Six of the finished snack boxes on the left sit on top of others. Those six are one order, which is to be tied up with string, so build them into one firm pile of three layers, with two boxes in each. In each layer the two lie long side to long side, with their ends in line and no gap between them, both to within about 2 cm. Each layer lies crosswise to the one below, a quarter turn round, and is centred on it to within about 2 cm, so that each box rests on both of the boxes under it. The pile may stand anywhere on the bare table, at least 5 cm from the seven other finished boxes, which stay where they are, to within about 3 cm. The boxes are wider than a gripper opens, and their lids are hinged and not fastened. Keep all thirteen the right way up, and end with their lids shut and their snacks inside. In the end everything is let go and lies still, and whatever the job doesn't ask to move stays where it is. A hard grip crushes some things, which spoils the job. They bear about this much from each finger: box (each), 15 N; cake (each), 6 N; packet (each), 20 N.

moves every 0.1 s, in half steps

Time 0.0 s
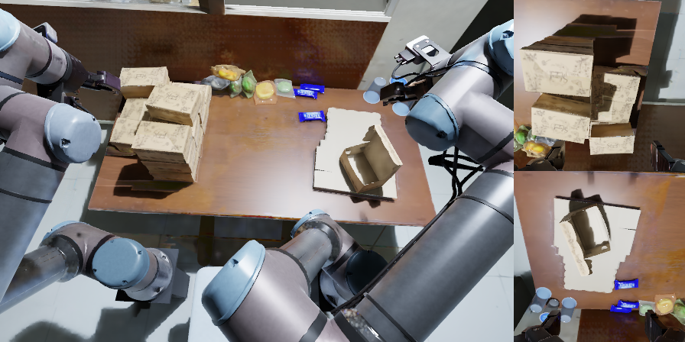C563 R590632367502588547400500503088 L406635373499589546400499501088

R486504500498504502460 L500504500498496498466
R472510501496510504460 L500508500496492496466
R436522501491522509460 L500520500491480491466
R406532502487532513490 L500530500487472487490
R364546503482546520460 L500542502480458482481
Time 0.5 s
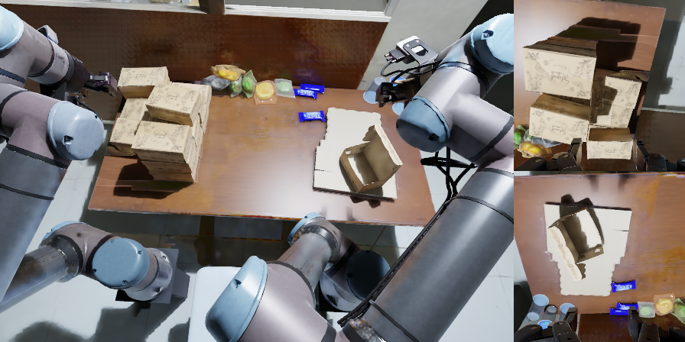C563 R584634367502590544401497511052 L406637373499590544400502494055

R329558503479556526460 L502554502475448477500
R303566504475564529460 L502562502471440473500
R287570501473570531460 L502566500469436471500
R279574502471572531467 L502568500469434471500
R275574501469574532483 L502568500469432471500
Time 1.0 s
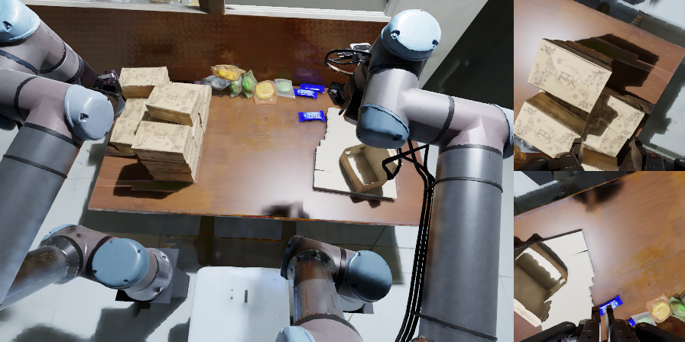C563 R555644368500595531411486544008 L407646373501595530408512464054

R271572501469574532492 L502570500467432471500
R271574501469574534493 L502570502466430469500
R269574501469574534500 L502570502466430469500
R269574501469574534500 L502570502466430469500
R269574501469574534500 L504570502466430469500
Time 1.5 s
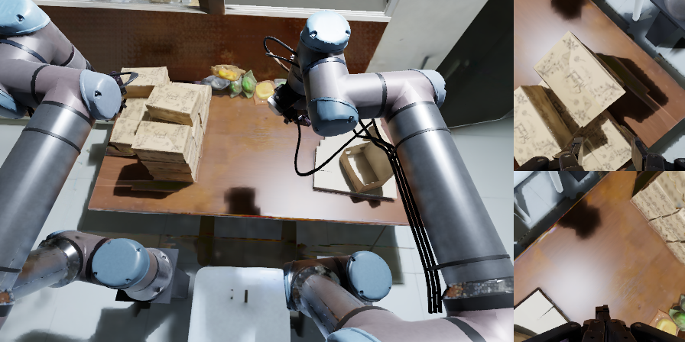C563 R525654368493598518434482573000 L407656373507598516426516434054

R267574501469576534500 L504568502466432469500
R267574501469576534500 L504570502466432469500
R267574501469576534500 L504570500466432469500
R269572501469574534500 L504570502466432469500
R271572501469574534500 L502570502469432471500
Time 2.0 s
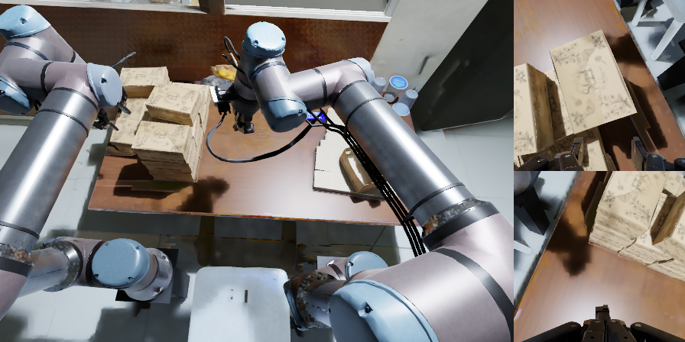C563 R487667369479597507475488596000 L408667373521598502460511409054

R291566501473566529500 L502564502471438473500
R311560501475560527500 L502558502473444477500
R351546500480546520500 L502546502480456480500
R387536500486536516500 L502534502484466486500
R426522500491524511500 L502522500489478491500
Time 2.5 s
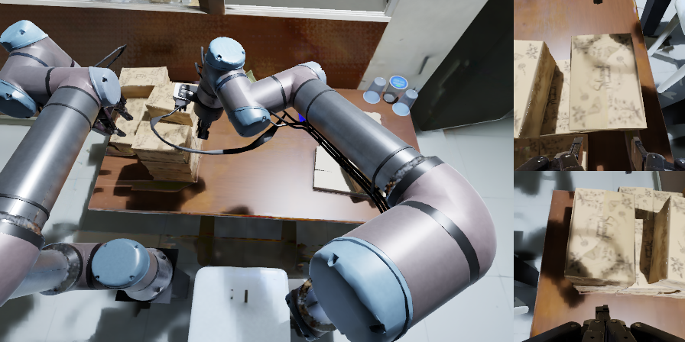C563 R462675369469595503503497600000 L408674374532595498485503401054

R456512501495514507500 L500514500493486495500
R476506501496508504500 L500508500496492496500
R488502501 L500506500
R494500501
R496500500
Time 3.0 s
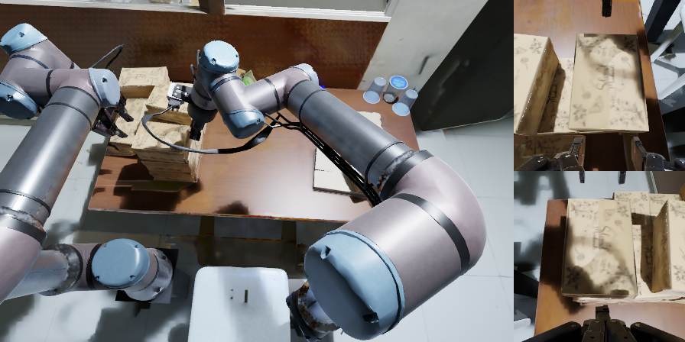C563 R457676369466594503509500600000 L408676374534594497491500400054

hold
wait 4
R494508497 L496508496
R487516495 L491516493
R487548495 L491548493
R489578495 L493576495
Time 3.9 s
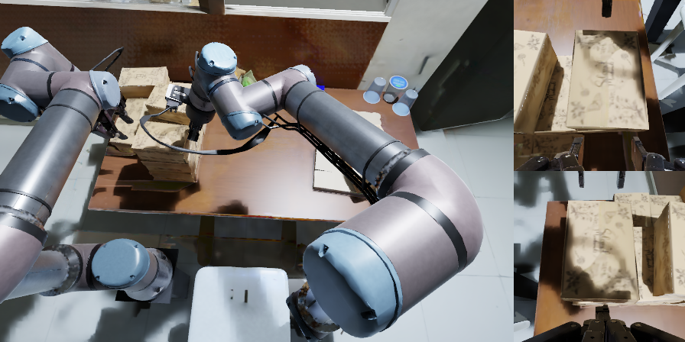C563 R455678369466594503509500600000 L407678373534594497491500400054

R494598497 L498594496
R496608496 L500604498
R496592496 L508588497
R496574498 L514570496
R496548498 L524546497
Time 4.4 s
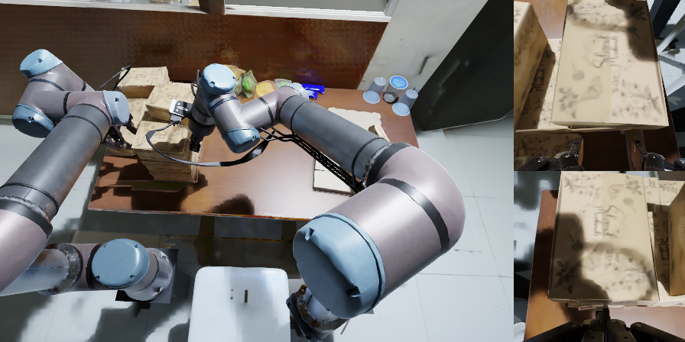C563 R454691369466594503509500600000 L408691373534594497491500400054

R496530498 L530526497
R496516498 L532514497
R496510498 L532506497
R496506498 L524500497
R498504498 L518500498
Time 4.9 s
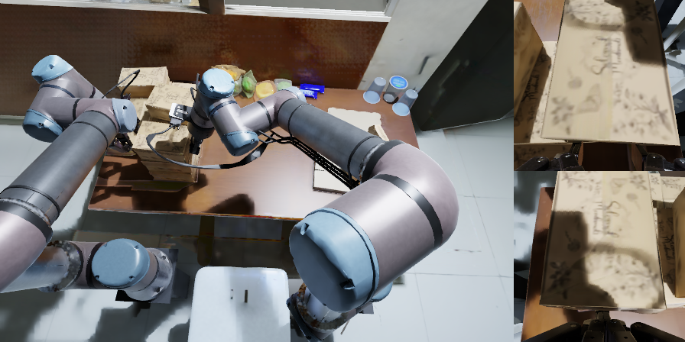C563 R453694369466594503509500600000 L412694372534594497492500400054

L510498499
L508498499
L508498499
L506498499
L506498499
L506498499
L506498499
L506498499
L506498499
L506498499
L506498499
R498492498 L506490499
R496484498 L508482499
R496470498 L508468499
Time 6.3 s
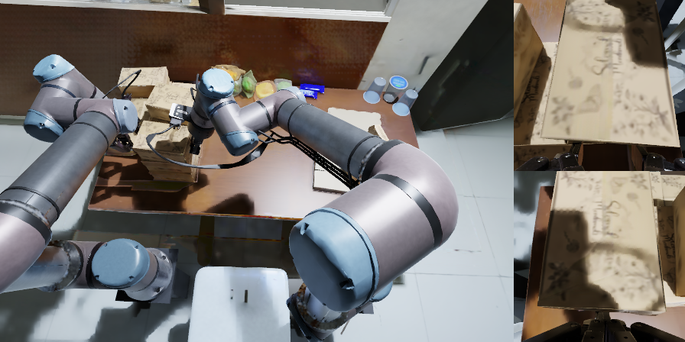C563 R454694369467594503510500600000 L412694372534594497492500400054

R496454500 L508454499
R496450500 L506452499
R496452500 L506454499
R496464500 L506466499
R496474500 L506478499
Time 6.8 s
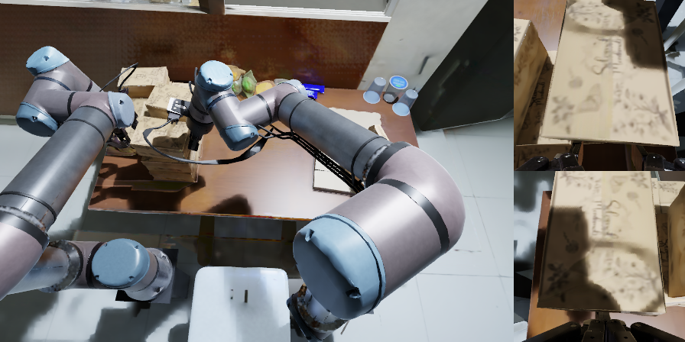C563 R454689369467594503510501600000 L412688372534594497492500400054

R496482500 L506486499
R496488500 L506490499
R496490500 L506494499
R496492500 L506494499
R496492500 L506496499
R496492500 L506496501
R496492500 L506496501
R496492500 L506496501
R496494500 L506496499
R496494500 L506496499
R496494500 L506496499
R496494500 L506496499
R496494500 L506496499
R508494503502494502500 L518496500500498498500
R523494508502492502500 L532496498500494498500
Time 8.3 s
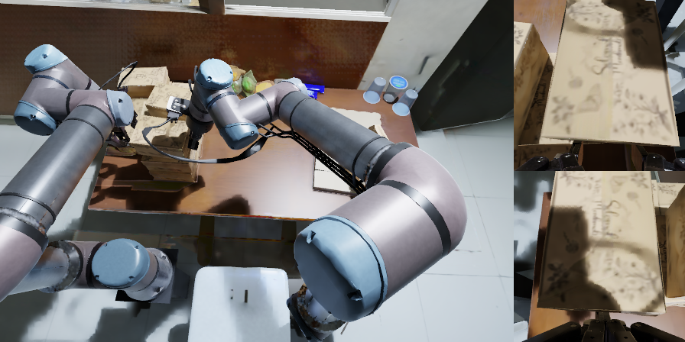C563 R454688369467594503509500600000 L413687372534594497492500400054

R556494518500482502500 L566496497500486498500
R585496525500476502500 L596498493500478498500
R627496536500466502500 L638498491500468498500
R660496545500458502500 L672498489502460498500
R683496550500452502500 L700498486502454500500
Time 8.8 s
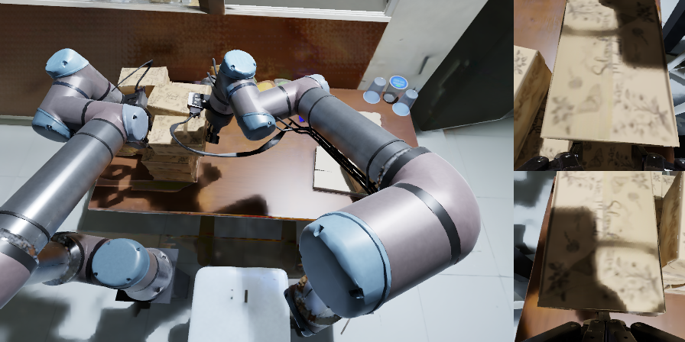C563 R469687374467594498496500600000 L428687372534594501505500400054

R697496553500448502500 L718498484502450500500
R703500554500446502500 L728500483502446498500
R703502554498444502500 L732502485502446498500
R701508554498444502500 L734506484502446496500
R699512553498446502500 L734508486502446496500
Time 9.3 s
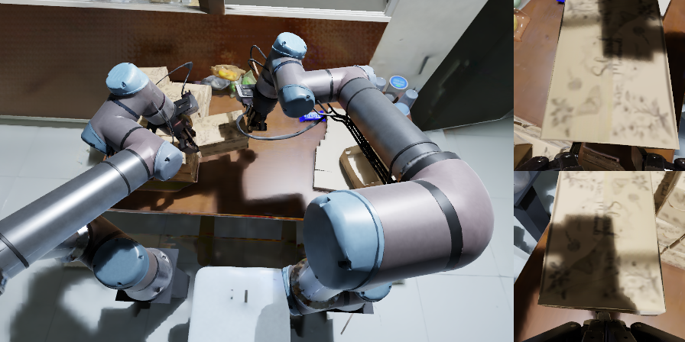C563 R500688383469594489468500595000 L460688370531594510532500405054

R695520551498446502500 L734516488502446496500
R691530549498448502500 L734524488502448498500
R680540545498450502500 L722534490502450498500
R670548542498452502500 L712540493502452498500
R651568536498456502500 L695560495502458498500
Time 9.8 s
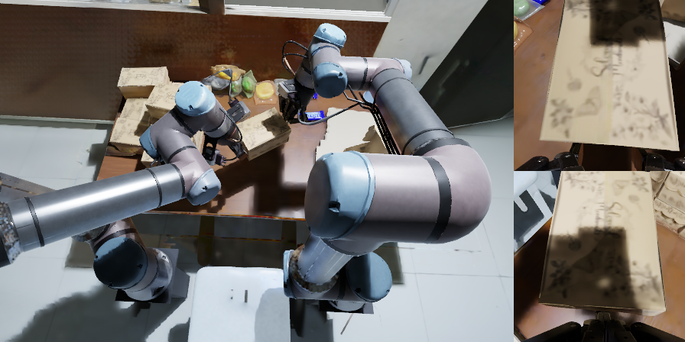C563 R528692391472594482444500583000 L493693368527594518556500417054

R636586531498460502500 L679578496502460498500
R601618521498470500500 L635610497502470498500
R570646512498480500500 L597638499504480498500
R541660504498488500500 L558650500502488498500
R520666498498494500500 L532658500502494498500
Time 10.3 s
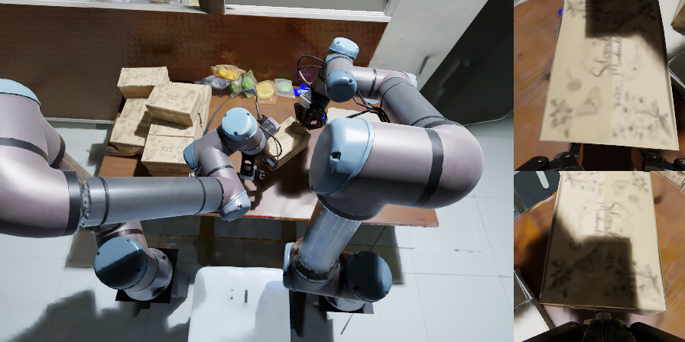C563 R543710396475594478433500574000 L512711367525594522567500426054

R508642495 L516634500
R501620494 L508612501
R499590492 L504582502
R499568492 L504560502
R499548492 L504540502
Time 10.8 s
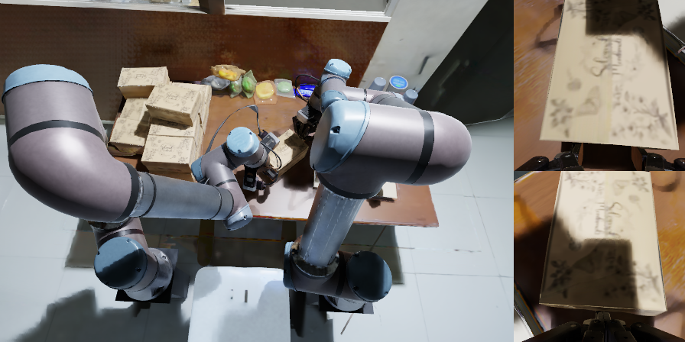C563 R543727396476594478432500573000 L513727367525594522568500427054

R499534492 L504528502
R499522494 L504516504
R497514494 L504508504
R497510492 L502504504
R497506492
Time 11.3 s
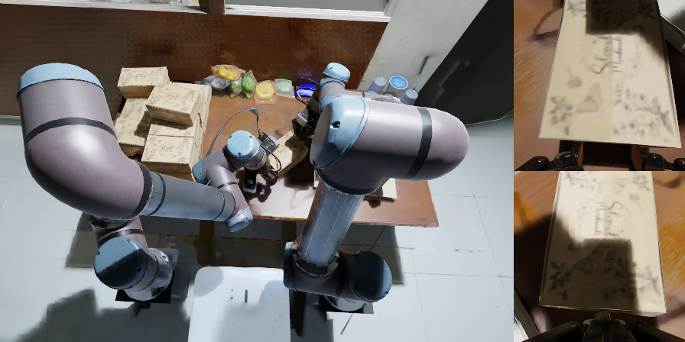C563 R544730396476594478432500573000 L514730367525594523568500427054

R497504492
R497504492
R497504492 L502498502
R497504492 L502498502
R497504492 L502498502
R497504492 L502498502
R497504492 L502498502
R497504492 L502498502
R497504492 L502498502
R506504501 L493498493
R515502510 L484496484
R519478512 L480474482
R522452518 L482448482
R515408512 L487404487
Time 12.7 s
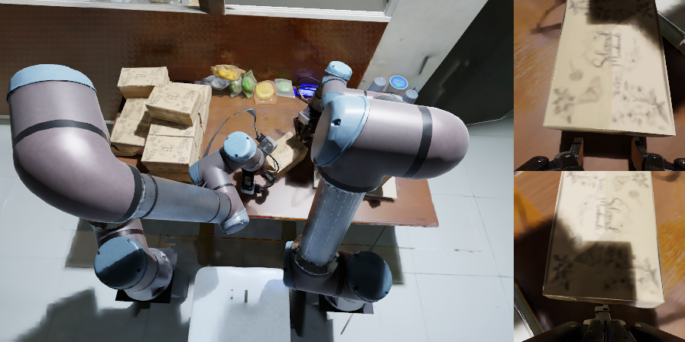C563 R545729397475594477432500573000 L512729366525594523568500427054

R511368509 L491368493
R504334504 L494334497
R500312502 L494310501
R486304502500506500500 L477302509502506500500
R472300501500510500500 L458298517502510500500
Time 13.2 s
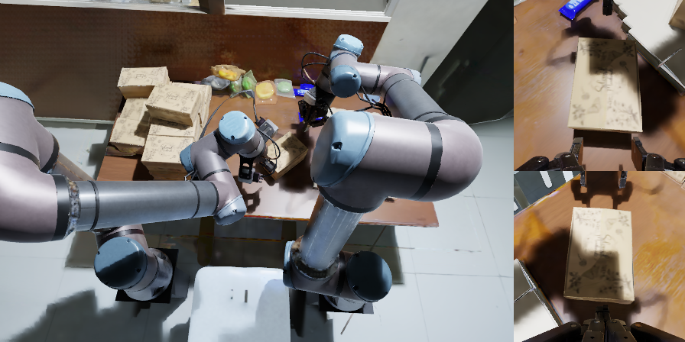C563 R546707398475594477432500573000 L511708365525594523568500427054

R444316502500520500500 L423312531502520500500
R422330505500528500500 L392328542500526500500
R396360507500536500500 L357358558500536500500
R374384510500542500500 L333382571500542500500
R356414510500548500500 L312412581500548498500
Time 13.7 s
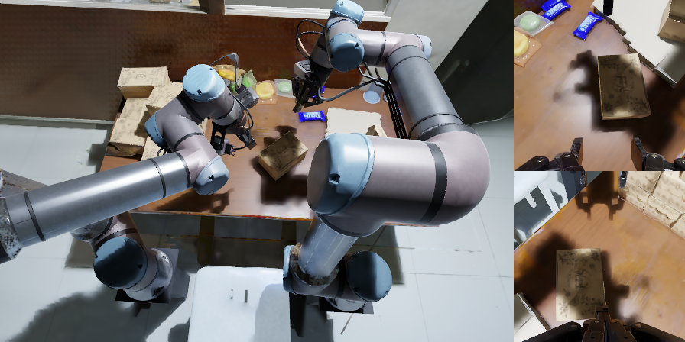C563 R533681400472594481444500583000 L493681373528594519556500417054

R342438511500552502500 L300436586500552498500
R334460510500554502500 L293458591502554498500
R326476511500556502500 L291472595502556498500
R320486510500556500500 L290484600502558498500
R316492508500558500500 L288490602502558498500
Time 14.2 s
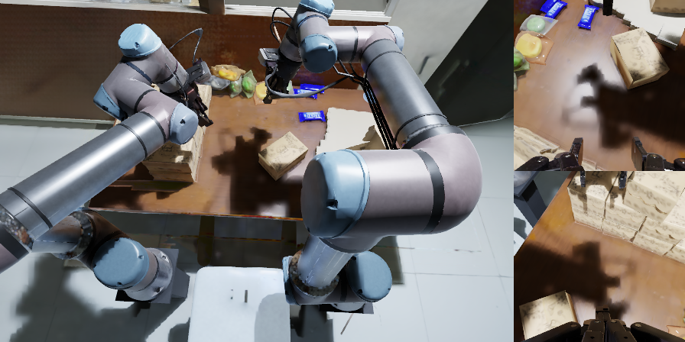C563 R511675401468594489467500594000 L466675385532594511534500406054

R310498509500558500500 L288494604500558498500
R306498507500558500500 L288496606500558498500
R302498508500558502500 L290498606500558498500
R299498506500560502500 L292498607500560498500
R314500506500554502500 L311498597502554498500
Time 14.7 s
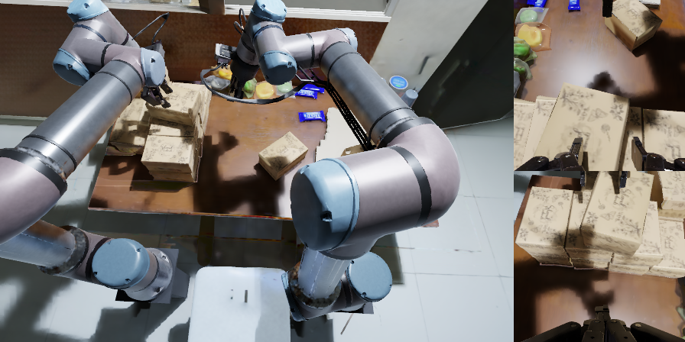C563 R479675403466594500499500600000 L431675403534594500501499400054

R327500505500550500500 L329498589502550500500
R362500505500540500500 L367498569502540500500
R394500504500530500500 L397498554500530500500
R430500502500520500500 L433500535500520500500
R460500500500512500500 L460500520500512500500
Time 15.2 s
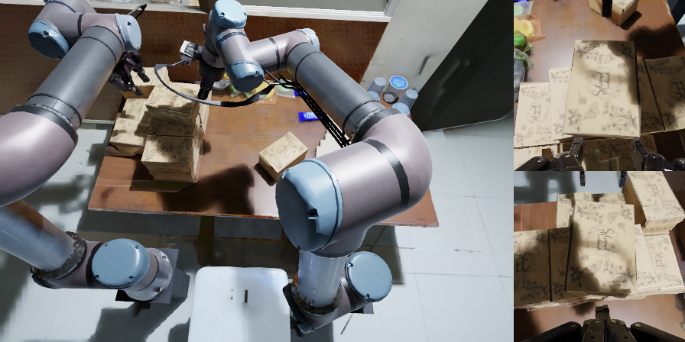C563 R460674404467594507519500598000 L412675413534594493481500402054

R478500500500506500500 L479498510500506500500
R490502501 L490498505
R496502500 L494498503
hold
hold
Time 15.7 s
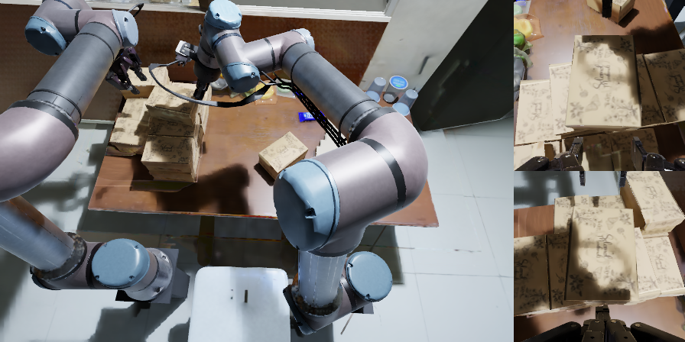C563 R458675404467594507521500598000 L410675414533594493479500402054

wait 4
R502514500 L502514500
R502526500 L502526500
R500558502 L504558500
R500588502 L504588500
R500604504 L506606499
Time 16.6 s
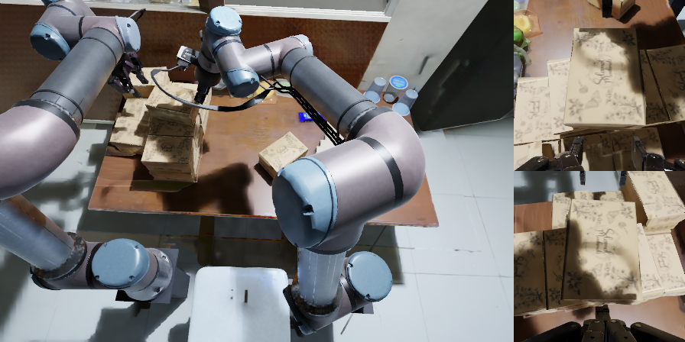C563 R458680404467594507521500598000 L410680414533594493479500402054

R500614504500498500500 L506614499500498500500
R498594502 L512596497
R496574502 L518576496
R494548501 L525550493
R494530501 L531530493
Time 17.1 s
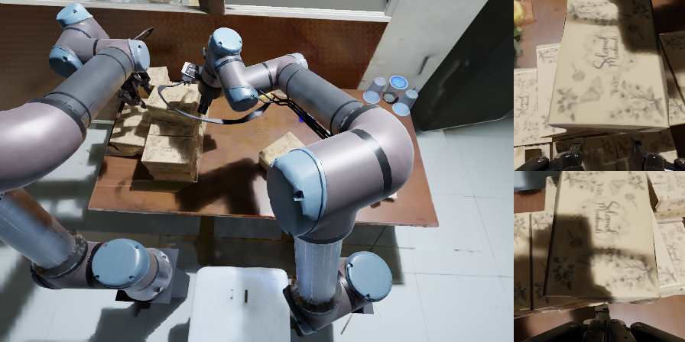C563 R457693405467594507520500598000 L412692414533594493480500402054

R492516501 L533516492
R492508501 L535508492
R494504501 L527502493
R494502501 L518500496
L512500497
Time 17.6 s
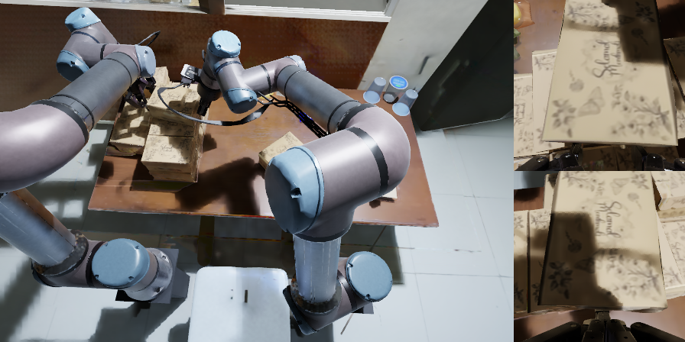C563 R457695405467594507520500598000 L416694413533594493480500402054

L508498497
L506498497
L506498497
L506498497
L506498497
L506498497
L506500497
L506500497
L506500497
L506500497
R498490498 L506492497
R498482498 L506484497
R498468498 L506468497
R498452500 L506452497
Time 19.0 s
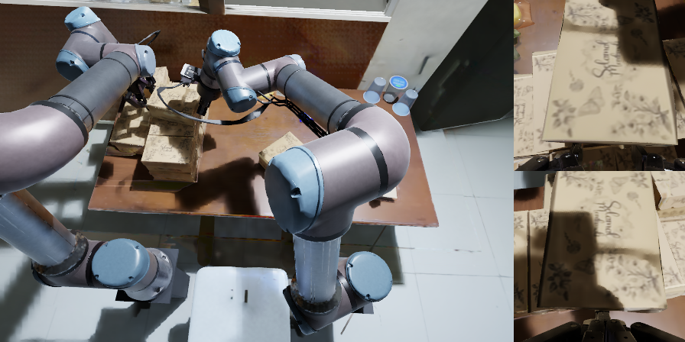C563 R457694405467594507520500598000 L416693413533594493480500402054

R496448500 L506452499
R496450500 L506454499
R496462500 L506468499
R498474500 L506478499
R498482500 L506486499
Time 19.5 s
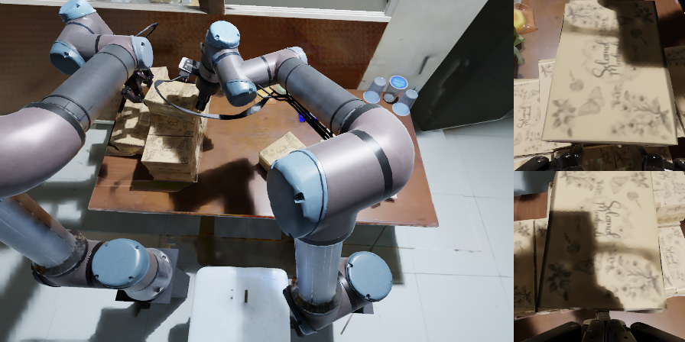C563 R457689405467594507520500598000 L416688413533594493480500402054

R498488500 L506492499
R496490500 L506494499
R496492500 L506496499
R496492500 L506496499
R496492500 L506496497
R496492500 L506496497
R498492500 L506496497
R498492500 L506496497
R498492500 L506498497
R496492500 L506498497
R496492500 L506498499
R496492500 L506498499
R510492501500494502500 L517498494500496498500
R525492503500490502500 L531498491500490498500
R559494510500476502500 L564498479500478498500
R588494514500466502500 L593498468500466498500
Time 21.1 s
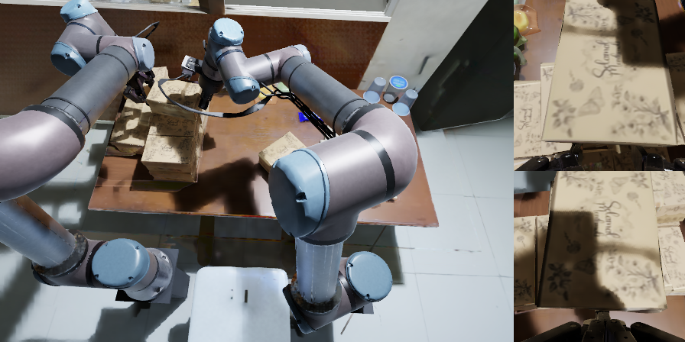C563 R460688405467594505516500599000 L419687412533594495484500401054

R627498520500452502500 L634500453500452498500
R658498525500440502500 L665502442500440498500
R676502529500432502500 L690504435500432498500
R684504530500426502500 L705508429500428498500
R684510528500424502500 L715514428500426498500
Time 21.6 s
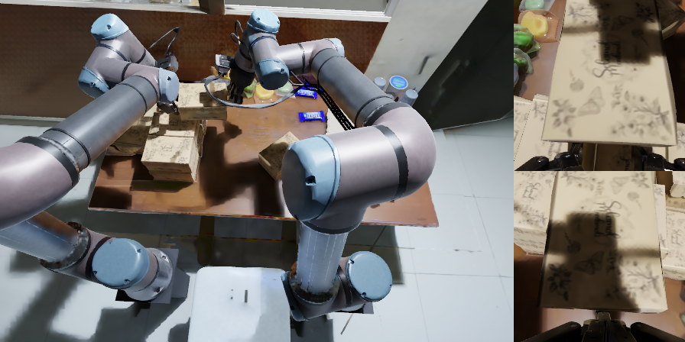C563 R484689410467594495486500599000 L443688404533594505515500401054

R682514528500424502500 L718518430502426498500
R672522525498426502500 L716526434502428498500
R664534524498428502500 L712532436502430498500
R649548520498434502500 L701544442502434498500
R637558517498438502500 L691554447502438498500
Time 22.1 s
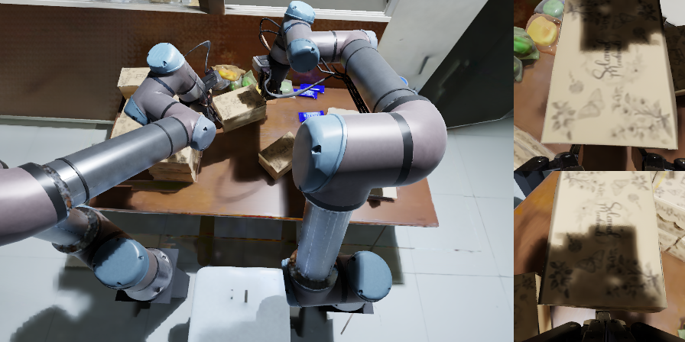C563 R510693415471594484450500587000 L474693394528595516550500413054

R614588512498448502500 L662582456504448498500
R593612508498456502500 L637608465504456498500
R563640501498470502500 L594636478502470498500
R536662498498480502500 L561656485502482498500
R518658496498490500500 L533652492502490498500
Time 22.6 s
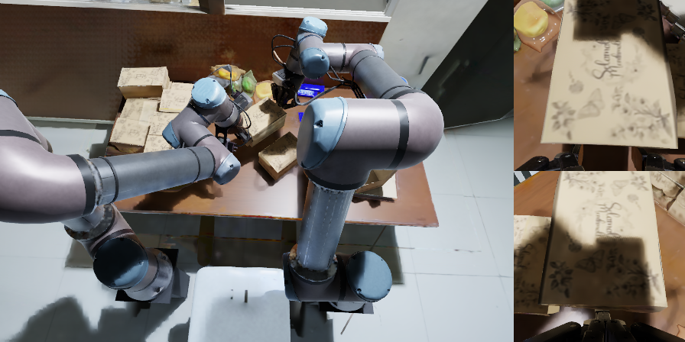C563 R523710417475594478433500575000 L493710389524594522567500426054

R507648493498494500500 L518642496
R505618487 L513612494
R506590483 L513586491
R510564481 L515560488
R510546479 L517542486
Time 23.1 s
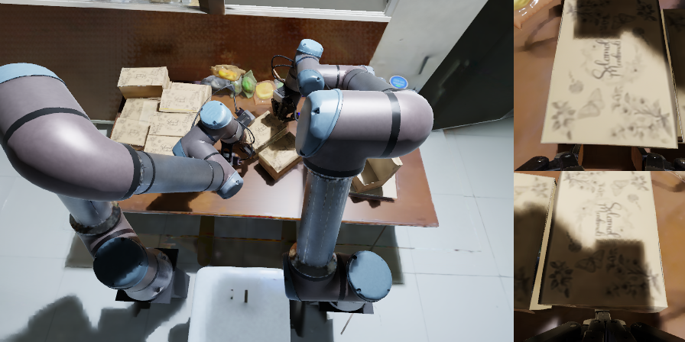C563 R524726416476594478432500573000 L494726388524594523568500427054

R508534481 L513528489
R506526483 L511520493
R503518488 L508512495
R501512490 L506506499
R499508490 L504504500
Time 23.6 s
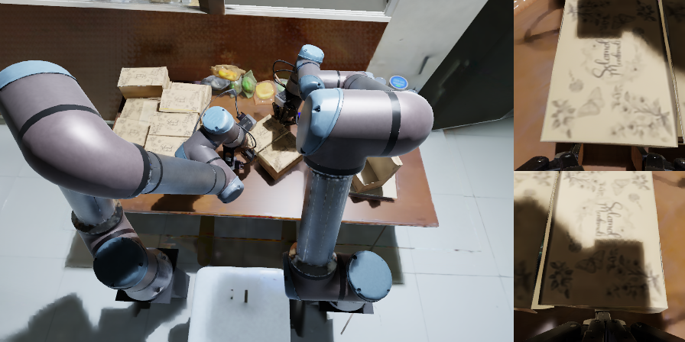C563 R526730415476594478432500573000 L496730387525594523568500427054

R497504490
R497504490
R497504490
R497502490
R497502490
R497502492
R497502492
R497502492
R497502492
R497502492
R506502499 L493498491
R515502508 L482498482
R517478512 L479476478
R520454518 L479450478
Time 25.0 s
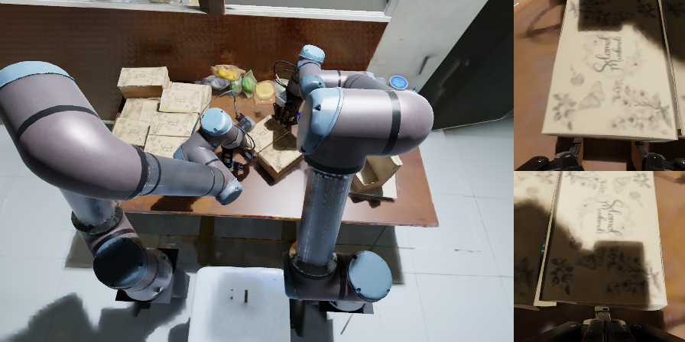C563 R527730415475594477432500573000 L495729386525594523568500427054

R513408513 L482408484
R507368507500502500500 L485370490
R486338500500508500500 L465342496500506500500
R469320491500512500500 L448322502500512498500
R436328481500522500500 L408330508500522498500
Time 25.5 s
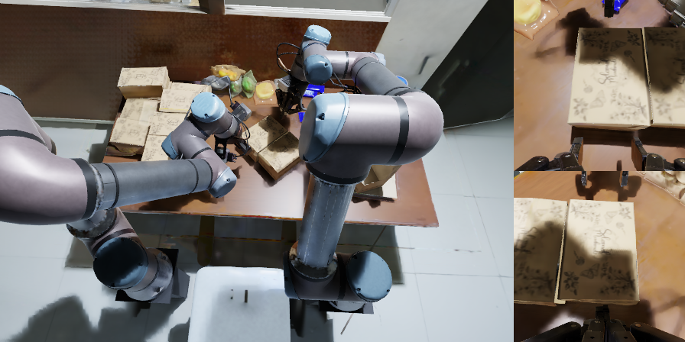C563 R527711416475594477434501575000 L490711385525594523566500425054

R408338472500530500500 L375340512500530498500
R377368463500540500500 L339370516500540500500
R354392456500548502500 L311394519500548500500
R336422450500552502500 L291424523500554500500
R323446445500556502500 L279448524500556498500
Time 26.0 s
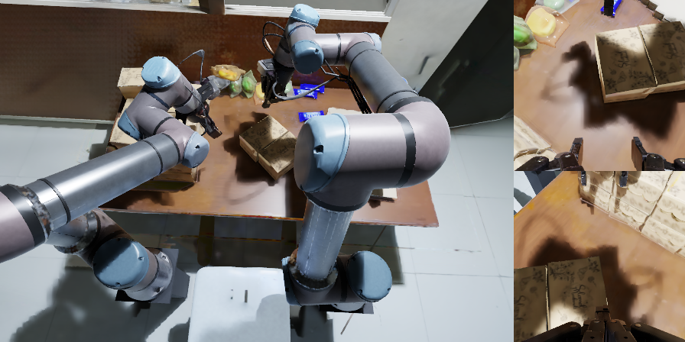C563 R511693412471594482448500586000 L469693387528594517552500415054

R312468438500558500500 L272468527500558498500
R304482435500560500500 L268482530500560498500
R298492434500562500500 L268492532502560498500
R293498432500562500500 L270500531500562498500
R308504437500556502500 L290506529500556498500
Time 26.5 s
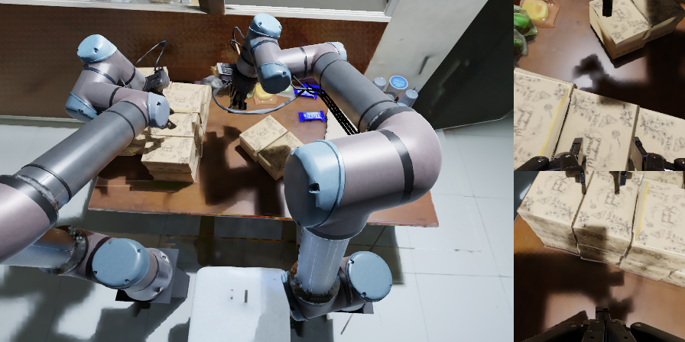C563 R479690402467594493480500598000 L432690393533594507520500402054

R324508441500552502500 L312510527500552498500
R362516453500540502500 L355514520500540498500
R397520463500530500500 L391518516500530498500
R435518477500518500500 L433514509500518498500
R462512486500510500500 L460510506500512498500
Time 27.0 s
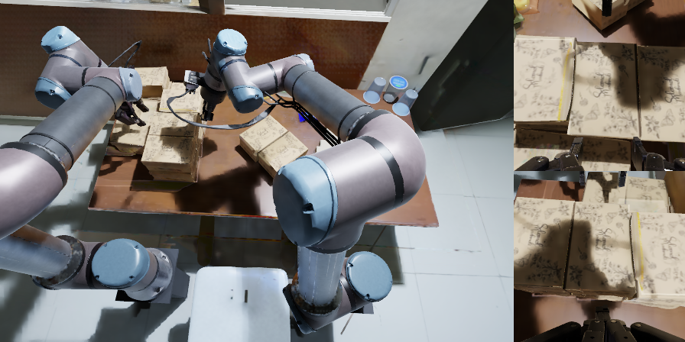C563 R459692396466594500500500600000 L411692396534594500500500400054

R481508492 L480506502
R491506495 L490504501
R496504496 L496502500
hold
hold
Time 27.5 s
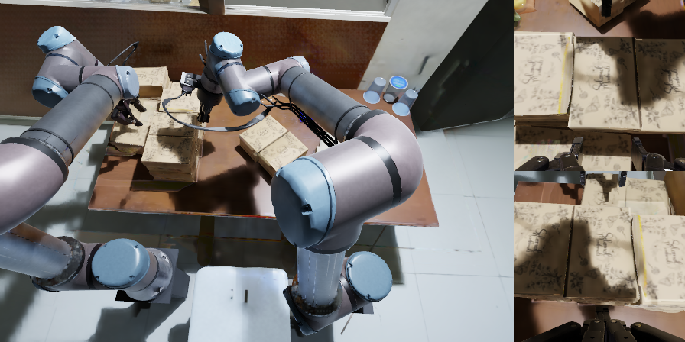C563 R457692395466594501501500600000 L409692396534594499498500400054

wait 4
R502512502 L502512500
R500526502 L502526500
R498560502 L502560500
R498588502 L502590500
R496604502 L502606500
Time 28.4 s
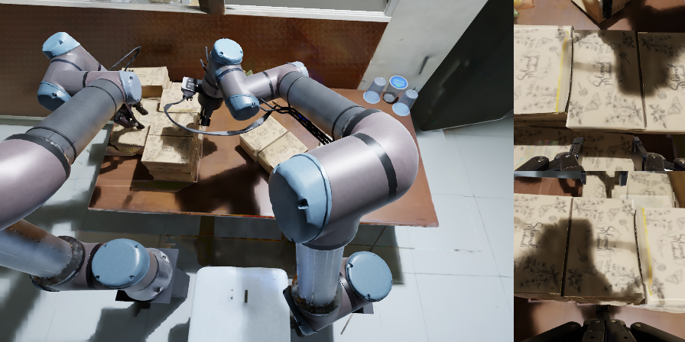C563 R457699395466594500501500600000 L409698396535594499498500400054

R496612500 L502614500
R494592501 L508596499
R492572499 L516574498
R492546499 L524548497
R490526499 L530528497
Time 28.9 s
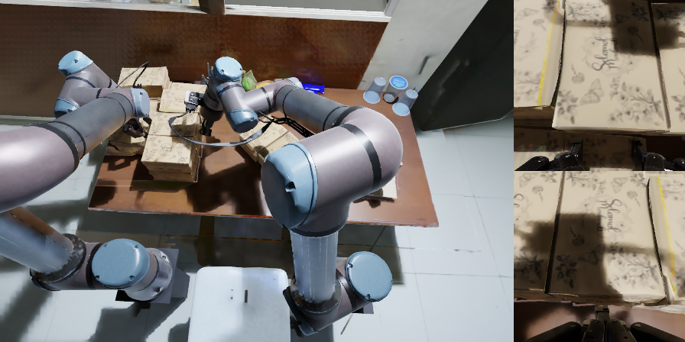C563 R456711395466594500501500600000 L410710396535594499498500400054

R490514501 L534516498
R490506501 L534508498
R492502501 L526506499
R494500503 L518504498
R496498502 L510502499
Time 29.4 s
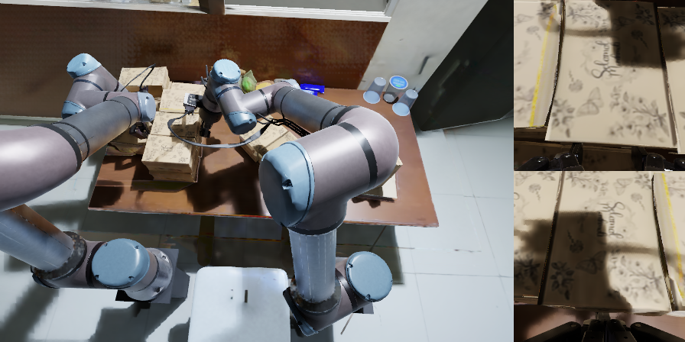C563 R455713395466594500501500600000 L415712396534594499498500400054

R496498502 L506500497
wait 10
L504500500
R496498498 L506500499
R496490498 L506492499
R496482498 L506484499
R496466498 L506468499
R496452500 L506454499
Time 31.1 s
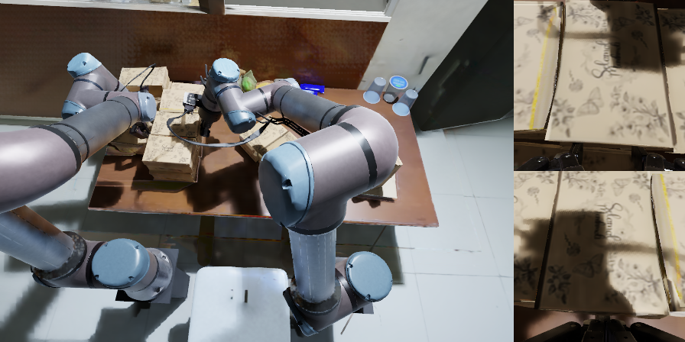C563 R455712395467594500501501600000 L415711396534594499499499400054

R496448500 L504452500
R496452500 L504456500
R496464500 L504468500
R496474500 L504480500
R496482500 L504488500
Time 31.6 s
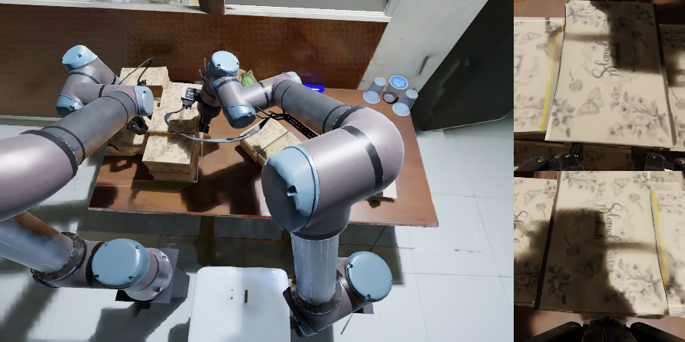C563 R455707395467594500501501600000 L415706396534594499499499400054

R496486498 L504492500
R496490498 L504494500
R496490498 L504496500
R496492500 L504496500
R496492500 L504498500
R496492500 L504498500
R496492498 L504498500
R496492498 L504498500
R496492498 L504498500
R496492498 L504498500
R496492500 L504498500
R496494498 L504498500
R496494498 L504498500
R496478498 L506482499
R496464498 L506468499
R502426498500502502500 L510432501
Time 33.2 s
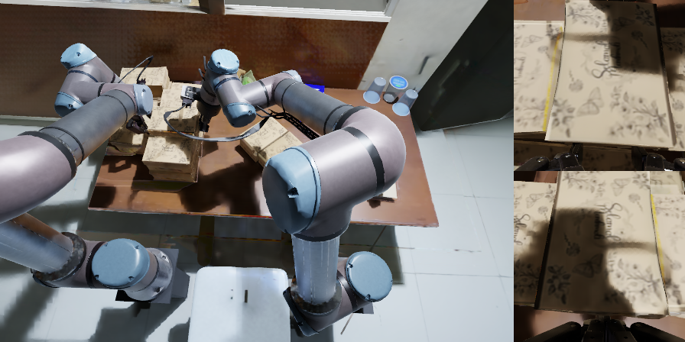C563 R455705395467594500501500600000 L415704396534594499499499400054

R506394499 L514400502
R536370494500510502500 L545374509502510500500
R565354491500518502500 L576358514502518500500
R613384484500530502500 L627386524502530500500
R652416477502540502500 L668420532500540500500
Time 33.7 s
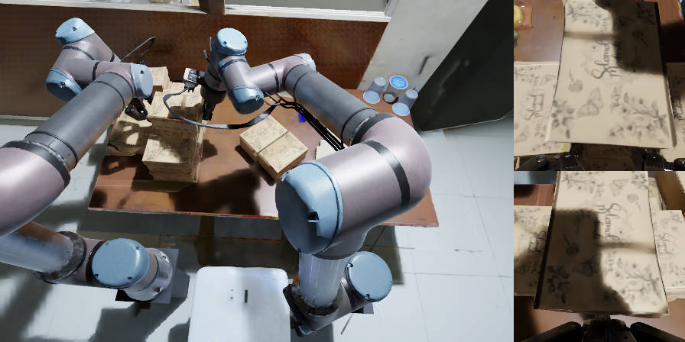C563 R460689395467594502507501600000 L420689397534594498494500400054

R682452474500546502500 L703454536500548498500
R698476470500550500500 L724478540500552498500
R704490472500552500500 L734492541500554498500
R704498472502554500500 L738498540500554498500
R702504472502554502500 L740504538500554498500
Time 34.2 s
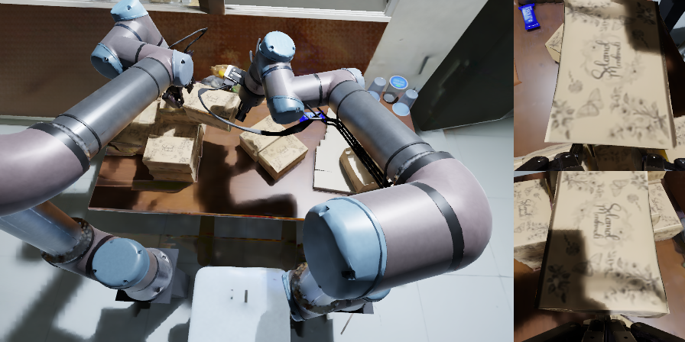C563 R492683391469594511534500594000 L454683404532594489467500406054

R700508472502554502500 L742508538500554498500
R696514474502552502500 L741514536500554498500
R694518475500552502500 L741518534498554500500
R682524476500550502500 L733526531498552500500
R673530479500548500500 L722532528498550500500
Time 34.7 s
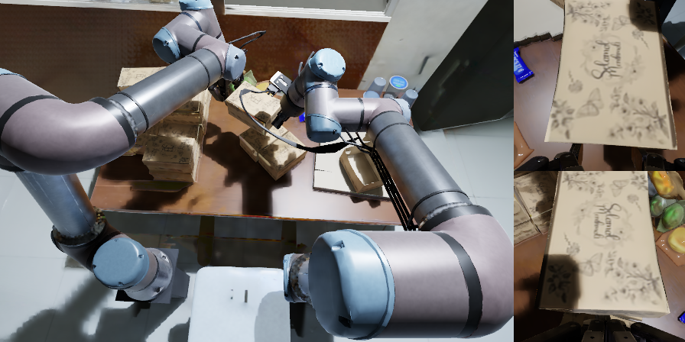C563 R519685388472594519556500583000 L485685410528594481445500417054

R657550481500544500500 L704550526500546500500
R643566484502540500500 L689568521500542498500
R603598489502530502500 L642600515500530498500
R570624492502520502500 L597626507500520498500
R538620496502512502500 L559624502500512498500
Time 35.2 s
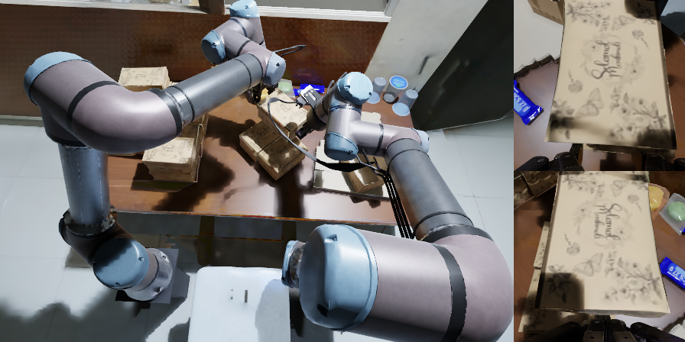C563 R540695386477594524572500570000 L512695414524594476429500430054

R518612496 L532614498498506500500
R506588497 L518592496
R500568498 L511570495
R498546498 L508550495
R498532498 L506536495
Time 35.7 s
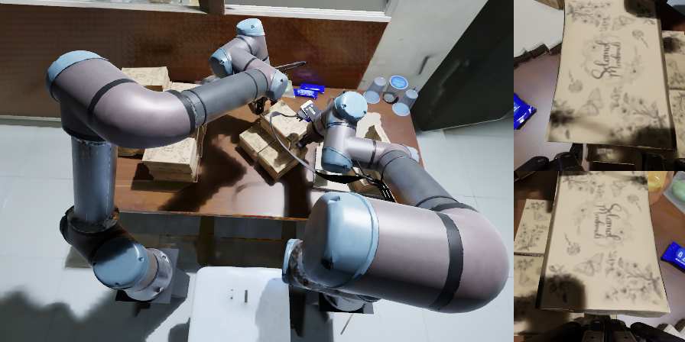C563 R543710386477594525574500568000 L515710415523594475427500431054

R496520498 L506522495
R496510498 L506514495
R496506500 L506508495
R496502500 L506504495
L506504495
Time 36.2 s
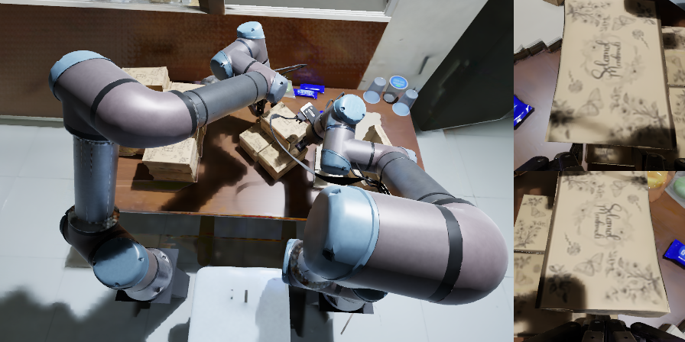C563 R543712385477594525574500567000 L515712415523594475427499431054

L506502495
L506502495
L506502495
L506502495
L506502495
L506502495
L506502495
L506502495
R505498489 L496502504
R512498481 L489502513
R517482476 L484486518
R521468474 L479468524
R516432478 L478430519
R508398483498498500500 L481396512
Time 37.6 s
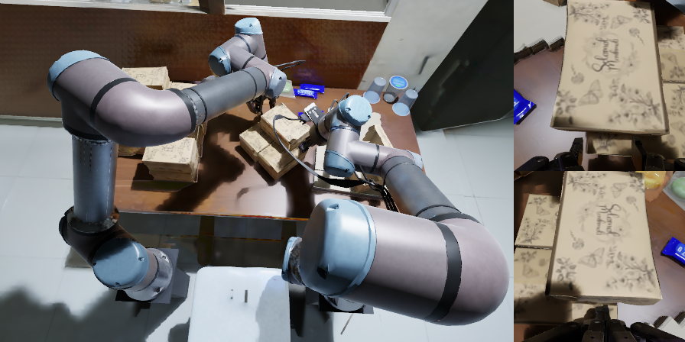C563 R545710383477594525574500568000 L514710416523594474427499432054

R476382485500490500500 L451378493502492500500
R446376484500482500500 L419374477502484498500
R409398478500474500500 L374396455502474500500
R381420475500466500500 L340420439500468500500
R362448471500462500500 L317448426500462500500
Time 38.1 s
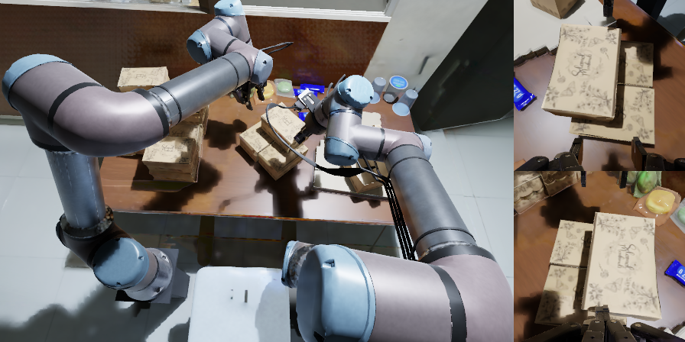C563 R536692381474594523567500574000 L500692413525594477433500425054

R350466470500458500500 L304466419500460500500
R342482471500458500500 L298482416500458500500
R336492472500456500500 L295490412500456500500
R332496472500456500500 L295496410500456500500
R330498472500456500500 L295498408500454500500
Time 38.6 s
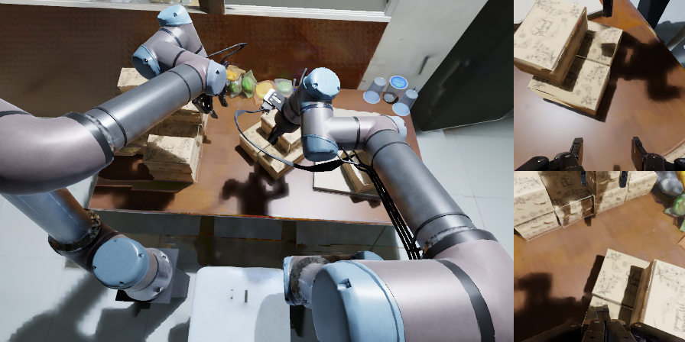C563 R512689377470594517549500587000 L470689400530594483451499413054

R328500475500456500500 L294500406500454500500
R326502475500456500500 L296502406500454500500
R322502475500454498500 L296504404502454500500
R320504475500454498500 L298504403502454500500
R320506475500454498500 L300506403502454500500
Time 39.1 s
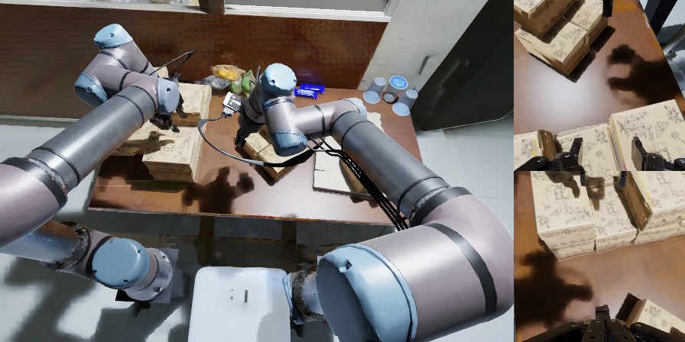C563 R489689374467594510529500596000 L442689388533594490471500404054

R320508475500454500500 L304508403500456500500
R337512478500460500500 L323510411500460500500
R351514480500464500500 L342514419500464500500
R386518484500472500500 L380516437500472500500
R414518487500478500500 L410518454500480500500
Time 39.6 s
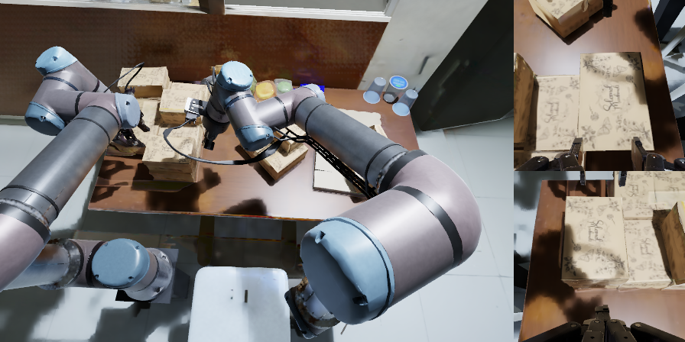C563 R462691371466594503507500600000 L414691374534594498493500400054

R445516492500486500500 L444514470500486500500
R469510495500492500500 L468510481500492500500
R484506498 L483506490
R494504499 L491502495
L496502496
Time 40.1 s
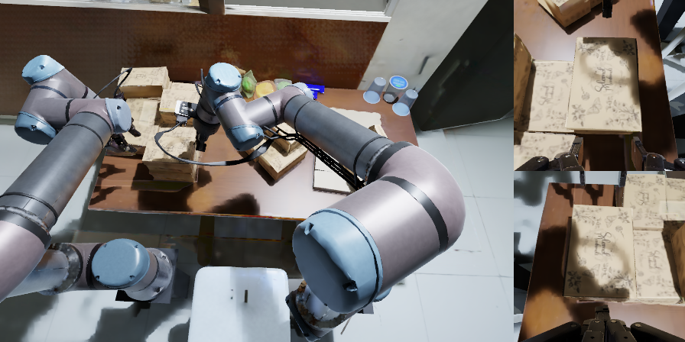C563 R457692370466594501503500600000 L409692371534594499498500400054

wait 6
R500514500 L500514502
R500528500 L500528502
R498562500 L500562502
R496592500 L500592502
R496606498 L500608502
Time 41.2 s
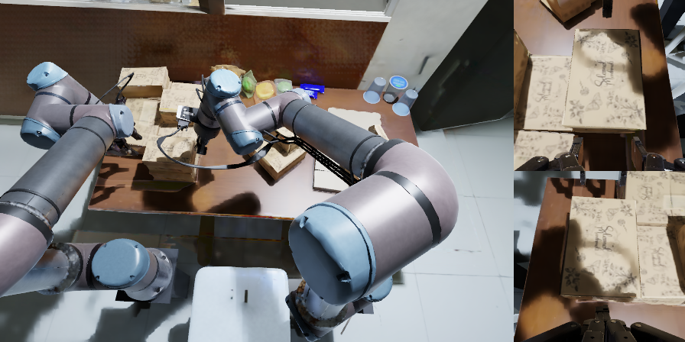C563 R457699370466594501502500600000 L409698371534594499498500400054

R494614499 L502614502500502500500
R494592499 L510594501
R492570499500502500500 L516572498
R492544499 L526546499
R490526499 L532526498
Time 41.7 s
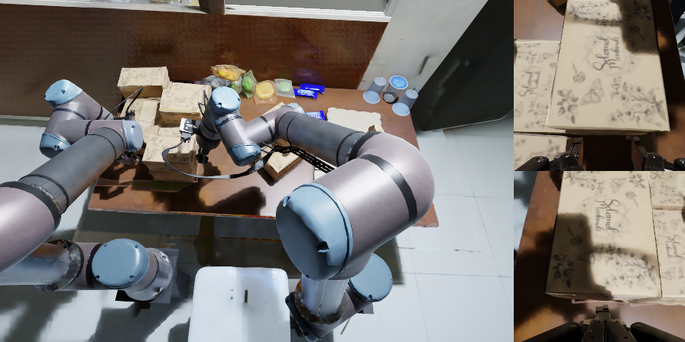C563 R456711370466594501503500600000 L410711371534594499497501400054

R490514499 L534514498
R490508499 L536506498
R492504501 L528504499
R494502501 L518500500
R494498503 L512500499
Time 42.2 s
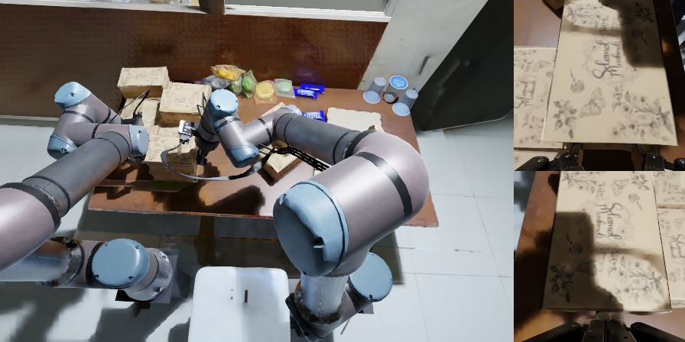C563 R455713370466594501503500600000 L414712371534594499497500400054

R496498502 L506500499
R496498502
R496498502
R496498502
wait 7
R496490500 L504492500
R496482500 L504484500
R496466500 L504468500
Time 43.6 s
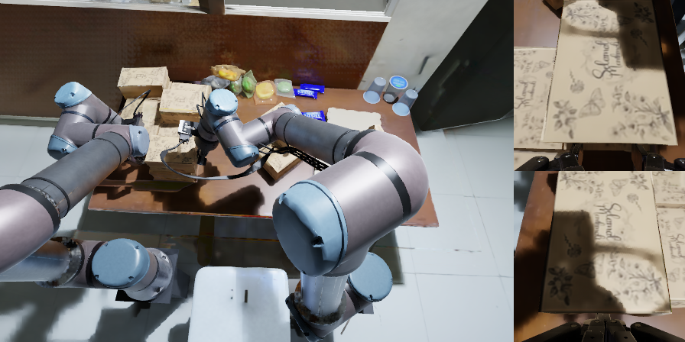C563 R455713370466594501503500600000 L415712371534594499497500400054

R496452500 L504454502
R496448500 L504454502
R496452500 L504458502
R496464500 L504470502
R496474500 L504480502
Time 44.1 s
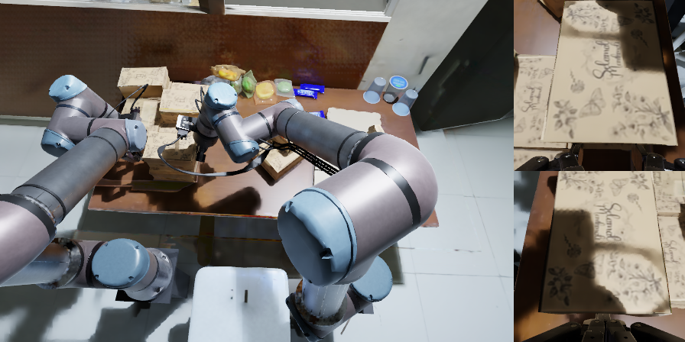C563 R455707370466594501503500600000 L415706371534594499497500400054

R496482502 L504488502
R496488502 L504492500
R496490502 L504494500
R496492502 L504496500
R496492500 L504498502
R496492500 L504498502
R496492500 L504498502
R496492500 L504498502
R496492500 L504498502
R496494500 L504498502
R496494500 L504498502
R496494500 L504498502
R496494500 L504498502
R506488501500504502500 L515492504500504500500
R518480500500506502500 L527486507500508500500
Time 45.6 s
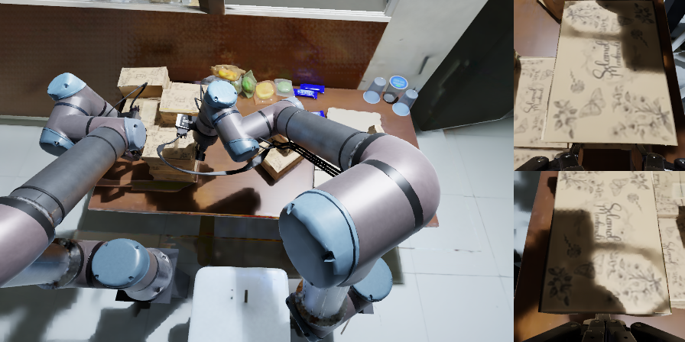C563 R455706370466594501504500600000 L415705371534594499497500400054

R550476497500516502500 L560482518500518498500
R578476493500526502500 L590480528498526498500
R616478491500538502500 L633482542498538498500
R646480490502548500500 L667486552498548498500
R668484488502556500500 L694488559500556498500
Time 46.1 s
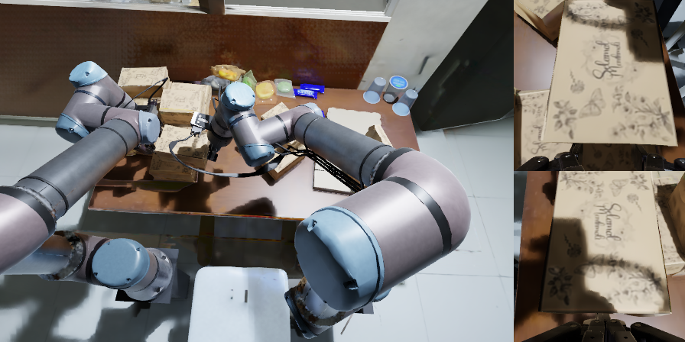C563 R468703369467594506518501598000 L429702376533594494482500402054

R680488486502560500500 L710492561500560498500
R682492486502562502500 L720496562500562498500
R682496486502562502500 L726498562500564500500
R680498488500562502500 L728502559500564500500
R676500489500562502500 L730504557498562500500
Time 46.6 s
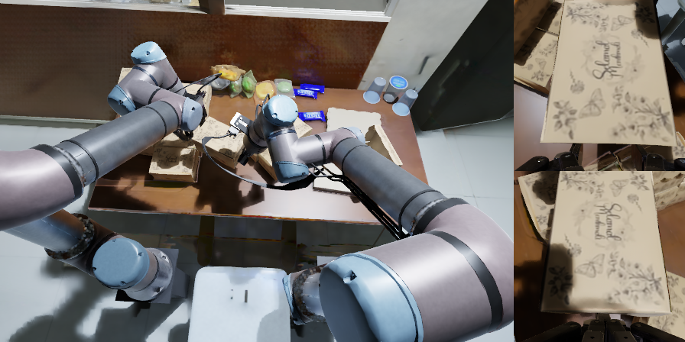C563 R496702367471594516548500588000 L460701386530594484452500412054

R668506492500560502500 L721508554498560500500
R658510493502558500500 L713514549498558500500
R628526494502546500500 L677530539498548500500
R600540497502536500500 L642544529500538500500
R571544502502524500500 L599550521500524500500
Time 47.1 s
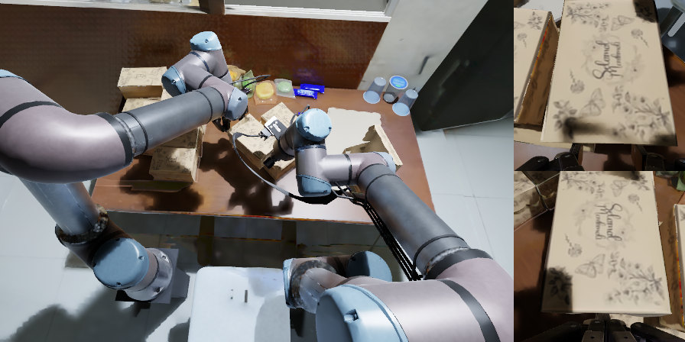C563 R518705365476594523570500572000 L489704393524594476430500428054

R547546509502514500500 L568550517500514500500
R532538513502508502500 L546544515500508498500
R524532515 L534536514
R516524514 L523528510
R511518511 L519522506
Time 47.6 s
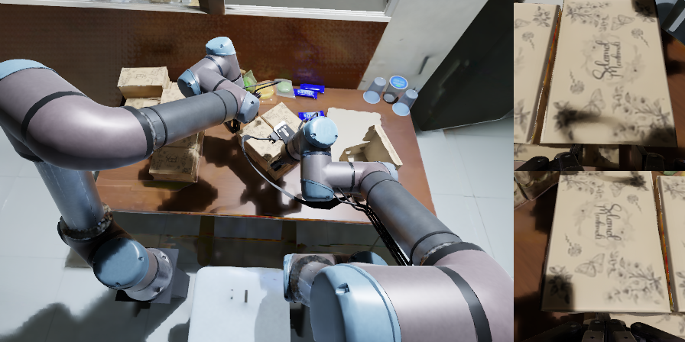C563 R523711367477594525573500568000 L495711396523594476427500432054

R505512508 L512514503
R503506506 L510510501
R500502504 L508506499
L508504497
L506502497
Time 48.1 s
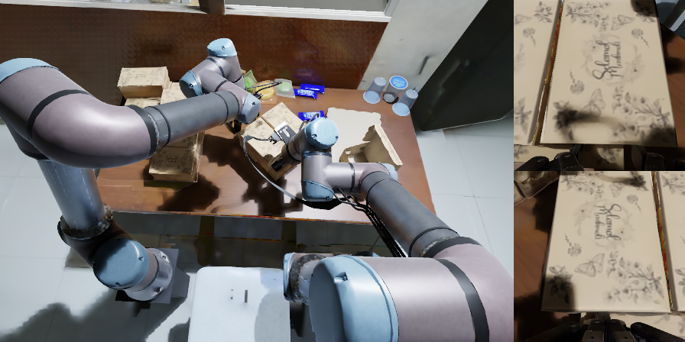C563 R524712367477594525573500568000 L496712397523594476427500432054

L506500497
L506500497
L506500497
L506500497
L506500497
L506500497
L506500497
L506500497
R507498493 L497502506
R516498484 L488502515
R520482480 L484484520
R523466475 L479468524
R516428482 L482428520
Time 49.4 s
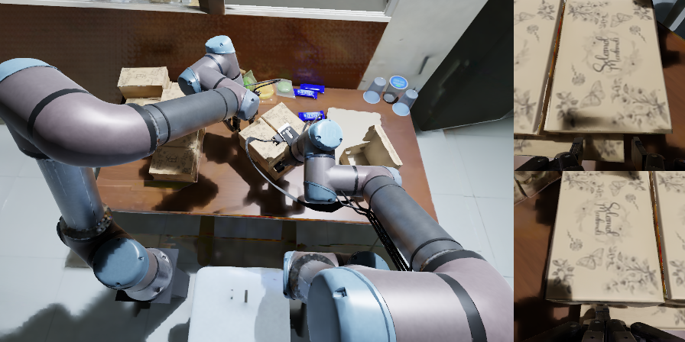C563 R525711366476594525573500568000 L495711398524594475427501432054

R509394489 L485394514
R480370516500494500500 L460370522500494500500
R454358537500488500500 L433358530500488500500
R417378567500478500500 L386378547500478500500
R387400591502472502500 L352400561500470500500
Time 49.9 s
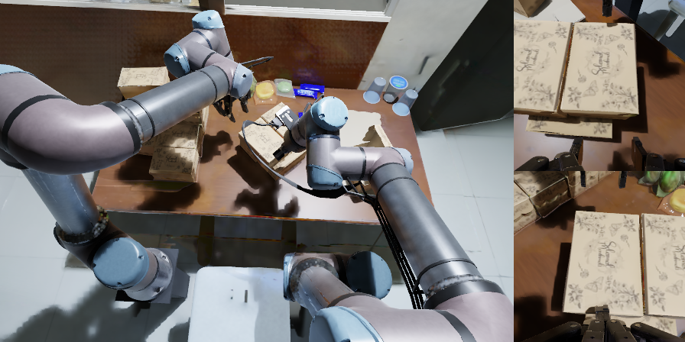C563 R522693369475594524570500571000 L487693403525594476430500429054

R365434609502466502500 L323432570500464500500
R349460623502462504500 L305458576500462500500
R339478630503460506500 L297476579500460500500
R334490637505458506500 L291488579500460500500
R328496640505458506500 L289494579500458500500
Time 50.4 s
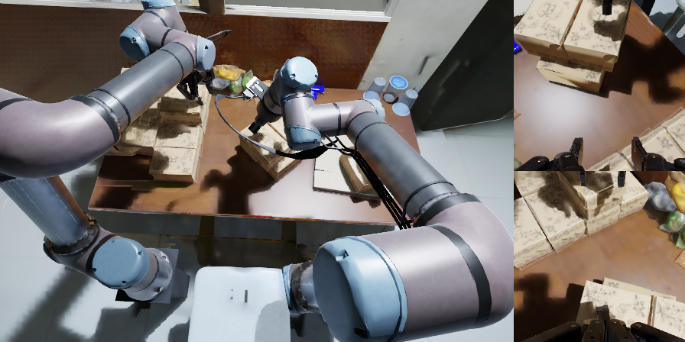C563 R500687387469593520555500584000 L458686414529594481445500416054

R326498642505458508500 L289498579500458502500
R324500642505458508500 L289500579500458502500
R322502642505458508500 L291500579500458500500
R322502642503458508500 L293502577500458500500
R322502642503458508500 L295502577500458500500
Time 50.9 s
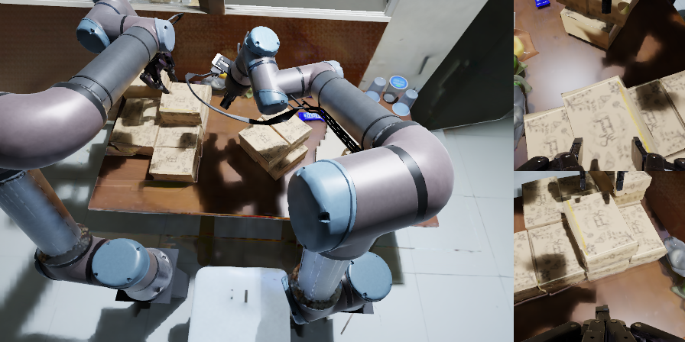C563 R476686406463591515538500593000 L430686425532594488463500407054

R322502642503458508500 L297502575498458500500
R322504640501458508500 L301502574498458500500
R322506640501458506500 L303506572498458500500
R322508638501458506500 L307508572500458500500
R326514636500460504500 L312512569500460500500
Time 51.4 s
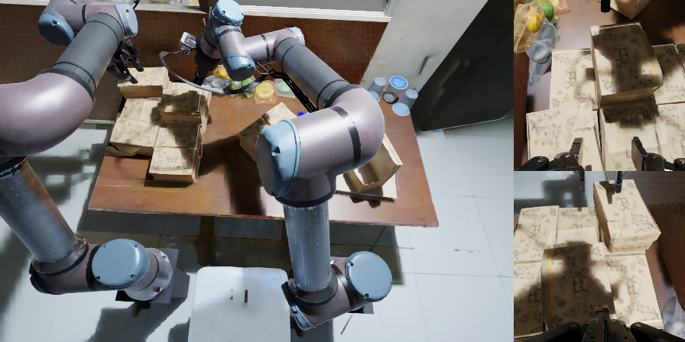C563 R447687430456590506514500599000 L397687437534594495486500401054

R328518634500460504500 L316516568500460500500
R346524618500466502500 L338524560500464500500
R362530604500470502500 L357528554500468500500
R398534576500476500500 L394534540500476500500
R427536552500484500500 L425536528500484500500
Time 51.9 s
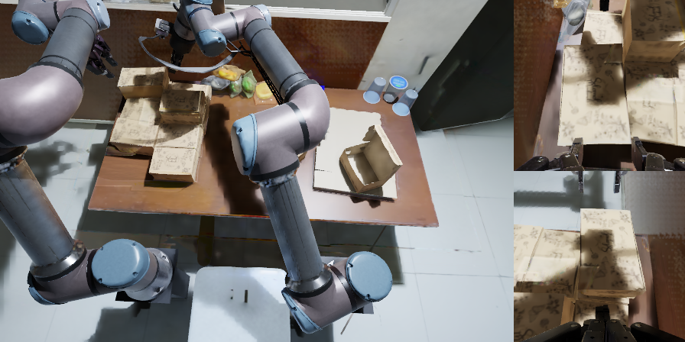C563 R425690448455589499497500600000 L374690446534594501503500400054

R457530529500490500500 L454528519500490500500
R475520515500494500500 L473520511
R489512507 L487512506
R494506503 L492506503
R498504502 L496504502
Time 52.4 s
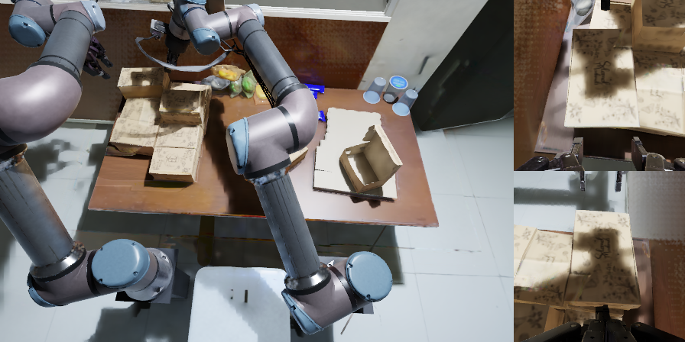C563 R421693451455589497494500600000 L370692447534594502506500400054

hold
hold
hold
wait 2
R508510503 L504510502
R515522506 L507522505
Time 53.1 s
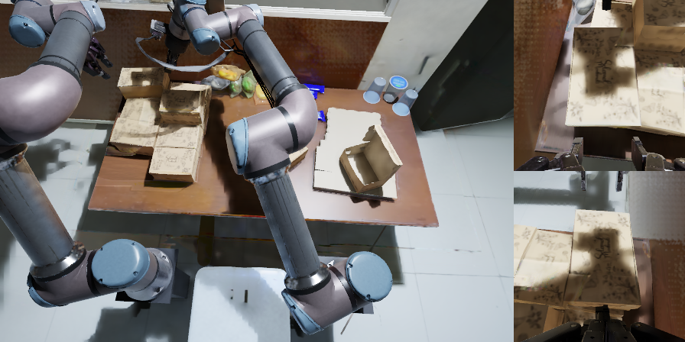C563 R421693451455589497493500600000 L370693447534594502507500400054

R515558506 L509558505
R515586506 L508592503
R508600503 L508608501
R502606502 L508616501
R496588500 L514594500
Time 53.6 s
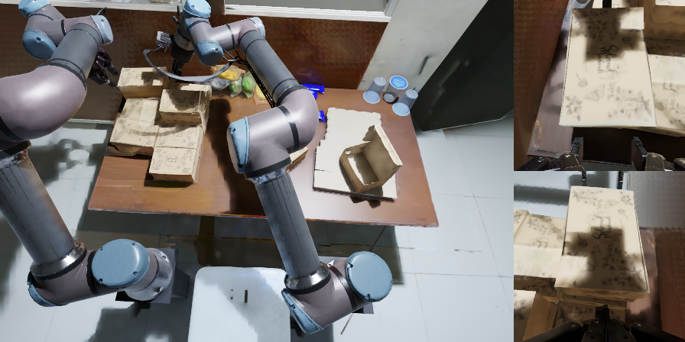C563 R422704452455589497493500600000 L370703448534594503507500400054

R492570501 L520572500
R486548500 L528546499
R482528498 L534526500
R480516498 L538514500
R478506498 L538508500
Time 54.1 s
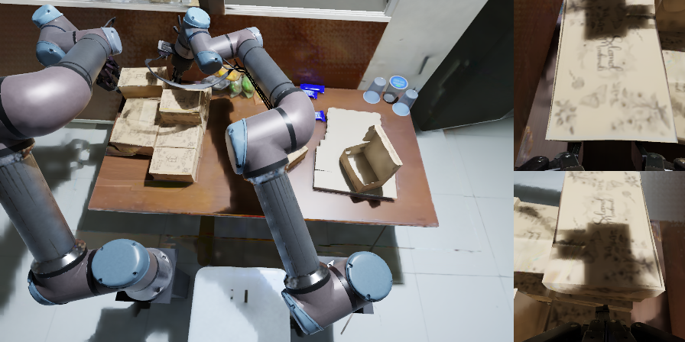C563 R420713451455589497493500600000 L374712449534594502507500400054

R484502500 L530502501
R488500499 L520498500
R494500499 L512498501
L508498499
L504498500
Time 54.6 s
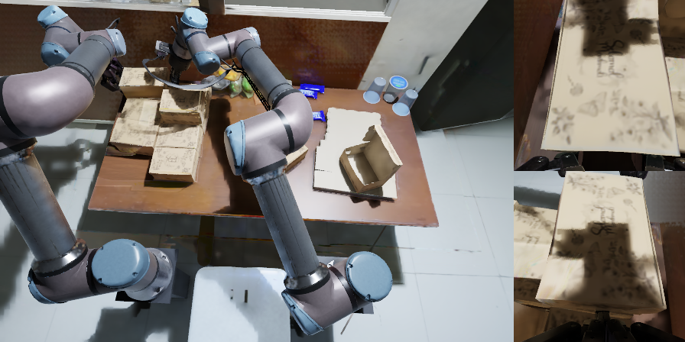C563 R419713451455589497493500600000 L377713449534594502507500400054

L504496500
L502496500
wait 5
R498500500 L502502500
R496500500
hold
hold
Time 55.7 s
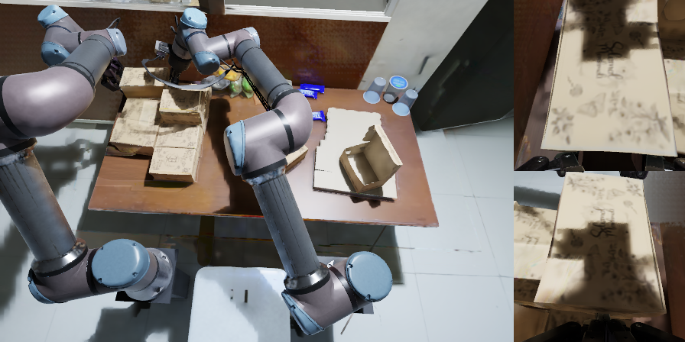C563 R418713451455589497494500600000 L378712449534594502507500400054

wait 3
L504500500
R496500498 L504500500
R496492498 L504492500
R496484498 L504484500
R496468498 L504468500
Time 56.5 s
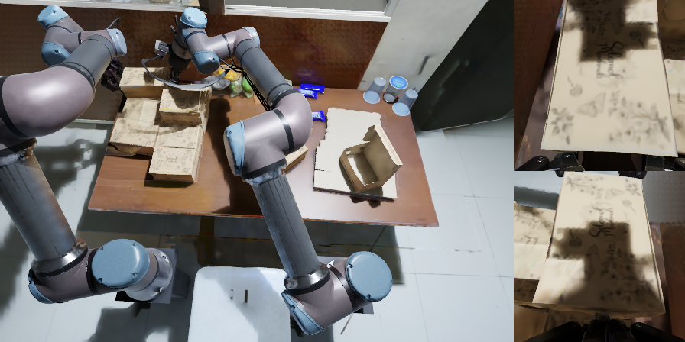C563 R418713452455589497494500600000 L378712449534594502507500400054

R496454498 L504454500
R496452498 L504452502
R496452498 L504454502
R496460498 L504466502
R496468498 L504478502
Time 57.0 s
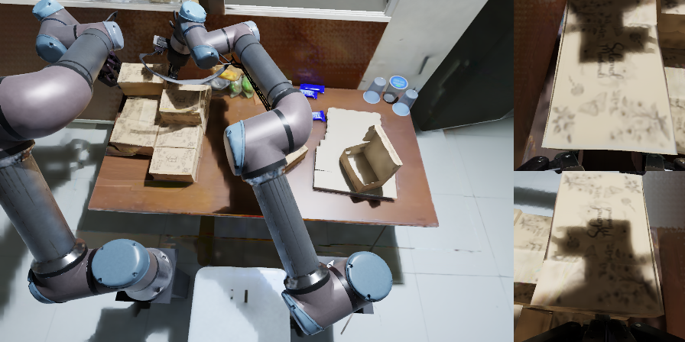C563 R418708452455589497494501600000 L378706448534594502507500400054

R496478498 L504486502
R496482498 L504492502
R496486498 L504494502
R496486498 L504496502
R496488498 L504496502
R496488498 L504496502
R496488498 L504496502
R496488498 L504496502
R496488498 L504496502
R496488498 L504496502
R496488498 L504496502
R496488498 L504496502
R496488498 L504496502
R496474498 L504482502
R496462498 L504470502
R502428496 L512436497
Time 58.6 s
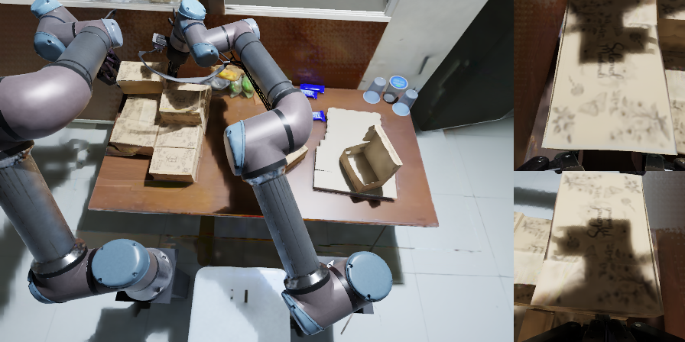C563 R418705452455589497494501600000 L378704448534594502507500400054

R507398493500496502500 L517406494500498498500
R544386477500492502500 L553394472500492498500
R577382465502486502500 L587390450500488498500
R615408447502480502500 L629416426500482498500
R643438432500476502500 L658444404500478498500
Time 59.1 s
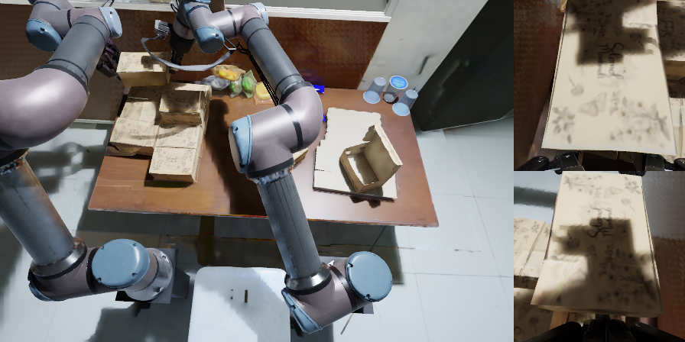C563 R427691448456589495489501599000 L386690443534594504512500401054

R663462424500474502500 L679468394500474498500
R674476418500472502500 L691484386500472500500
R678484414500470502500 L694492382500472500500
R677488412500470502500 L696496380502472500500
R677492410500470502500 L698498380502472498500
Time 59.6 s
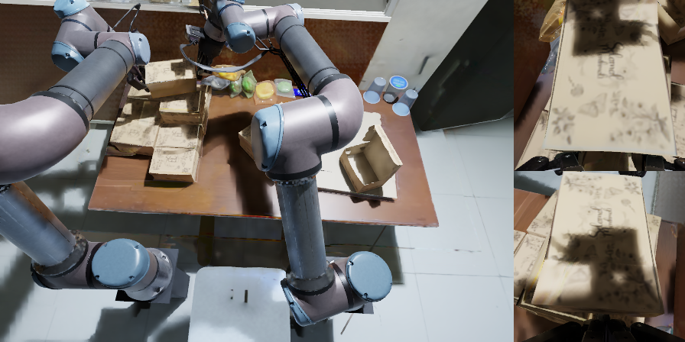C563 R453688438457590488475501597000 L414687426532594508526500403054

R677494410500470502500 L698498380502472498500
R675494410500470502500 L698498382502472498500
R675494410500470502500 L698498382502472498500
R675494410500470502500 L698496384502472498500
R673496411500470502500 L698496384502472498500
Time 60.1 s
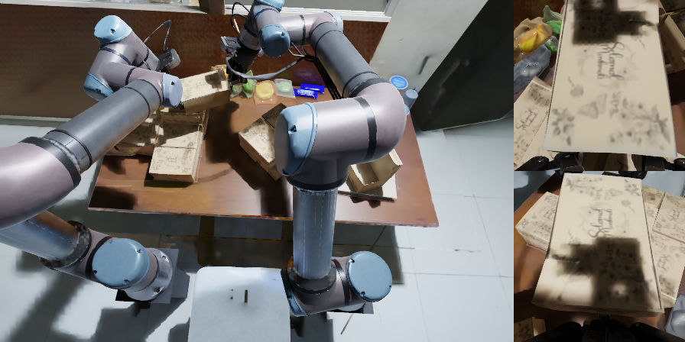C563 R481688425459590482461500592000 L444688408531594513540500408054

R673496411498470502500 L698496384502472498500
R673496411498470502500 L699496386502470498500
R671498409498470502500 L701496385502470498500
R671498409498472502500 L701496387502470498500
R671500409498472502500 L701498387502472498500
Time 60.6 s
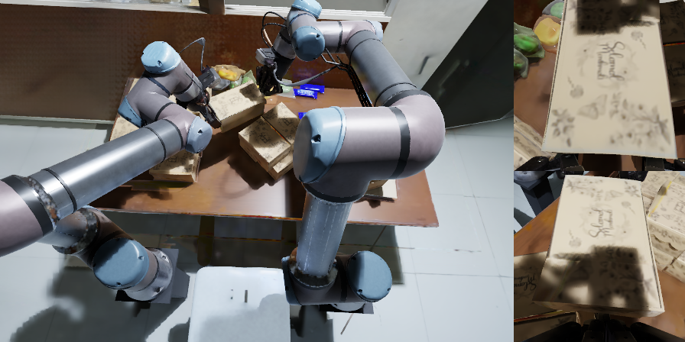C563 R508688413462589476447500585000 L473688391528594517553500415054

R669500407498472502500 L699498388502472498500
R663502410498472502500 L694498394502472498500
R655502413498472500500 L686498397502474498500
R642504420498474500500 L671500407502476500500
R631508425498478500500 L660502416502476500500
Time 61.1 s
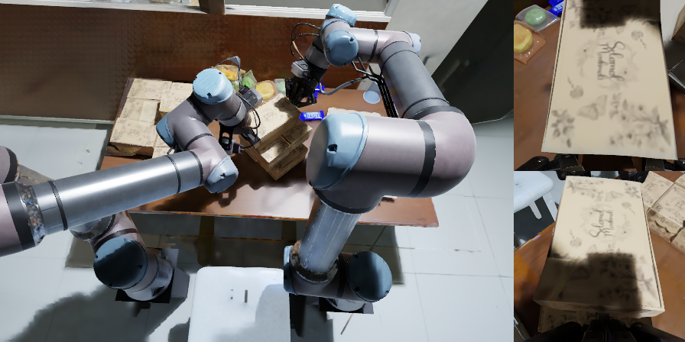C563 R532688401466589471436500576000 L501689374526594521564500423054

R598518441498482500500 L622514438502482500500
R570530456498488502500 L588524458502486498500
R541534469498492502500 L554528476502492498500
R520536480 L531530491
R508530485 L516526498
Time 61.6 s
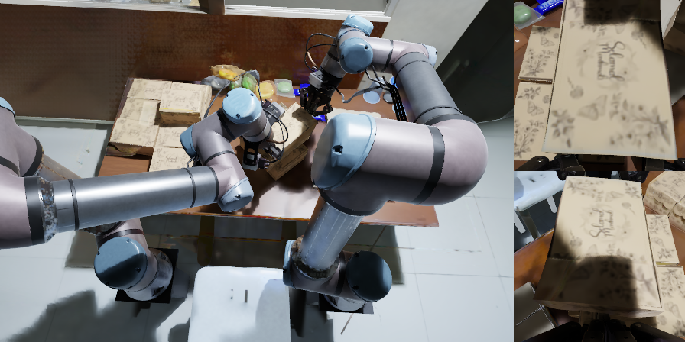C563 R543692396468589469431500572000 L514692367524594522569499428054

R501526488 L508520503
R499518490 L507512505
R497512490 L505506506
R497508490 L503504506
R500500500500500500500 L500500500
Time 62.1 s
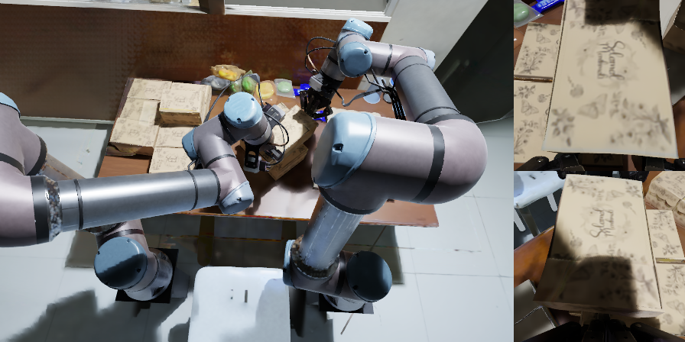C563 R543694396468589469431500572000 L514694367525594523569499428054

R500500500
hold
hold
hold
hold
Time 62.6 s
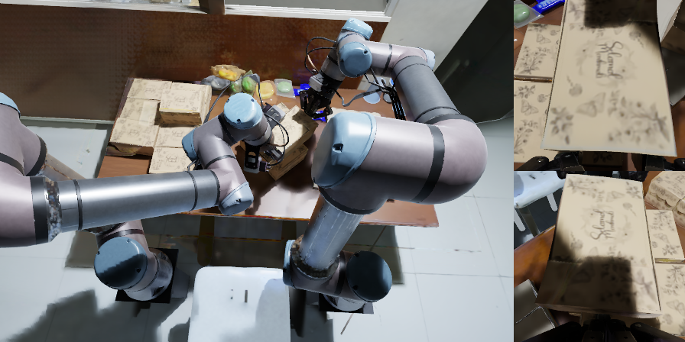C563 R543694396468589469431500572000 L514694367525594523569500428054

hold
R511500507 L489500493
R520502514498500500500 L478500486
R531494523 L469494477
R538488530 L464488470
R531456525 L471456475
R522426518 L480426482
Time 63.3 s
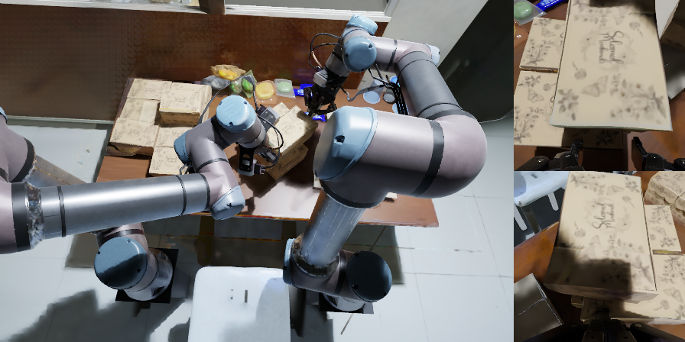C563 R547692399468589469431500572000 L510692364525594523569500428054

R496396517500506500500 L466396502500506502500
R471374515500510500500 L450372520500510500500
R434382521502518498500 L409384546500520500500
R402398527502526498500 L374400566500526500500
R375428532504532496500 L344428584500532500500
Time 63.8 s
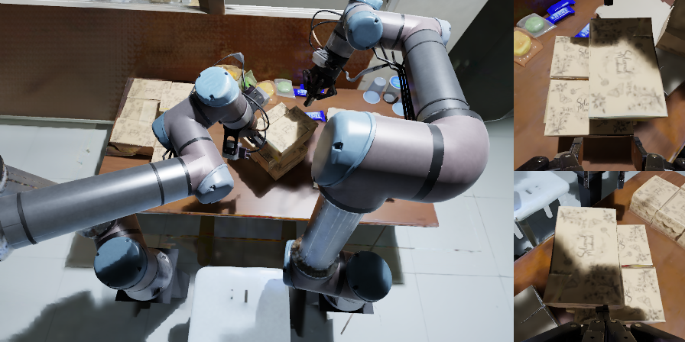C563 R543678402466589470434500575000 L502678367526594522566500424054

R357450536504536496500 L325452596500536500500
R345470539504540496500 L314470603500540500500
R339482540505542493500 L309482608500542500500
R333490540505542493500 L307490610500542498500
R331496541503542492500 L305496612500542498500
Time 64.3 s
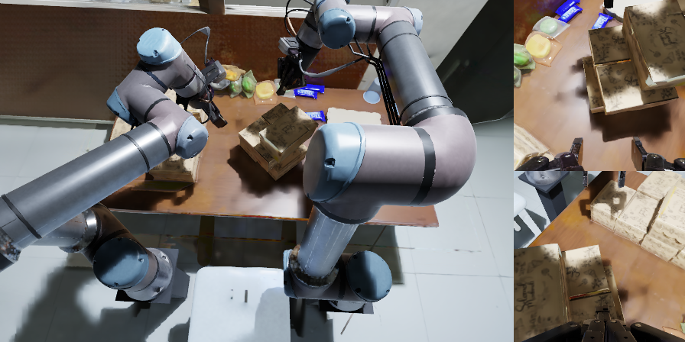C563 R519672408464591480453500588000 L473672384529594516548500412054

R327500539503542492500 L305500612500542498500
R323502540503542492500 L305502614500544498500
R321506540503544494500 L305506614500544498500
R317512540503544494500 L305512616500544498500
R315522540503544494500 L307524616500544498500
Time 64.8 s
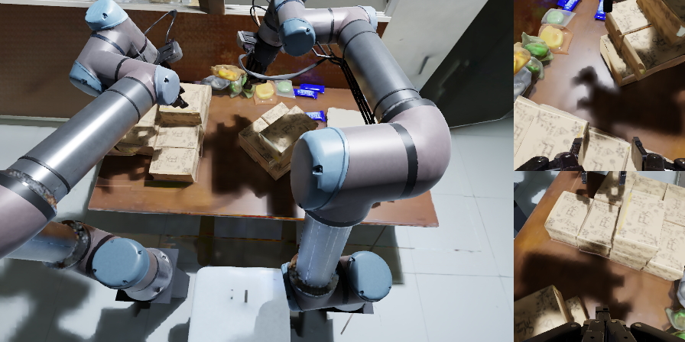C563 R492673414465593490473500596000 L444672401532594509527500404054

R313534541501544494500 L309534615500544498500
R323554538502540496500 L321554610500540500500
R333570536500538496500 L332572603500538500500
R362588529500530498500 L364590583500532500500
R390602524500524498500 L393602566500526498500
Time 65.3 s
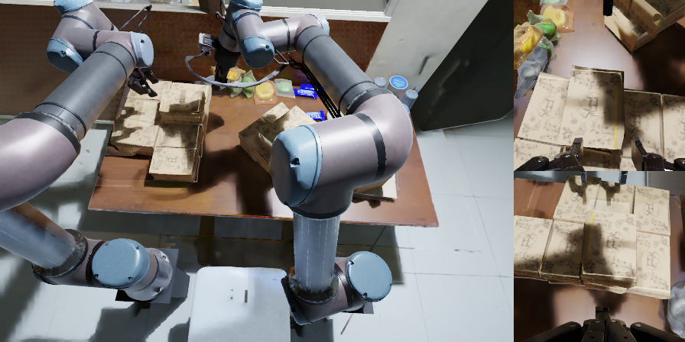C563 R469680419466594497492500600000 L420679416533594503508500400054

R427594516500516500500 L428594544500516498500
R455582509500510500500 L455582527500510498500
R476558503500506500500 L475556515
R488538501 L489536507
R494522501 L494522503
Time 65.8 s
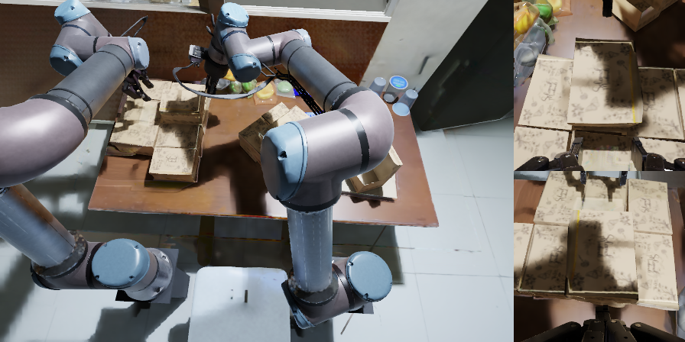C563 R460691421466594500499500600000 L411691421534594500501500400054

R498512500 L498512502
R500508500 L498506500
R500506500
hold
hold
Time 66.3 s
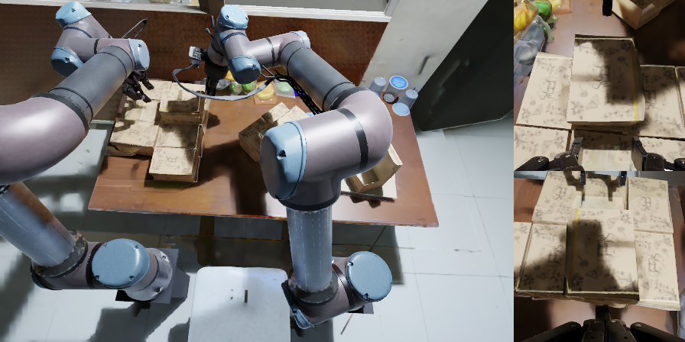C563 R460693421466594500499500600000 L411693421534594500500500400054

hold
hold
hold
hold
hold
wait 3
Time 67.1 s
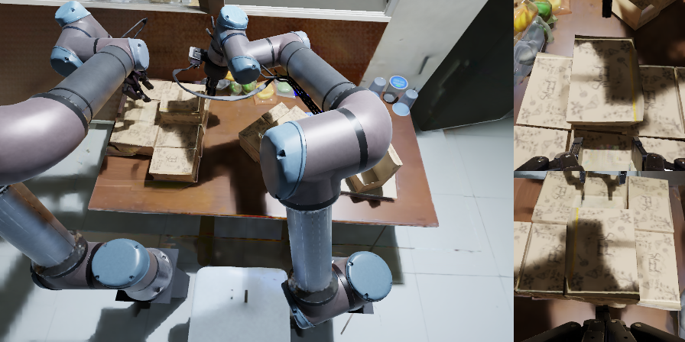C563 R460693421466594500499500600000 L411692421534594500501500400054

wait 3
R500512500 L502516500500500496500
R500524500 L504530500499500492500
R498560500 L508564499500500484500
R498592498 L510596497500500478500
R498608498 L512612497499500474500
R498616498 L514618496499500474500
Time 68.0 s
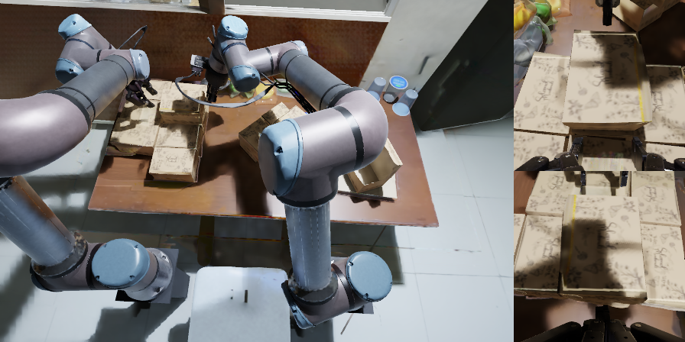C563 R459700421466594500499500600000 L412699421541591500501500400054

R498594498 L518596496500500478500
R496572498 L524574495498500482500
R492546499 L528548497499500488500
R490528499 L534528496499500492500
R490516499 L536516496
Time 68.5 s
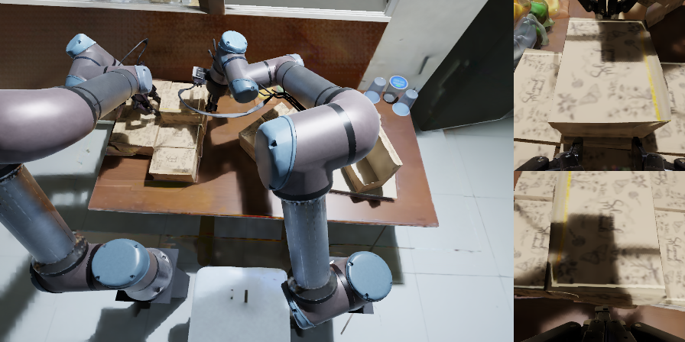C563 R459712421466594500499500600000 L416711421549587500501500400054

R490510499 L536510498
R492506499 L528508497
R494504501 L520506498
R492502501 L516504496
R492500499 L516502496
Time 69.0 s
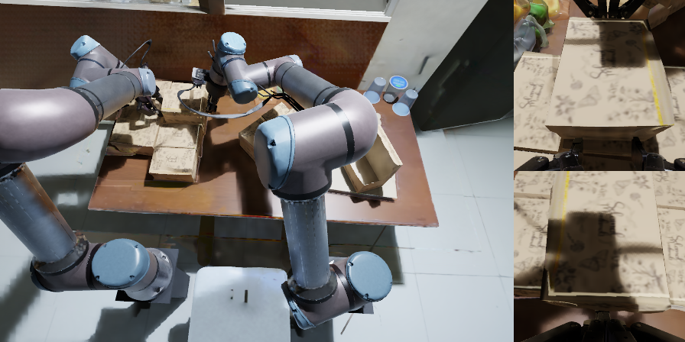C563 R459713421467594500500500600000 L418712421549587501501500400054

R492500499 L514502496
R492500499 L514502496
R492500499 L516502496
R492500499 L516502496
R492500499 L514502496
R492500499 L514502496
R492500499 L514502496
R492500499 L514502496
R492500499 L516504496
R492500499 L514504496
R496492498 L512494497
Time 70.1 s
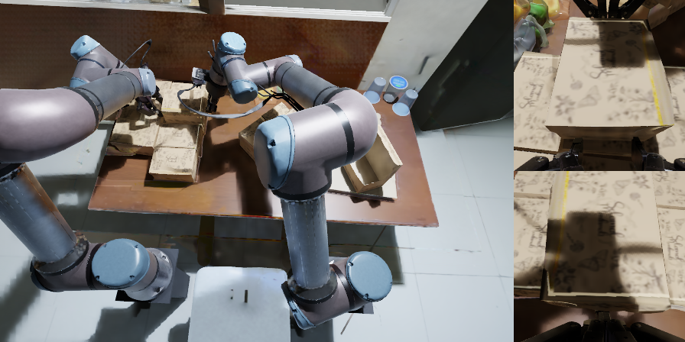C563 R459713421467594500500500600000 L418712421549587501501500400054

R498484498 L508486497
R498468498 L508472497
R498454498 L508456497
R498448500 L508454499
R496450500 L506458499
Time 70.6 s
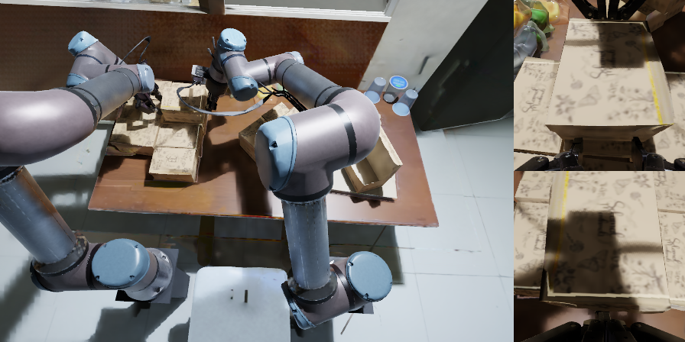C563 R459709421467594499500501600000 L418708421550587500501500400054

R496464500 L506470499
R496474500 L506480499
R496482500 L506488499
R496488500 L506492499
R496490500 L506496499
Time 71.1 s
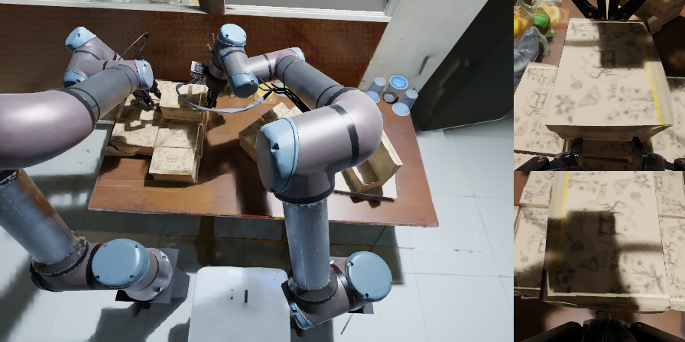C563 R459706421467594499500501600000 L418705421550587500501500400054

R494492501 L506496499
R494492501 L506498499
R494492501 L504498500
R494492501 L504498500
R494492501 L504498500
R494494501 L506498499
R494494501 L506498499
R494494501 L506498499
R494494501 L506498499
R494494501 L506498499
R496478500 L506484497
R498464500 L508470497
R516434500500492502500 L527438489500494500500
R536406498500486502500 L546412481500488500500
R574398496500474502500 L586404462500476500500
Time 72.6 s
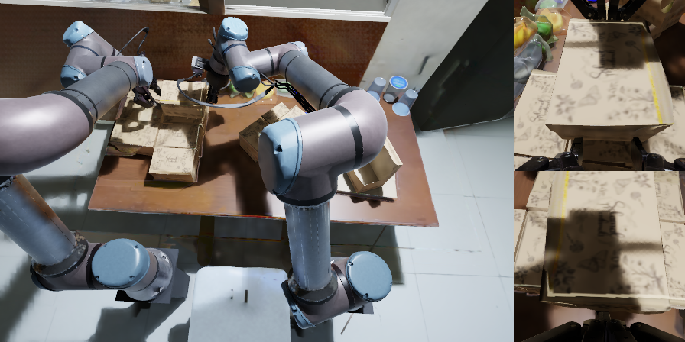C563 R461700421467594498497501600000 L421699420549587502503500400054

R606396494500464502500 L621404444500466498500
R638414491500454502500 L657422428500454498500
R660430488500446502500 L684438415500448498500
R671450485500442502500 L701458409500442498500
R677466483500440502500 L713474404500440498500
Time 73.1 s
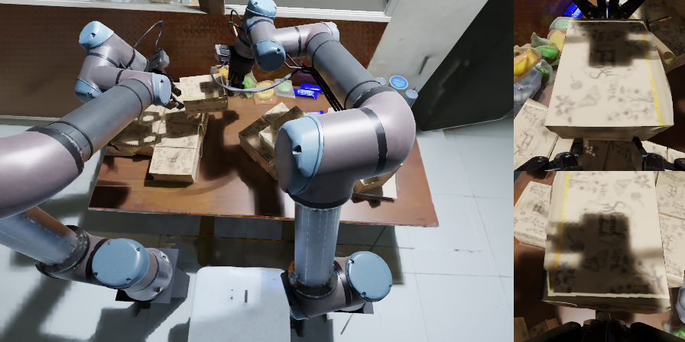C563 R483688421468594491474501597000 L443688410547587513526500403054

R677480481500438502500 L719486404500440498500
R677490479500438502500 L721492405502440498500
R671496477500440502500 L719496410502440496500
R664500476498440502500 L718500412502442496500
R642508476498448502500 L693506424502448496500
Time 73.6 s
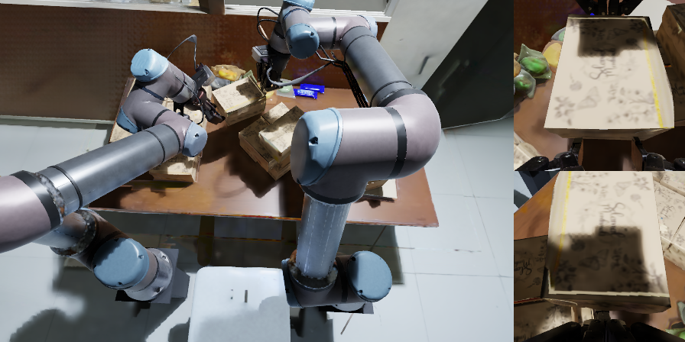C563 R510687419473594482445500584000 L475687396540588526555500416054

R622514477498454502500 L670512433502454496500
R586524476498468502500 L623522450502468498500
R558532478498480502500 L585530465502480498500
R536534478498490502500 L555530474502490498500
R522532477 L536530480
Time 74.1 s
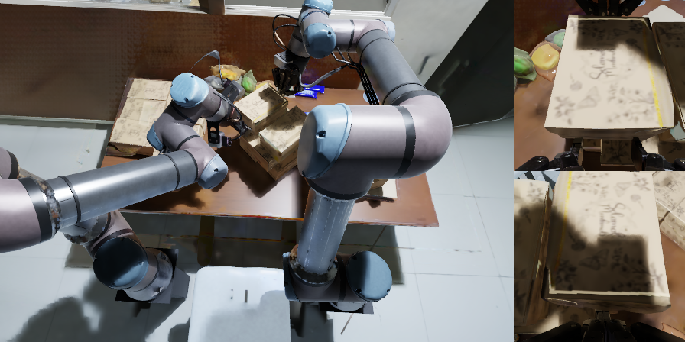C563 R523691416475594477433500574000 L493691389536587533567500426054

R512526481 L525524485
R506522483 L517520490
R501514488 L511514495
R497510490 L508508497
R495504492 L506504499
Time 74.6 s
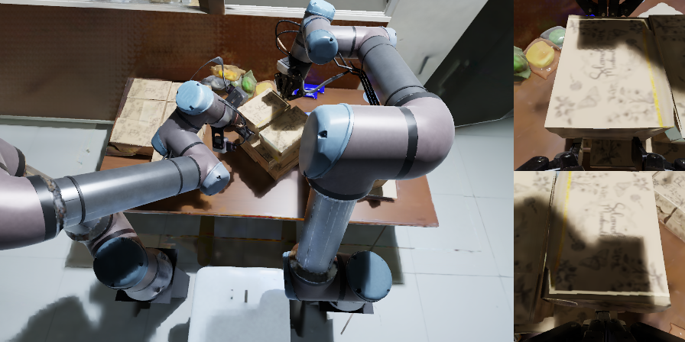C563 R525694415475594477432500574000 L495694387536587533568500426054

R495502492 L504500502
R493500493 L504500502
R493500493 L504498502
R493500493
R493500493
R493500493
R493500493
R493500493
R493500493
R493500493
R504500502498498502540 L493498493502500500534
R513500513498498502540 L484498484502500500534
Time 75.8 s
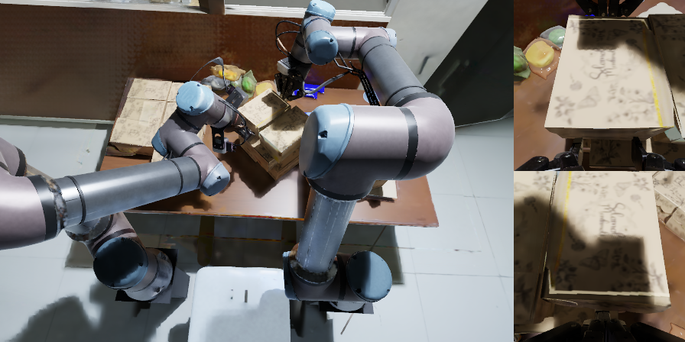C563 R525694414475594477432500574000 L495694387536587533568500426054

R524492521498498502540 L471490473502500500534
R536482534500500500540 L462482464500500500534
R536448534500500500540 L462452466498500500519
R531416529500500500540 L469420471
R525376523500500500540 L475380477
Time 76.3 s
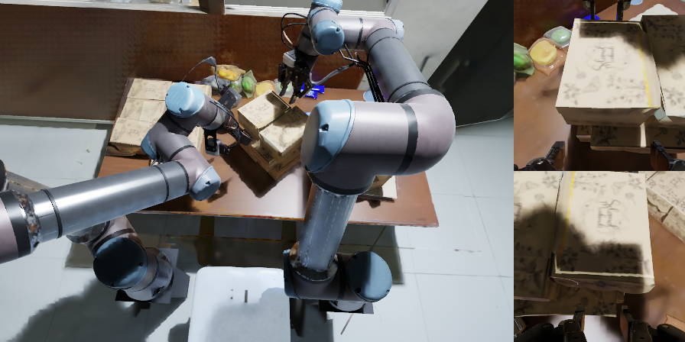C563 R529689418475594477432500573048 L491688383537587534568500426088

R520346518500500500540 L480346482
R516336514500500500532 L484336486
R513334513500500500517 L485336488
R511362509500500500508 L487366489
R509390505500500500507 L489394491
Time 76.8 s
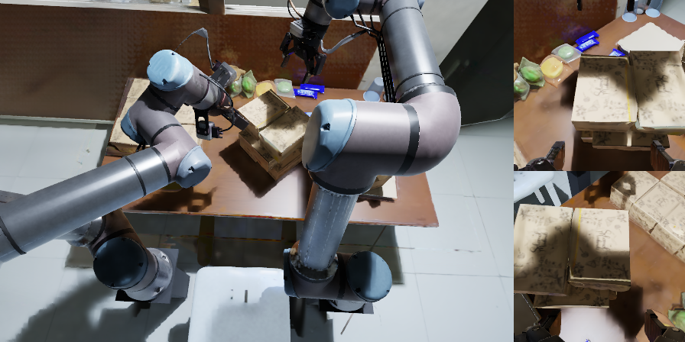C563 R531666421475594476432500573087 L489665381537587533568500426088

R506428503 L493430493
R504458502 L496460496
R504478502 L498478498
R502490502 L498490498
R502496502 L498496498
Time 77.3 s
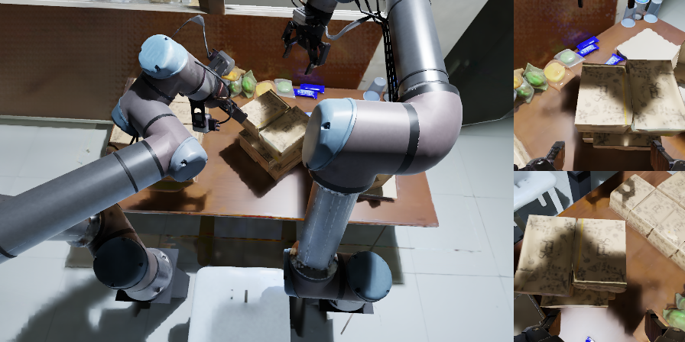C563 R532659421475594476432500573088 L488659380537587533568500426088

hold
hold
hold
hold
hold
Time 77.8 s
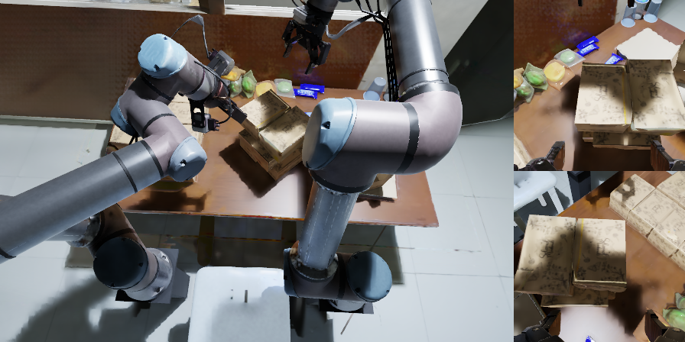C563 R532659421475594476432500573088 L488658380537587533568500426088

hold
hold
hold
hold
hold
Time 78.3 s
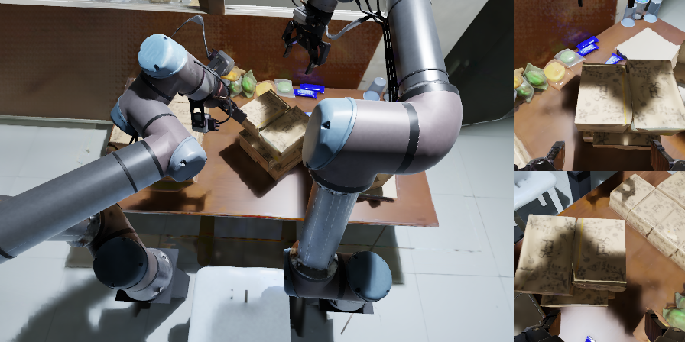C563 R532659421475594476432500573088 L488658380537587533568499426088

hold
hold
hold
hold
hold
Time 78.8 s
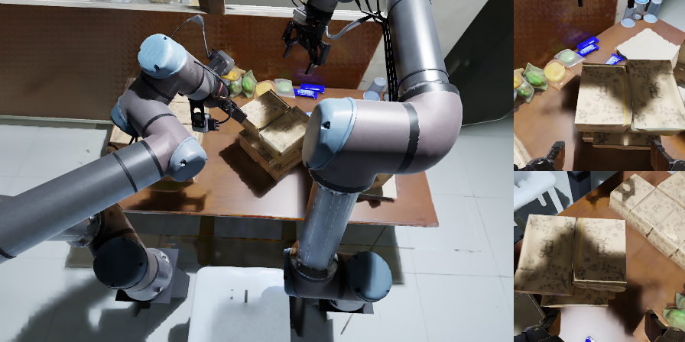C563 R532659421475594476432500573088 L488658380537587533568499426088

done
